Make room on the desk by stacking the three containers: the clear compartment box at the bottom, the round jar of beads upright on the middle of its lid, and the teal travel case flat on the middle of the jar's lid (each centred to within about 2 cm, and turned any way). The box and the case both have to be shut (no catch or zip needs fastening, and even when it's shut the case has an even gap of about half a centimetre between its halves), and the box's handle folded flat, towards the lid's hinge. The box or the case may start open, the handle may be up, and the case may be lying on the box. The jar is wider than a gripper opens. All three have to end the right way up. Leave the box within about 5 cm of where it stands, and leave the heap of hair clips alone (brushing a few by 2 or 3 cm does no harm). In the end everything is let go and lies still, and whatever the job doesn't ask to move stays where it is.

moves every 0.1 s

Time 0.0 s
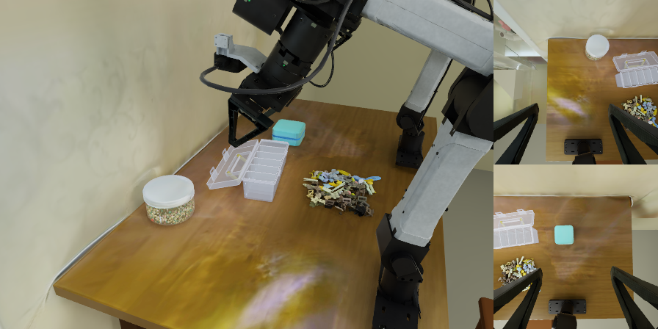C530 R565562545458589518536499593098 L497559387455587520540500592098

R489510496499493502492 L501508510500499501494
R478520492498487505492 L502517520501499502494
R480517490497487505500 L503514518501498502500
R478517484496483506491 L505513518501496503494
R472517483497479509491 L503513520501495506494
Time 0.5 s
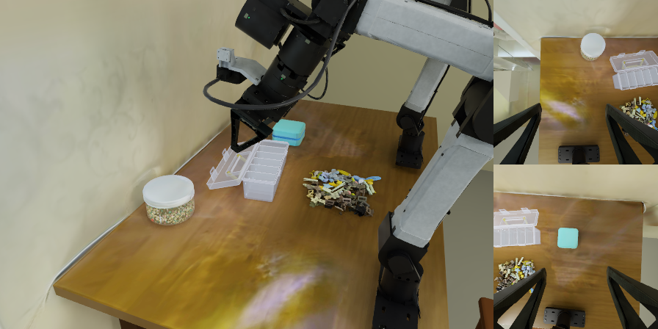C530 R559569545454588512528501596087 L497566394455587521541499591090

R477514483497482507500 L504511516501496504500
R477516481496481507491 L504513515500495503494
R471518482496479509491 L502515519501495505494
R476516483496482507500 L503512515500496504500
R476519481495480506491 L503513515500494504493
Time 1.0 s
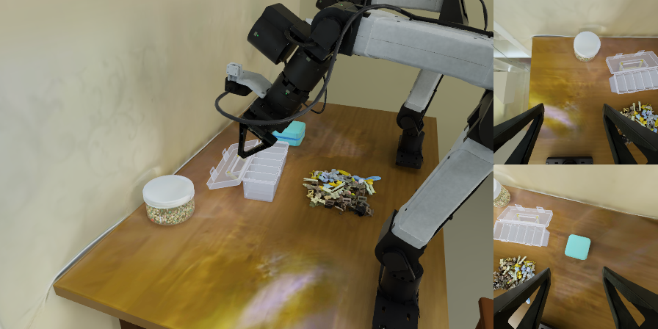C530 R549579542445583498506506600072 L499574404451585521540500592081

R471519481495478508491 L501513519501494506493
R476516483496481507500 L502511515501495505500
R476519480495480507491 L502513514501494504494
R472518480496479509492 L501513518501494505494
R477514482496482507500 L502511514501496504500
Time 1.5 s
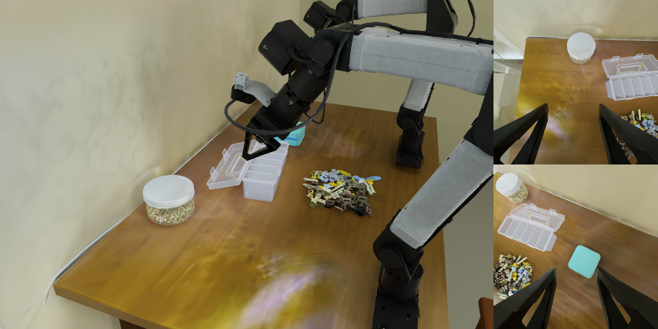C530 R539588538441579483484509598058 L501582414447582521537500593071

R477518480495481507491 L501513515500495504494
R473518480495479509491 L500516519500495505494
R478515482495481508500 L500514516500496504500
R478519480495480507491 L500518515499495503493
R473518480495478510491 L499519519500495504493
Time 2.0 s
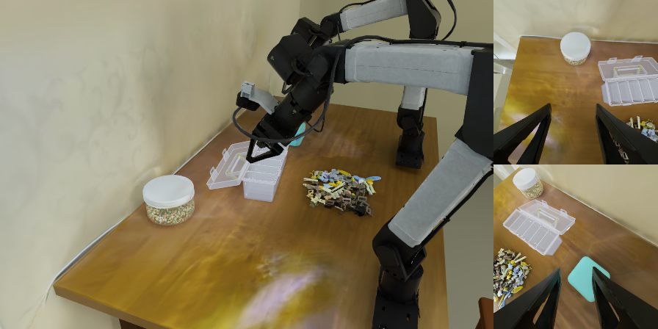C530 R531596535441574469466512593046 L502587420444580521535500594062

R477513482496482508500 L500516517500496504500
R475513482496481509491 L500518516499495503494
R469509483496479513492 L499518519500495505494
R472504485497482512500 L499515516500496504500
R471506485496481512491 L501518516499495503494
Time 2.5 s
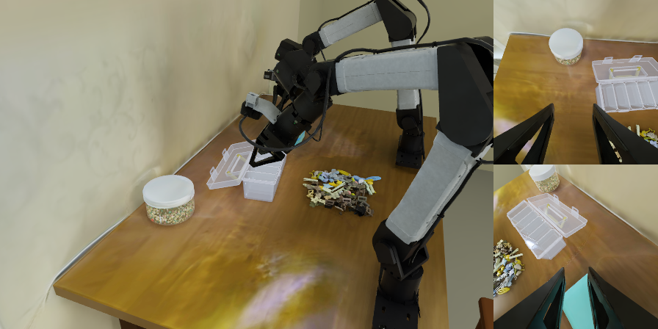C530 R522609530447569451445515582032 L503596430441578520533501594053

R466505485496479514491 L500518520500495505494
R470501487497482513500 L500515517500496504500
R472507484496481513491 L500518515499495504493
R469507484496479514491 L499517519500495505493
R471504486496482513500 L500515516500496504500
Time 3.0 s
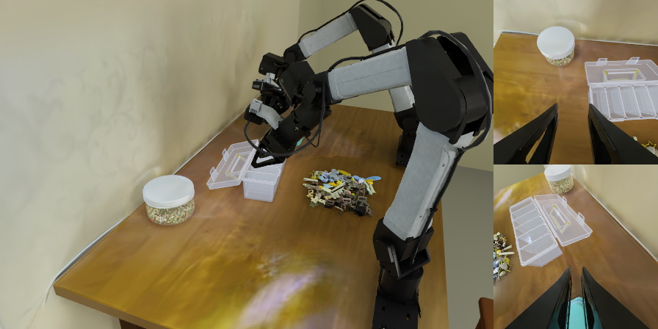C530 R513616527452563439429513570017 L504602439437575520530500595043

R473507485496482512492 L501517514499496504494
R473504486496483512492 L499514515500496505494
R471504487496483514500 L500515517500497505500
R480501488497487511500 L500511509499497503500
R483499489497489511492 L500508507499497503494
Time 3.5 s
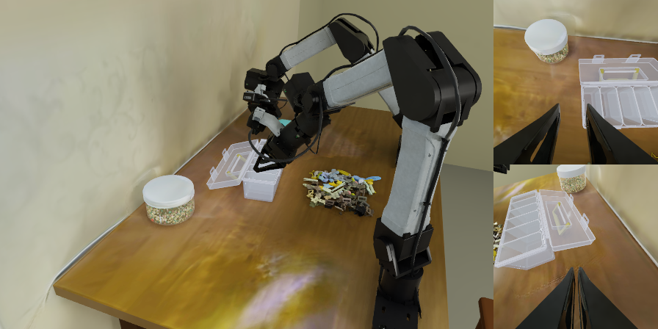C530 R505624524460557428416510554004 L505610446435574518528501596036

R482496491497490510492 L499506508500497504494
R482497491497490510500 L499506510500498504500
R484500491497491508500 L499505509500498503500
R486499491497492508500 L498503508500498503500
R486498492497493508500 L498501508501498504500
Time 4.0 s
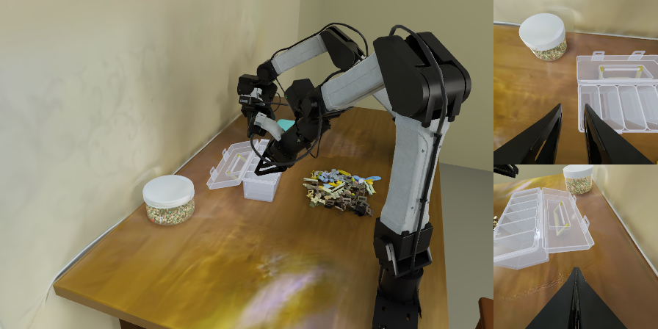C530 R501626523464555424412507546000 L505613448434573517526502596032

R487497492497493508500 L498499510501499504500
R487497492497494507500 L498499510501499504500
R488497492497494506500 L498499508501499503500
R490496492497496505500 L497497507501499503500
R492494493497497506500 L497495506501499503500
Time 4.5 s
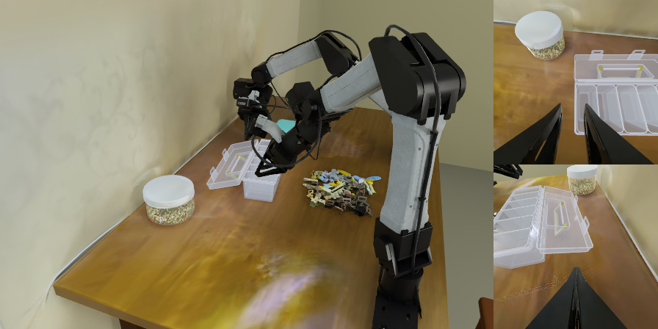C530 R499628522467553422409505541000 L506615449433573516526502597032

R493493494497498505500 L497494506501499503500
R494493494497498504500 L497493506501499503500
R494494494497498504500 L497493506501499503500
R495495495498499503500 L497493506501499503500
R497497496 L497494505
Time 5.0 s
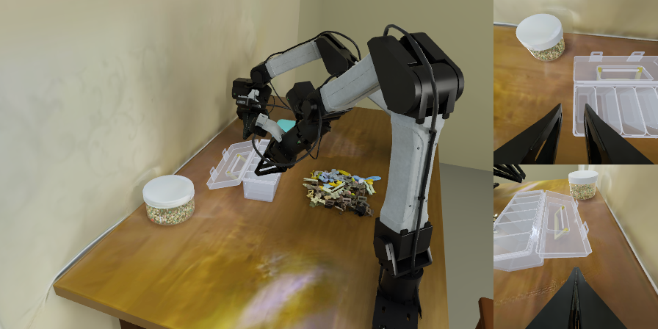C530 R498627521467551421408502540000 L505615450432572516525503597032

R498498498 L498496503
L499498501
hold
hold
hold
R504511499500501500507 L499510500
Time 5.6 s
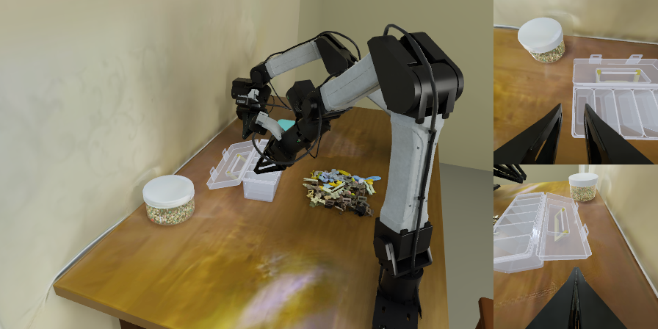C530 R497626520466550420408500539000 L505614451431570516524502597032

R507520498 L498520499501500500500
R511519496499501497500 L500521495
R509515493499501496500 L501527488496500498500
R504512491 L499527489496500498500
R504510490 L500525488495500497500
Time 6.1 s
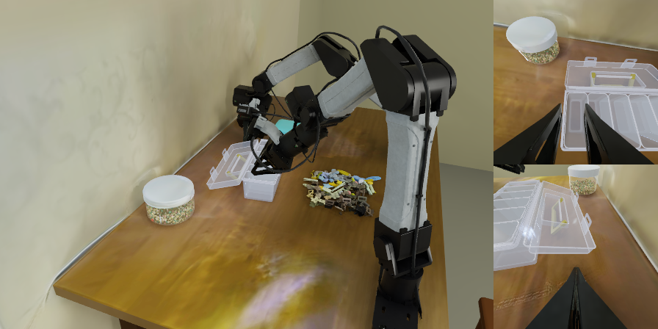C530 R497633519465550421408499540000 L503618454429568520524497597032

R504506487499500497500 L502521487494501497495
R503503487 L502515488495501497495
R504501488499501497500 L502513488496501497494
R504499489499501497500 L502513488495501497494
R503495490 L502514488495501497494
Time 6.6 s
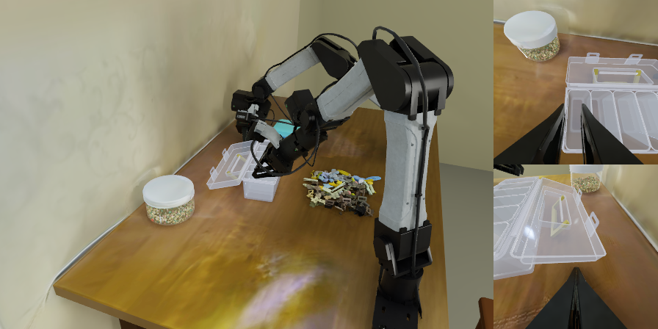C530 R497636514466549420408501539000 L504620453430569519525499597023

R502493491 L501511490496501498494
R503493490 L501507493498501498494
R504493492 L500504497499500499494
R504493495 L500500500500500500494
R504493497503501499500 L500499500500500500494
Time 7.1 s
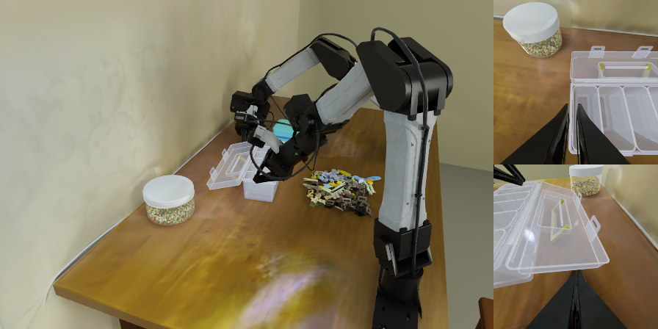C530 R496636512466548419408503540000 L504622451431571517525501597012

R504493498503500499500 L500499500500500500495
R504493498503500499500 L500499500500500500495
R504493498503500500500 L500499500500500500495
R504493499 L500499500500500500495
R502493500
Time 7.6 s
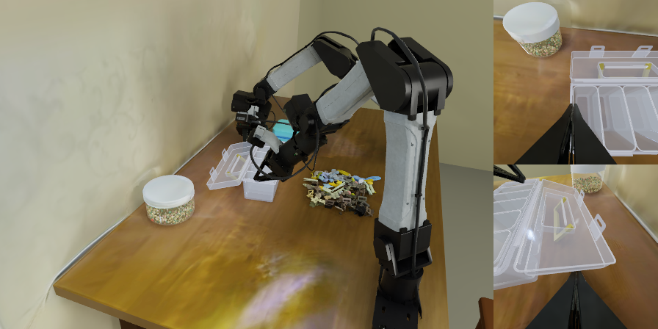C530 R497636511467550420408503540000 L504622451431571517525501597002

R499493501
R499494501
R499494500 L500499500500500500507
R499495500
R499495500
R499496499
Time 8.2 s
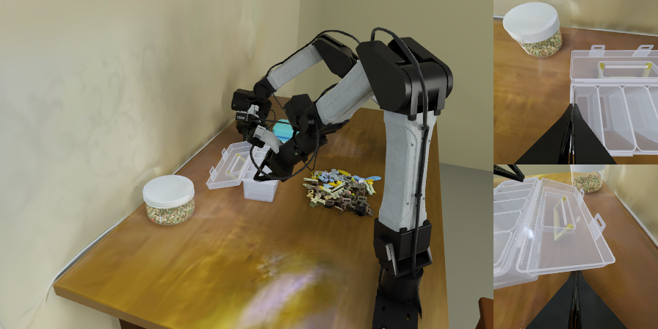C530 R497635512467551421408503540000 L504622451431571517525501597002

R499496499
R499497499
R499497499
R499498499
R499498499
R500498500
hold
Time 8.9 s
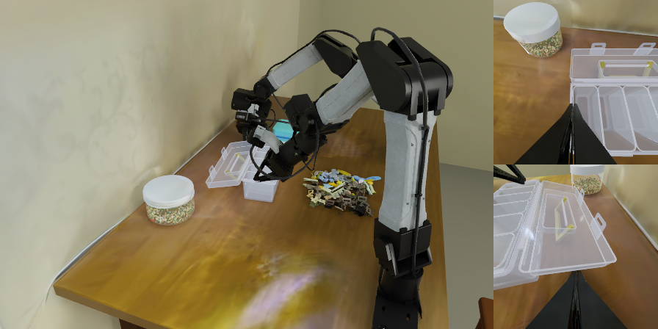C530 R497635511466550420408502540000 L504622451431571517525501597002

hold
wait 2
R496496501499501500500
R492491501498502501500
R487483501497504502500
R483476500496506503500
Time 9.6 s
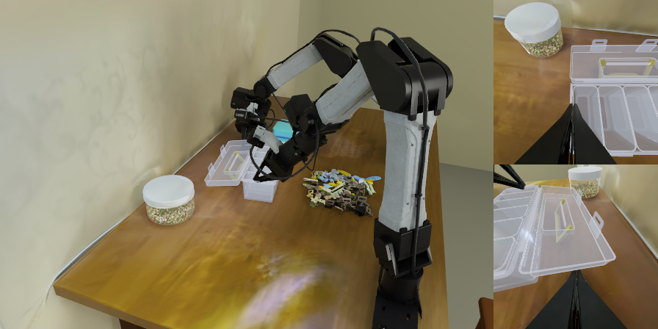C530 R495633512464548420409501542000 L504622451431571516525502597002

R485468499495506502500 L500500502
R489463497493505500500 L501500503
R497462493494504498500 L501500503
R502462492496503498500 L501500503
R510464490499502498500 L501500503
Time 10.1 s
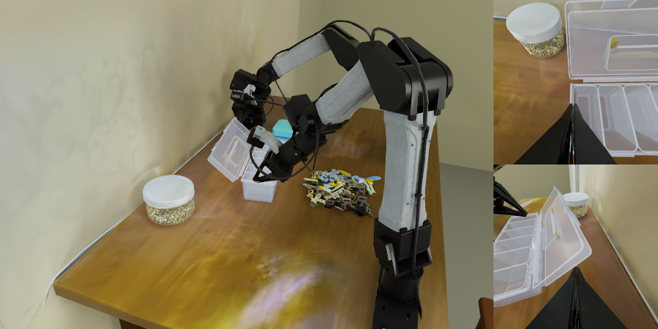C530 R492617512457543420412500548000 L504622450431571516524502597002

R515467488 L501500503
R519478487502500495500 L500500502
R521488487504500493500
R518499490506500493500
R515506494507501494500
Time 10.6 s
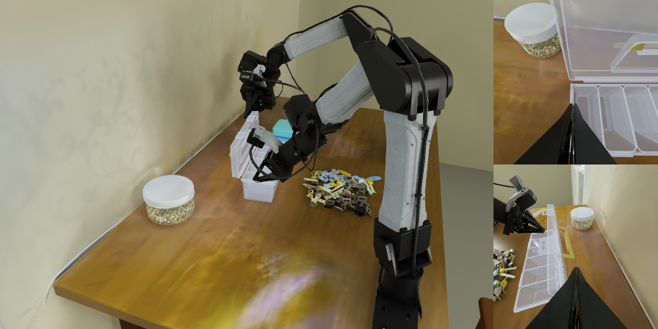C530 R499603507458542420412500547000 L504622451431571516525502597002

R512512498507502494500 L500500502501499500519
R511515500508502493500 L500500502501499500519
R510516500508502494500 L504490500501499501519
R509515500508501494500 L507481498501498502509
R509516500508501494500 L514470491501498502509
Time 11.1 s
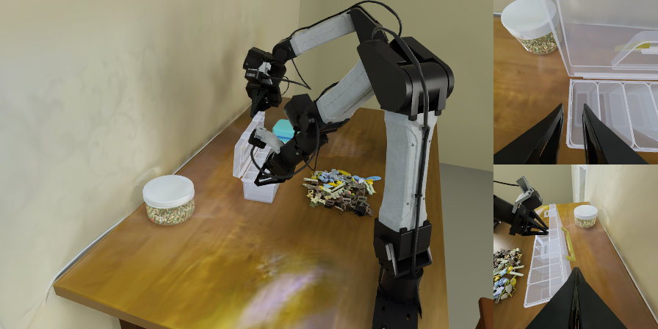C530 R503601506458546421412501547000 L506622450434573516527503596030

R508516501508501495500 L516458487502498503506
R507516501508501495500 L511459489504498504500
R507517501507501495500 L503465481504497505515
R508517501507501495500 L498473469502497504515
R510517501507501495500 L496477457500498504507
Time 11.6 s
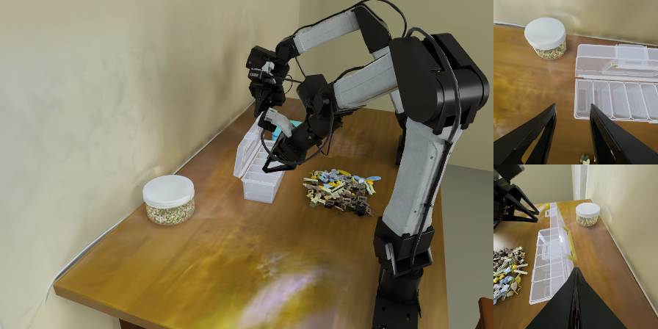C530 R506601505459548423412501548000 L510609446433571520527498596048

R508517501507501495500 L496487459497498502500
R512518500509501495500 L485499469495507501506
R518520499510501494500 L475507479495516501506
R525525497511501493500 L469511480493523501509
R528529497512501494500 L472512483492529501507
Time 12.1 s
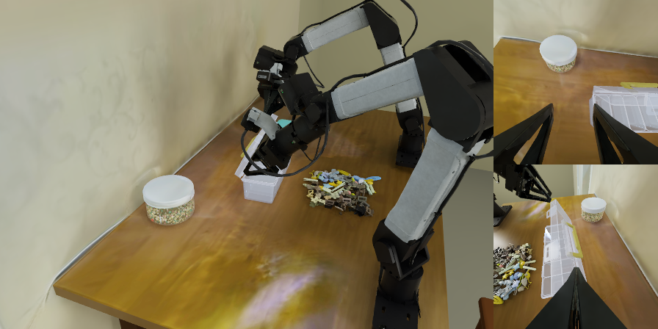C530 R514602502461553425412502548000 L498604436432567529534494594058

R528537498511501494500 L475512487492532500509
R526542499510501494500 L477512490493534500506
R521545501510501494500 L478512494495535500508
R516545502510501494500 L477514496496535500506
R509536504509501495500 L475508500498535501509
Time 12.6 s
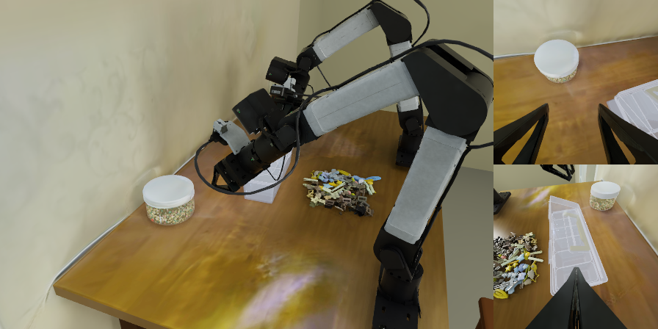C530 R522611500462557427412502547000 L485608429444570544559497581069

R506528505508501495500 L472499502501535503506
R501508506507502496500 L471496503502535504509
R499493506507503496500 L473498501502534504506
R495482502508504496500 L473499500502534504509
R487475499509505498500 L472499499503534504506
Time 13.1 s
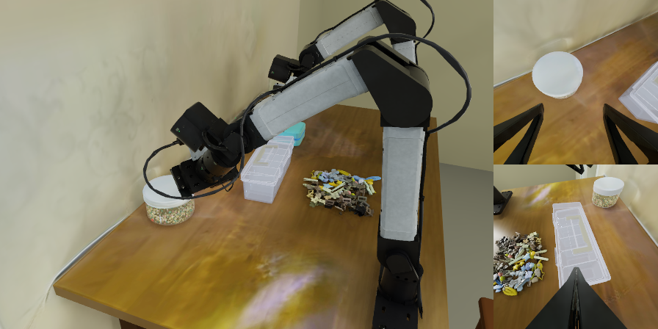C530 R524608498463560429412503548000 L469609427466570563586495551085

R482484489509506498500 L470497498504533506509
R481496482509507496500 L469497497504533507506
R485507489508507494500 L481496500504524507500
R484509491508508493500 L482497500505522509505
R481508493508509495500 L486499499504521506505
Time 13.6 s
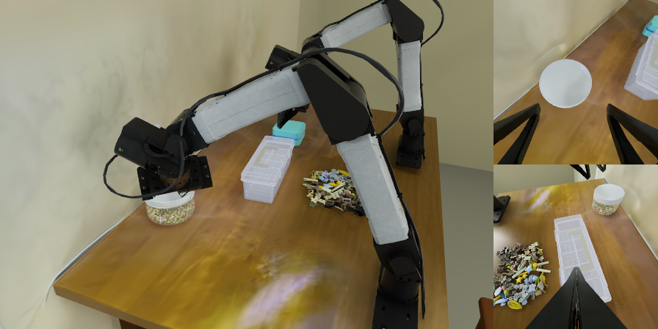C530 R521604490463563431413503549000 L459609426485568571597495525094

R480506490508508497500 L482502497504520505500
R484509496507507496500 L487504497503514505500
R485509500507507496500 L490505498503512505500
R483509501507507497500 L494505498503511503500
R483509499507506498500 L493507497503510502500
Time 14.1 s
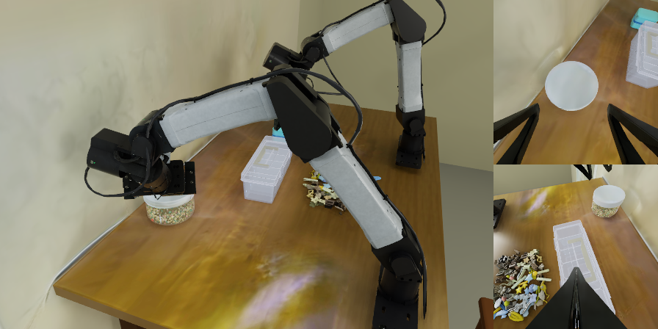C530 R518602484462565434415504552000 L453610426497567574600497506096

R484510499507506498500 L494510496503509502500
R485512500507506498500 L494509496503508502500
R484512501507506497500 L495508497503508502500
R484512501507506497500 L495507497502508501500
R485512502507505498500 L496507497502506501500
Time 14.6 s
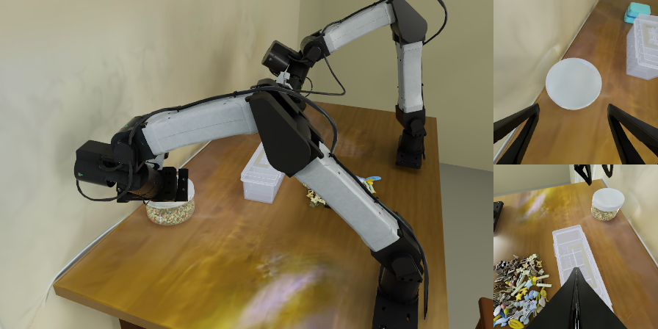C530 R517601481461565435415503553000 L451613425503566575600498498096

R487516504507505497500 L497506497502504501500
R487516507507505497500 L499504497502502500500
R487515508506505498500 L500503497
R487515508506504498500 L501503497
R487516508506504498500 L501504497502501498500
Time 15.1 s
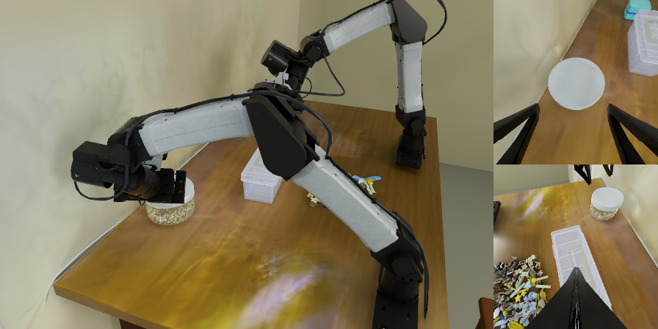C530 R516601480461566436416503554000 L450613426503566575600501495096

R490515507506504498500 L502504497502501498500
R494512505504503498500 L501504498
R496505503503502499500 L501502499
R498501501
R499500500 L501502500
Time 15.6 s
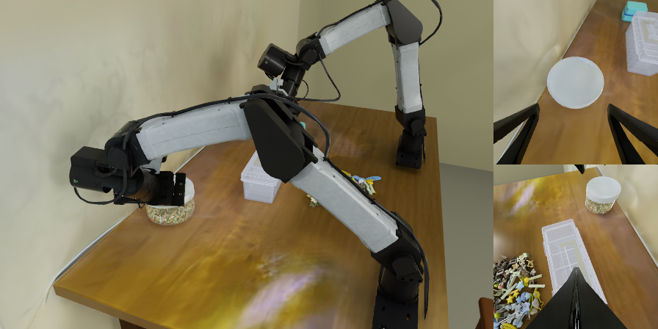C530 R513605482460570441418501557000 L450614425505565576600500494096

hold
hold
hold
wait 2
R491502498498498501514 L500514501
R482504497497497501512 L499529502500499500500
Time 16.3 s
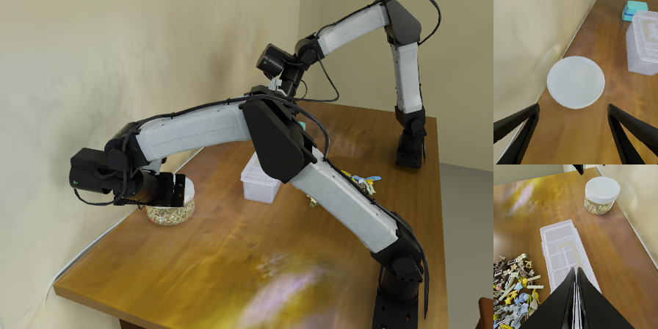C530 R511605482460570441418501557009 L449615425504564576600502494096

R485504497497497501506 L502529501
R484503497496497502512 L507537502499498495500
R480500497495496503513 L505541503499498496500
R483499498496496503506 L506533503498498495500
R482501499496496503513 L509523506498499494495
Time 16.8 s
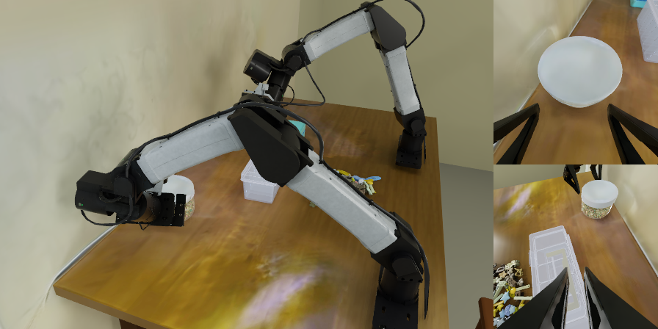C530 R504608480461568438417503555027 L449627425503564577600502495095

R479501498496496504513 L507512509499499496495
R475502498495496504519 L505508512499499497491
R474504498495495503513 L507508516498499496491
R473504498494495503518 L511507520499501496495
R473503499494495503513 L514508523499503496500
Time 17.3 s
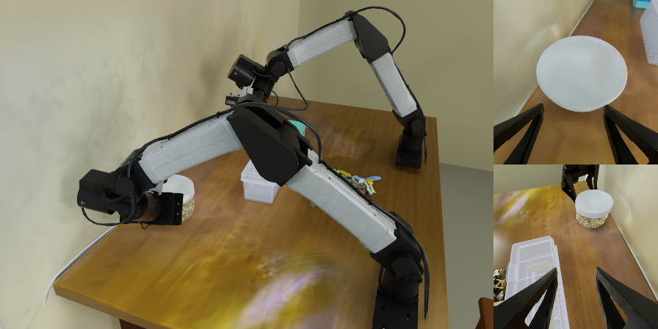C530 R493609478461564434415502552055 L448627427502564577600502495084

R475504500494495503519 L518508527499504497500
R475504501494495503513 L520507531500506497500
R475504502494495503518 L524506536500507496500
R474504502495496503513 L525504539501508497500
R475504502495496503519 L526503540502508497500
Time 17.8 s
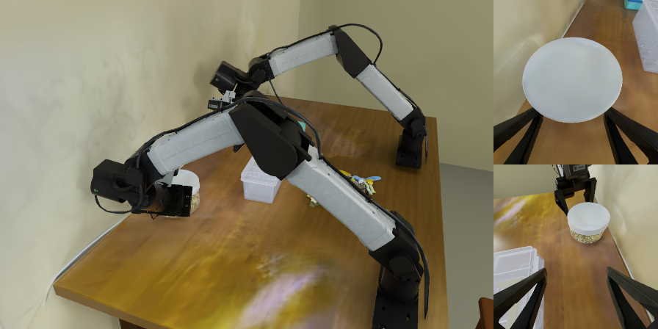C530 R480612476463559428412502547089 L454628438509564576599501488084

R478504502495496503513 L525503539502508497500
R484504503495497502506 L522504531502507496500
R492502505496498501500 L520504527502506496500
R498500506497498501500 L517503523502505497500
R500499507 L515501522501504498500
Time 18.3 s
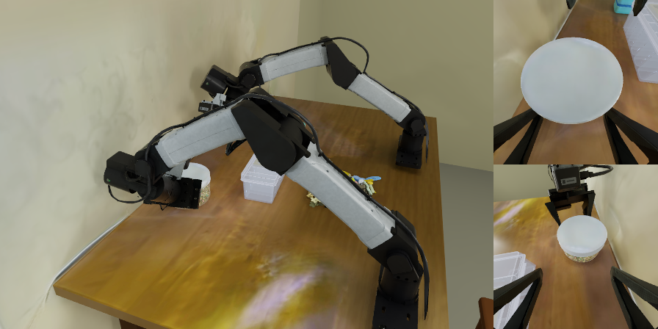C530 R475613475464556425411502545098 L459629446515563576598500481084

R500499507 L515500522501504498500
R500501507 L513501520501504498500
R500501507 L512501519501504498500
R500502506 L511501518501503498500
R501502503 L512500519501504498500
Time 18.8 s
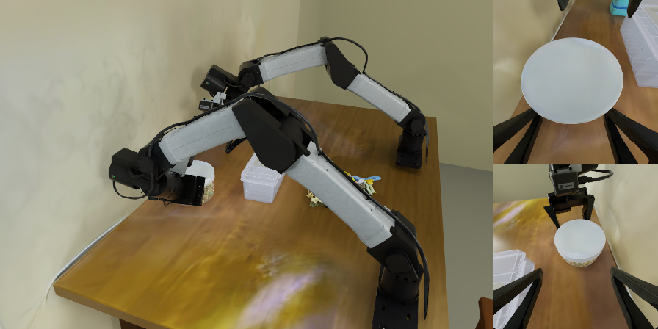C530 R475613477464554424410502544098 L461629449517562576598500478084

L513500520501504498500
L511500517501503498500
L510500514501502498500
L508500512
L508500511
L508500511
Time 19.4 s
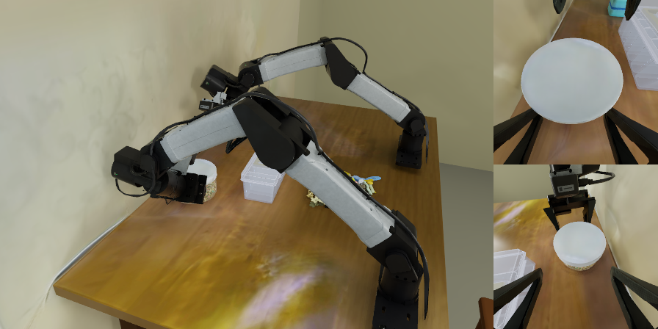C530 R475613477464554424410502544098 L462629451518562576597500477084

L508500511
L507500510
L505501507
L503501503
hold
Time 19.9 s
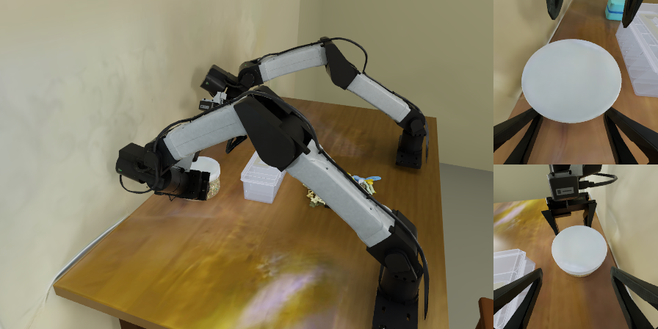C530 R475613477464554424410502544098 L464629454520561576597499475084

L500502498
L500502498
L500501498
L500501499
L500502498
L500501498
L501501499
L500501499
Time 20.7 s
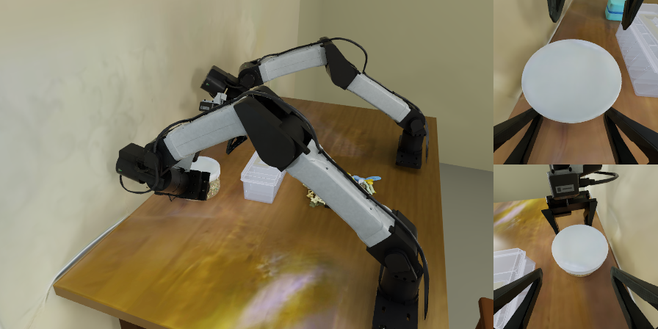C530 R475614477464554424410503544098 L464629454520561577597499475084

L500501498
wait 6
R497512500501501500500
R494526500
R494537500
R495543500502502497500
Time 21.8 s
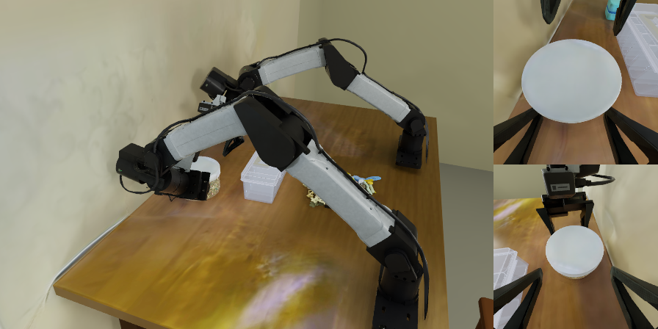C530 R473615477461552424410498544098 L464629454520561577597499475084

R498548501502502494500
R500540499501502493500
R500529497501501495500
R498519493500501496500
R497515490500500496500
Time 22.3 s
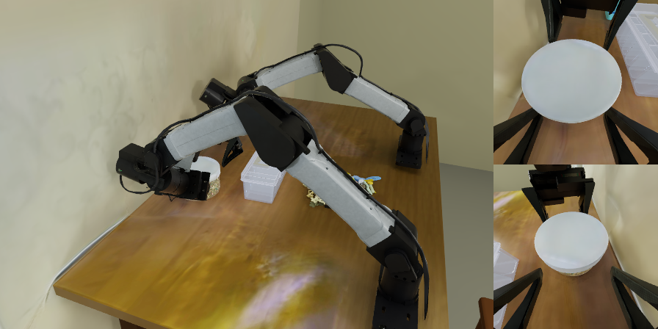C530 R472623478461554425411499545098 L464629454520561577597499475084

R496514486500500496500 L500500502
R495510485 L500499503
R494506486 L500498503
R494504488501501499495 L500498506
R494506490501501499495 L501498509
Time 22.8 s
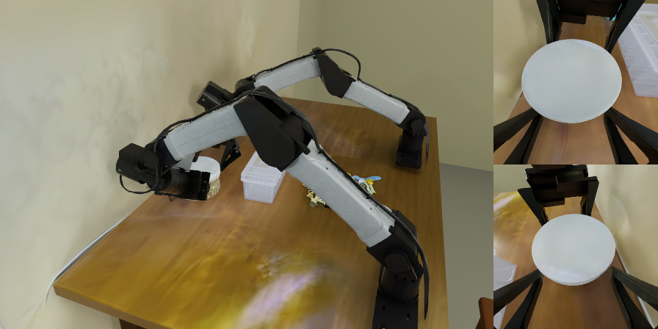C530 R471624474463554425411501545095 L464629454520561577597499476084

R494508489501501498491 L502498511
R494508491501501499491 L502498511
R494508491501501499493 L503498511
R495508491501501499495 L504497511
R495508491 L505497512
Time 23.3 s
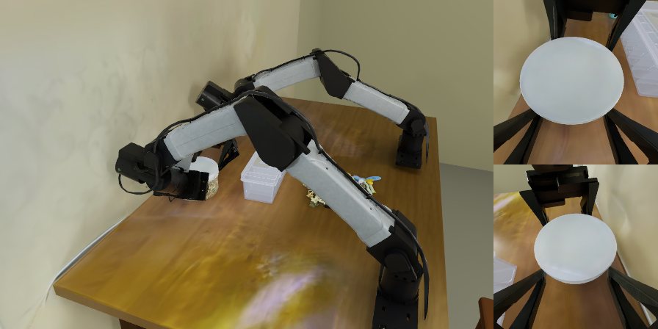C530 R470624474463555425411501545087 L463629454519562576597498477084

R496509491 L505496512
R496509491501501499507 L505496512
R496509491 L505496512502503500500
R496509491 L505496511502503501500
R498494492 L507485511502503501500
R500478492 L509474512
R503462492 L512458513502502501500
R504446492 L513442513503502502500
R507429492499499505500 L515425514504503503500
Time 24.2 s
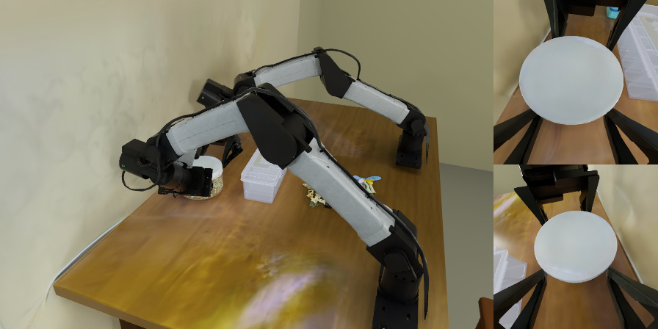C530 R473623475467559427412508547085 L466628454522565573597493478084

R500432491499499509500 L508428514507503506500
R499420492498499512500 L506417516510503509500
R498432491498499511500 L506429515510503508500
R505429492498499510500 L513425516510503507500
R511424493498499510500 L518420517510503507500
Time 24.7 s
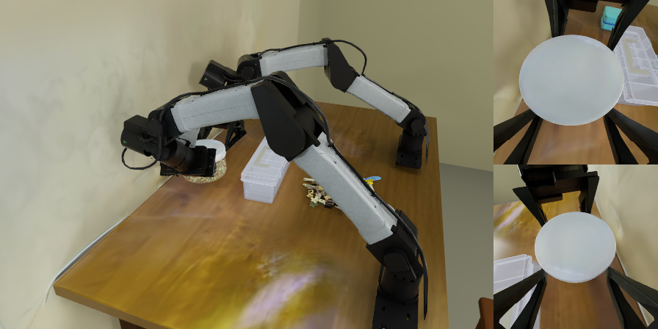C530 R476609475466560428412508548085 L469615455522567571597491478084

R509433492497498509500 L516428516510503507500
R515432494497498509500 L522426518510504508500
R524437495497498508500 L531429519510504507500
R535446497497498506500 L542434520509505506500
R541453497497498507500 L549440520509504505500
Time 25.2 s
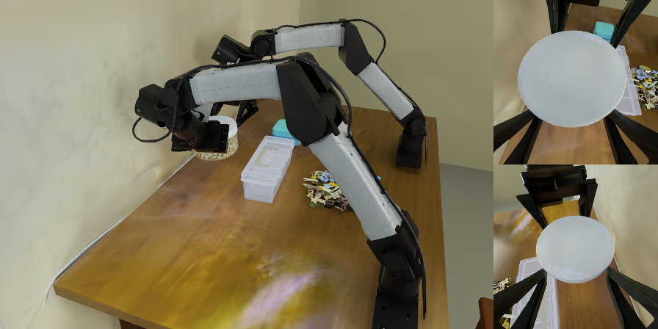C530 R484595478463560429413505549085 L476602458521567572597493478084

R534463495497497506500 L543450517509504504500
R536474494496497505500 L545461517508504502500
R538482494496497504500 L548468517508504502500
R544486495496497503500 L554470518507504501500
R531481491496496504500 L541467514508504502500
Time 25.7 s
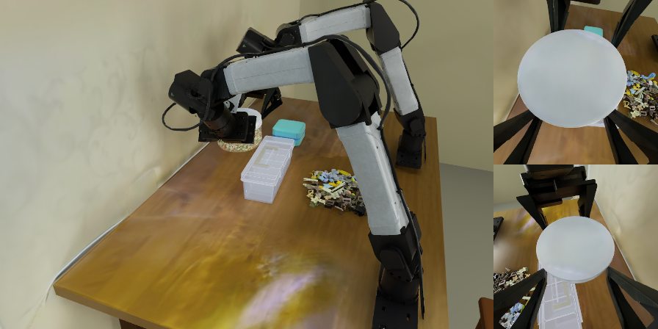C530 R499591482461560430414504551085 L491599462521567571597495476084

R530483491496496505500 L539468514509503502500
R529488491496496505500 L539472514510503502500
R534492492496496503500 L544476514509504501500
R528489491495495504500 L538474513508504501500
R521489489495495504500 L531474512509504501500
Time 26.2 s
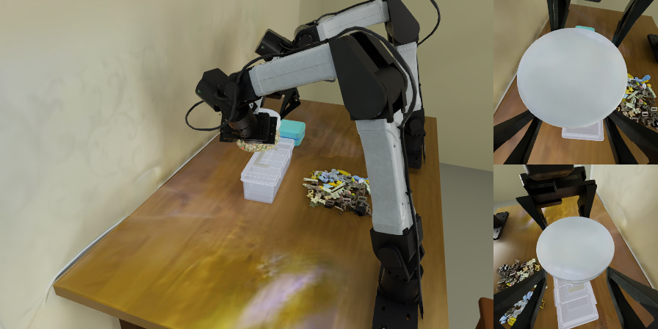C530 R512593485460560431415503553085 L504601465521568571597495476084

R516490488495495505500 L526474511509504502500
R514491487495495505500 L524474510510504502500
R512489487495495504500 L522473510510504502500
R510487487495495504500 L520471510510504501500
R509487487495495505500 L519471510510504502500
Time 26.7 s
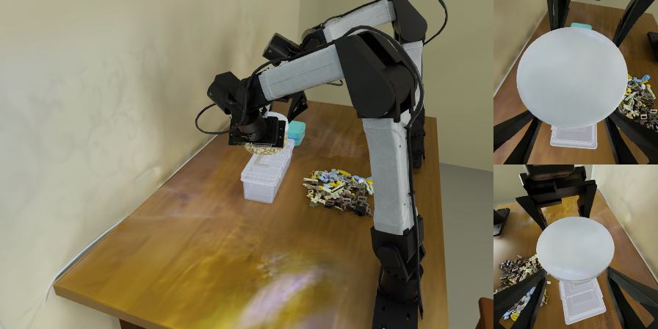C530 R517595485459561432415503553085 L509604466521568570597495476084

R509487487495495505500 L518471510510504502500
R509487487495495504500 L519471510510504502500
R507486486495494504500 L516469510511504502500
R504484486494494505500 L513468509511504502500
R502483485494495505500 L512467508511504502500
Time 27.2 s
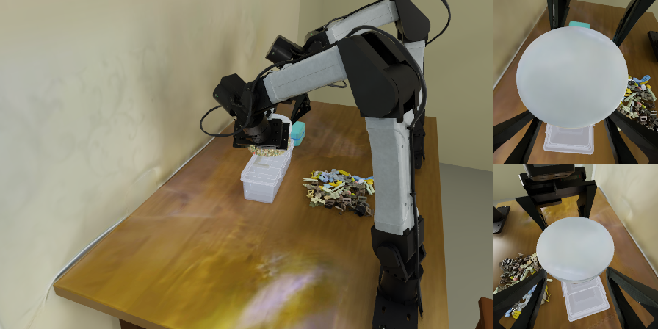C530 R519597486459561432415502553085 L511605466521568570597495476084

R502483485494495505500 L512466508511504502500
R502482485494495504500 L512466508511504502500
R502482486495495504500 L511465509511505502500
R502482486495495504500 L511466509511505502500
R502482486495495504500 L511465509511505502500
R502482486495495504500 L511465509511505502500
R502492485495495504500 L511472508511505502500
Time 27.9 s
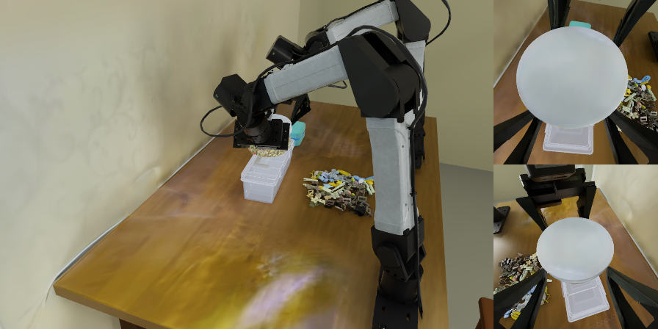C530 R519597486459560432415502553085 L511605466520568570597495477084

R502499484495495504500 L511478507511505502500
R503500484495495503500 L512478506511505502500
R503501484495495502500 L512478506511505501500
R502502484495495502500 L511478507511505501500
R502504484495495502500 L511478507511505501500
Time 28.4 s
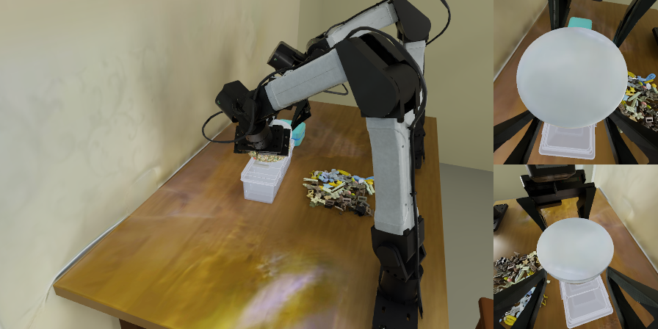C530 R519601486458559431415500553085 L511609466519568570597496477084

R502501484495495501500 L510476507510505501500
R502502484496495501500 L511477507510505500500
R502503484496495500500 L511479507510506500500
R502506484496495500500 L511481507510506500500
R502507484496495500500 L511483507509506500500
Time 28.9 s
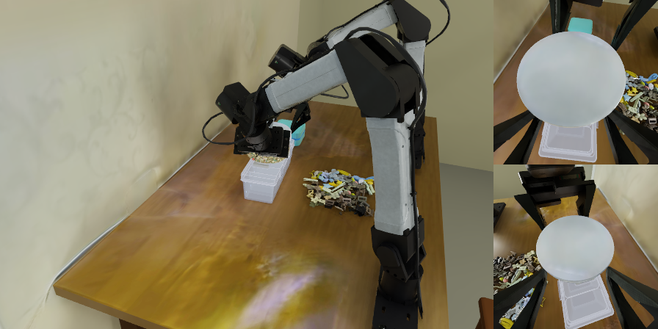C530 R519603486456558431415499553085 L511610466519568571597497477084

R502508483496495499500 L511484506509506500500
R502507483496494499500 L512484506509506499500
R503506483496494498500 L513484506509506499500
R503506483496494498500 L513484506508506499500
R503506483496494498500 L513483506508506499500
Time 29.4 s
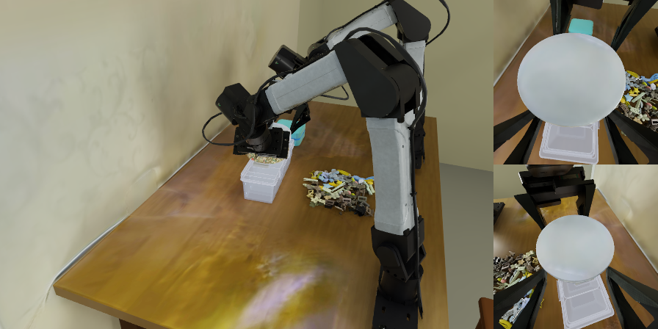C530 R519603486456557431415498553085 L511610466518567572597498477084

R503506483496494498500 L513483505508506499500
R503506483496494498500 L513483505508506499500
R503506483496494498500 L513483506508506499500
R503506483496494498500 L513483506508506499500
R503502498498497499514 L503491497504503499514
R504499512501500500514 L493499489500499500514
R504499513501501500507 L491500488499498501507
R507496519 L486499478499498502500
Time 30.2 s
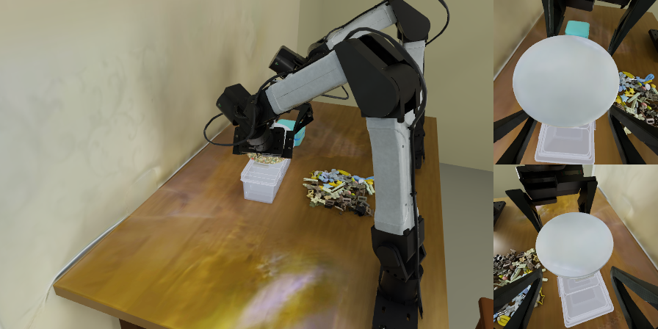C530 R520604487456558431415499553098 L512609466521566572597496475097

R513493522 L485497469499498502500
R513494526500505498500 L486490467501496504500
R509495527500511496500 L489483470503495505500
R507499527499516492500 L495474474505494506500
R507503529499519489500 L495471475505493506500
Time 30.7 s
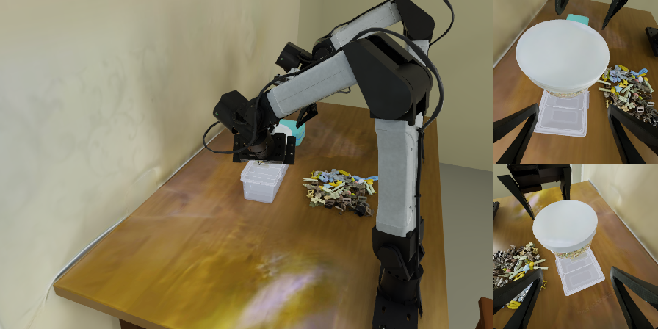C530 R524603498452560437422503562098 L513609457520567572597494478097

R507505531499522487500 L495474474504492505500
R507505532499523486500 L494476475504491504500
R507505532499523485500 L495477474503490503500
R506505532499524485500 L496477474503490503500
R506506533500524486500 L496477473503490503500
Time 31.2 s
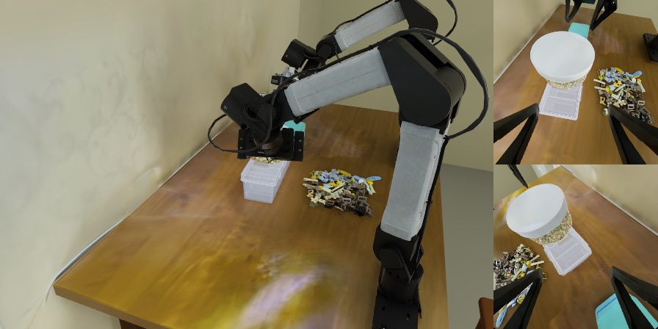C530 R527606510447568449443516581098 L515602450514564575599497484097

R506505533500524486500 L496478473503490503500
R507506534500524486500 L497480473503489502500
R507505534500524486500 L497480474503489502500
R505503534500524487500 L498480473502490502500
R504501535501524488500 L498480474502490502500
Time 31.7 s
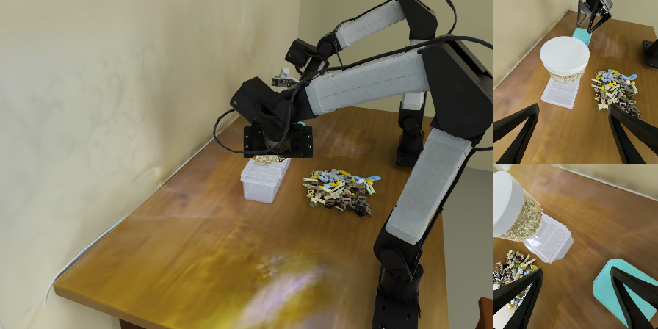C530 R531610521449578463472526593098 L517596443508562578600497493097

R501500536501524489500 L498481474503490502500
R499499537502524489500 L498481474503490502500
R499499538501525489500 L499482474502490502500
R500503538501525488500 L499482474502490503500
R499503529501518491500 L497486480502492503500
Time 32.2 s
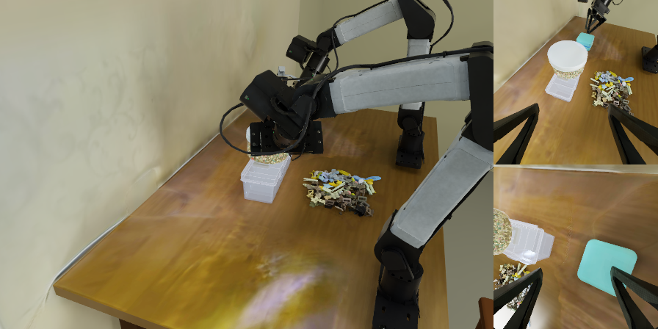C530 R534611532452585476500528596098 L518590436502561580600497500097

R498503527501516491500 L496488481502492502500
R498502525501515492500 L497490481501492501500
R498502527502516492500 L497489480501492502500
R498501521502512494500 L496490484502493503500
R497500519502511495500 L495493488501495503500
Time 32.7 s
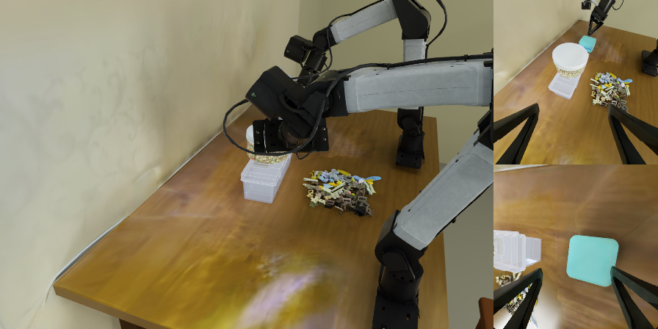C530 R535614539458589484520527594098 L519587432498559581600498505097

R497500518501510495500 L495496490501495502500
R498500518501510495500 L495497491500495502500
R498501518501509495500 L494497491500495502500
R497500518502509496500 L494496491500496502500
R497500518502509496500 L495497492500497502500
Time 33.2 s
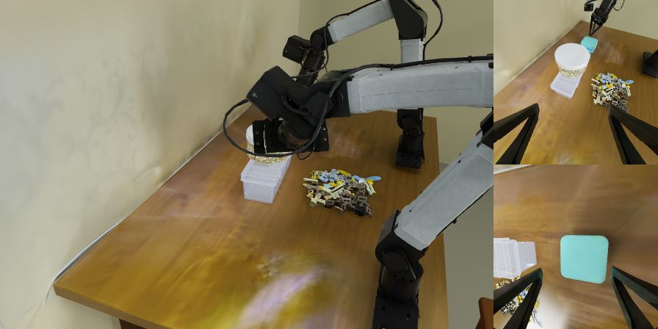C530 R536614542462592487530526592098 L518586430495559581600498507097

R497500515502507496500 L497499495
R497499513501505497500 L499499498
R496499510501504499500
R496498510502503499500
R496498509502503499500
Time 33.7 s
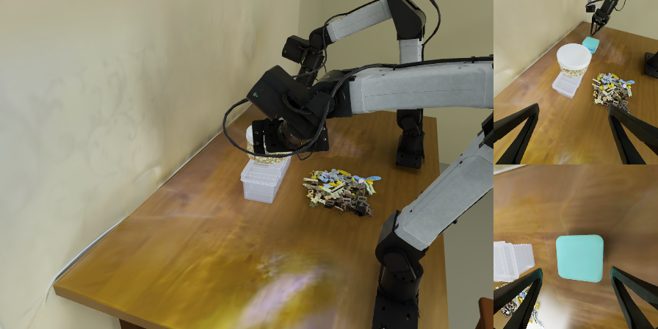C530 R536615544464592488534525591098 L518586430494558581600498508097

R496498508
R497498507
R498499504
R499500503
hold
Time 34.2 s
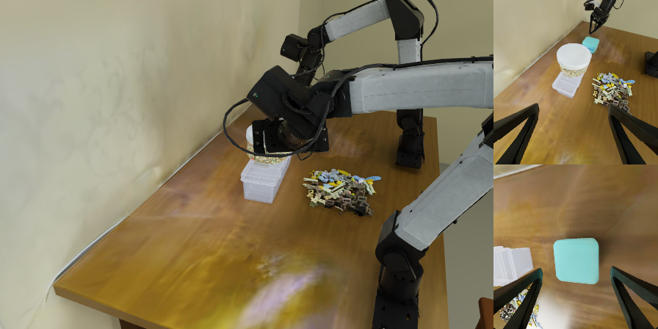C530 R535614546464593491536523590098 L518586430494558581600499508097

hold
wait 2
R502513500499498501500
R503527500499497501500
R505534498498497500500
R510537492496497497500
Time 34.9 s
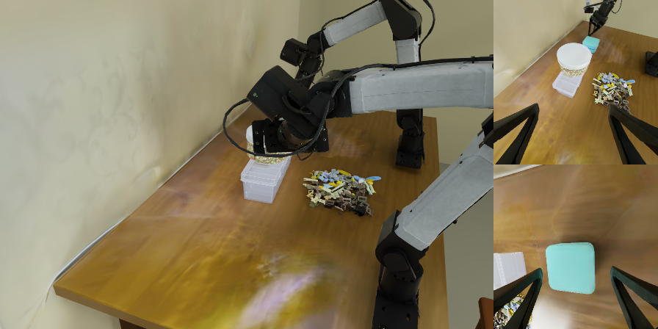C530 R534620548462592492537523590098 L518586430494559581600499508097

R506527485497497498500
R503519481497497499500
R502515479500497498500
R501515477503497496500
R502515479505498495500
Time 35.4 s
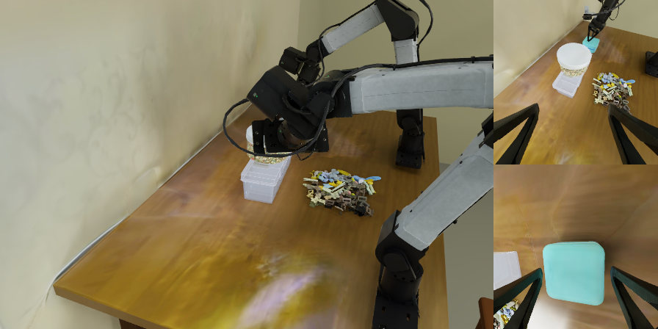C530 R534624545463593492535522591098 L518586429494559581600499508097

R504515485507499495500
R506516490507500495500
R507517491508500495500
R507519491508500495500
R508521491507500494500
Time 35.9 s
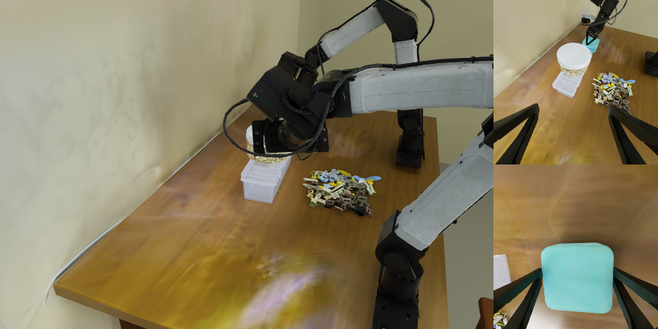C530 R532627543466594502535511593098 L518586429494559581600499508097

R508520492505500495500
R509520492503500495500
R509519492503499495500
R508519492503499496500
R508518492503499496500
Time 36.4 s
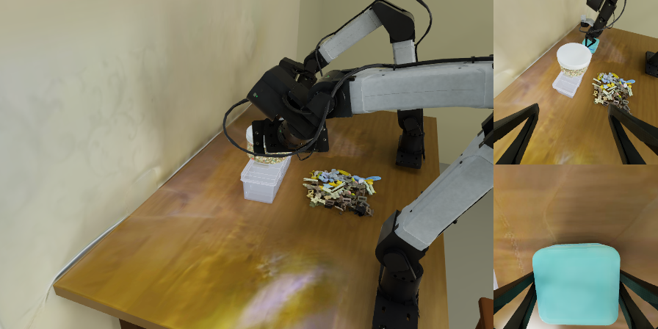C530 R532631542468595508536504593098 L518586429494559581600499508097

R509517492503499496500
R509516492503499496500
R508514492502499496500
R508512492501499496500
R508511493500499497500
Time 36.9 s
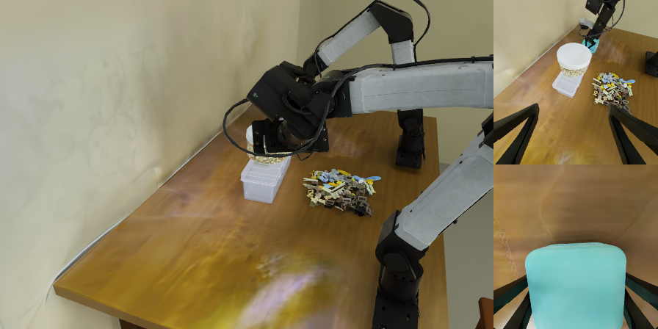C530 R532633542470595511536501593098 L518586429494559581600499508097

R508509493
R507509493
R508509493
R506507493
R504504495
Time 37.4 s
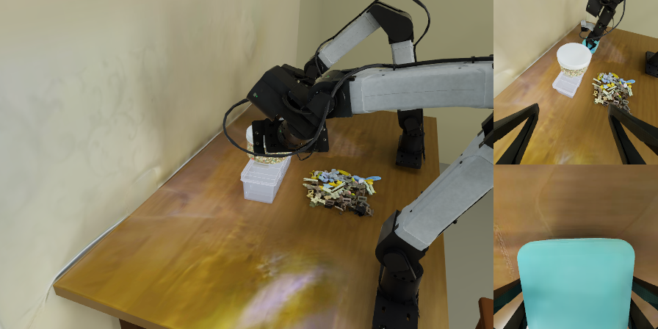C530 R534635541472595511536500593098 L518586429494559581600499508097

R501502497
hold
hold
hold
R500500499500500500494
R500500499500500500494
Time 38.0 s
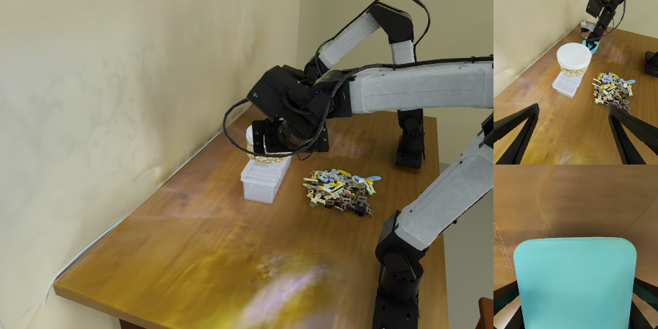C530 R534636540472595511535500594095 L518586429494559581600499508097

R500499500500500500488
R500499500500500500494
R500499500500500500490
R500499500500500500494
R500499500500500500494
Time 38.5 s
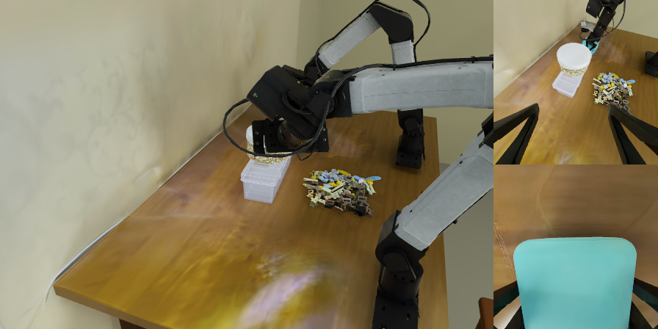C530 R534636540472595511535500594095 L518586429494559581600499508097

R500487500500500500494
R500474500500500500504
R494453491500495501500
R485434482501491505500
R472418477502487510500
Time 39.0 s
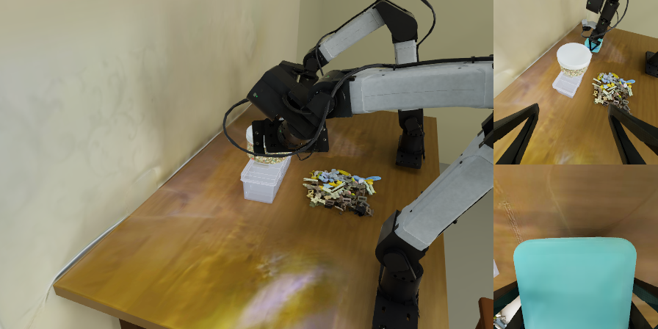C530 R538628535481598506531500595095 L518586429494559581600499508097

R472432486503490512500
R475435485502489511500
R483435480501488507500
R480424473501485508500
R475418469501484511500
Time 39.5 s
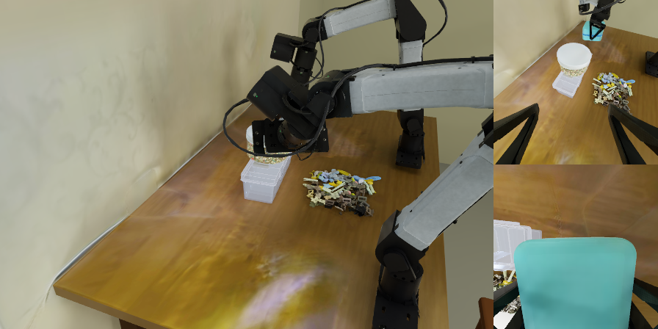C530 R532606526478598504516499599095 L518586429494559581600499508097

R476419468500484510500
R478438465500485509500
R477459463500486507500
R482477460499487503500
R487486473499491502500
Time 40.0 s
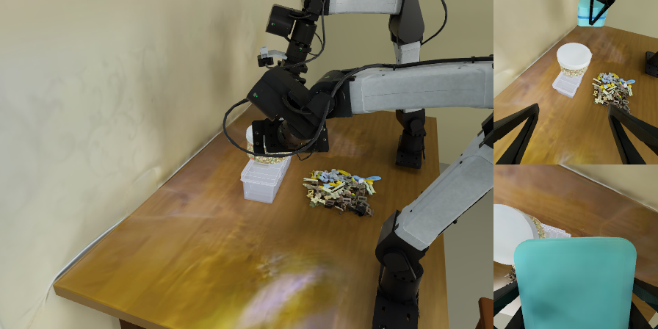C530 R525588510473596500498499600095 L518586429494559581600499508097

R486488473499493504500
R485490470499493504500
R483492461499491503500
R486493471499494503500
R487496472499495503500
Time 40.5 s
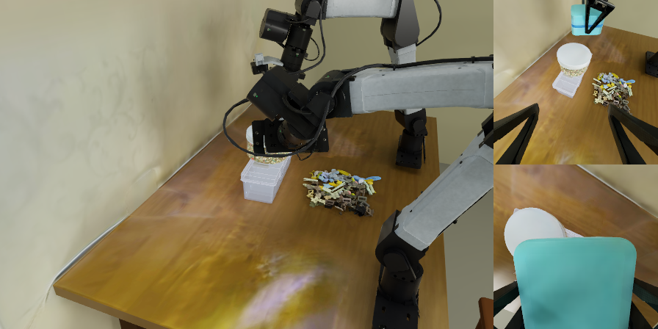C530 R521588498473596496487500599095 L518586429494559581600499508097

R485497470499495503500
R482499462499493504500
R485498471499494504500
R485499475499495504500
R484498478499496505500
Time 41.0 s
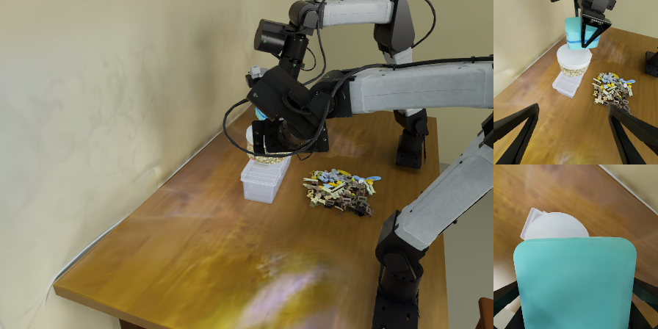C530 R518593485475597494477500597095 L518586429494559581600499508097

R483499476499496505500
R486499478499496504500
R487497484499497504500
R488497490499499505500
R489497494499499505500
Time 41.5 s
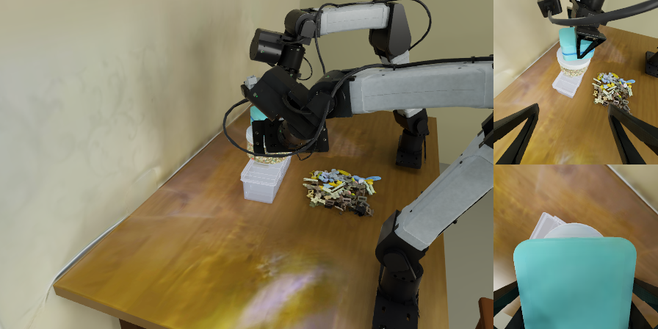C530 R515596477474596492472501596095 L518586429494559581600499508097

R492499497499500504500
R495503499
R497506499
R498506498
R498505498
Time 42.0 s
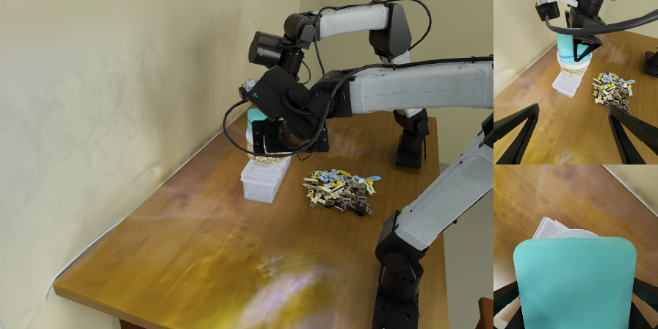C530 R513598476472596491472500596095 L518586429494559581600499508097

R499503499
hold
hold
hold
R501500500500499500514
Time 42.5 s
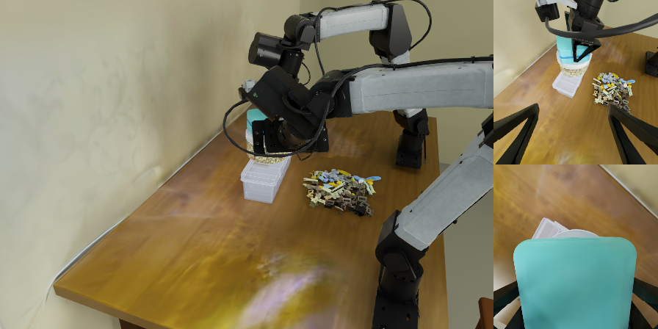C530 R513598476471595492472500596095 L518586429494559581600499508097

R502499499
R502493499
R500484500
R499475500
R494465499499500504500
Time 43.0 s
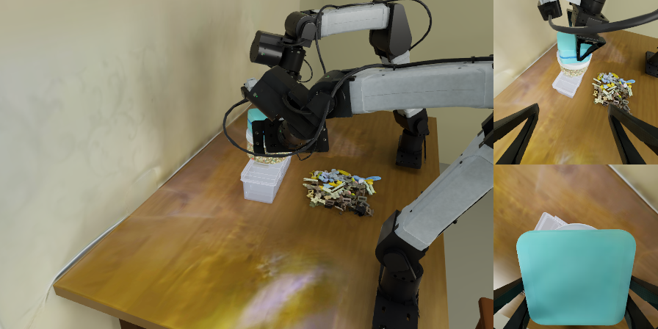C530 R515596477474596492472500596098 L518586429494559581600499508097

R492461498498500504500
R493461498
R503461501499500504500
R513460505498500506500
R526467509497500508500
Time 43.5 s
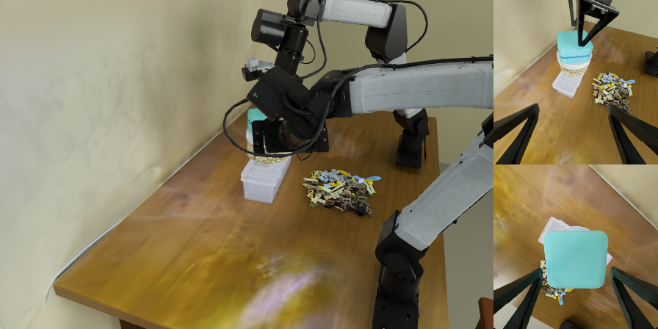C530 R516585477473596492472500596098 L518586429494559581600499508097

R532467511496500511500
R533470511496500512500
R522478508497500508500
R518488507498500505500
R514492506499500505500
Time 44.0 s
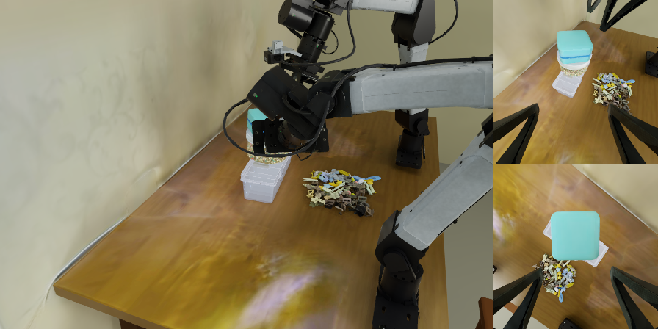C530 R527579480463592489472500596098 L518586429494559581600499508097

R516491506498500505500
R514486506498500506500
R512485505498500506500
R510487504498500506500
R509489504499500505500
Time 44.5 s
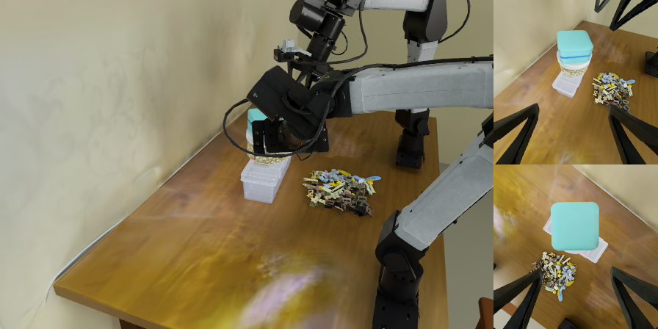C530 R531578481460591488472500596098 L518586429494559581600499508097

R510489504499500505500
R509488504499500505500
R506488503498499504500
R503489501499499503500
R502491501499500503500
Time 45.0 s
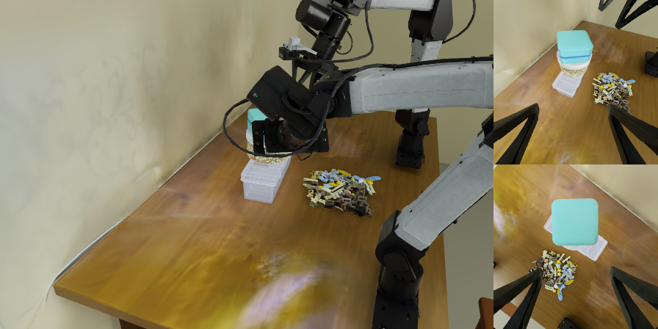C530 R534577482458590488472500596098 L518586429494559581600499508097

R501491502
R501491501
R501491501
R500493501
R500495501
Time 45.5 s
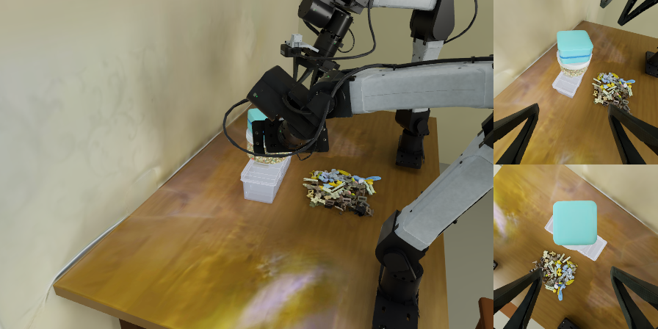C530 R534576482456589487472500596098 L518586429494559581600499508097

R499497501
R499498500
R499498500
R499498501
R499498500
R499498500
R499498500
R499498500
R499498500
R499498500
R499498500
R499498500
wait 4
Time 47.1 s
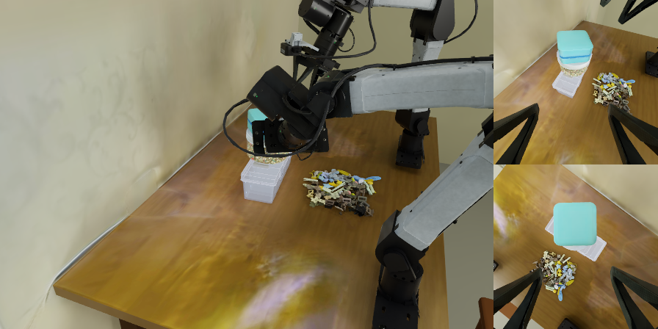C530 R534575482456589487472500596098 L518586429494559581600499508097

hold
hold
hold
hold
hold
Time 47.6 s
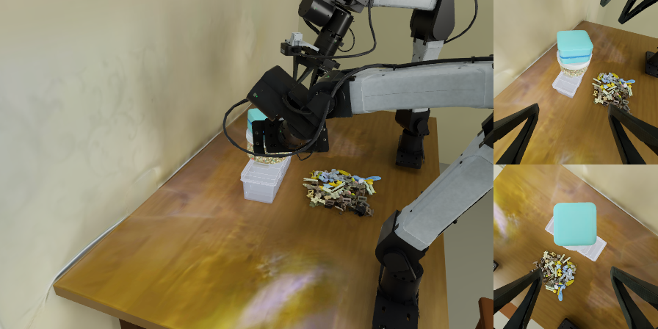C530 R534575482456589487472500596098 L518586429494559581600499508097

hold
hold
hold
hold
hold
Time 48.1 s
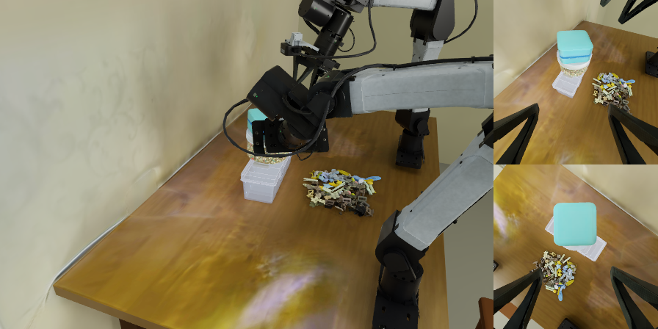C530 R534575482456589487472500596098 L518586429494559581600499508097

done
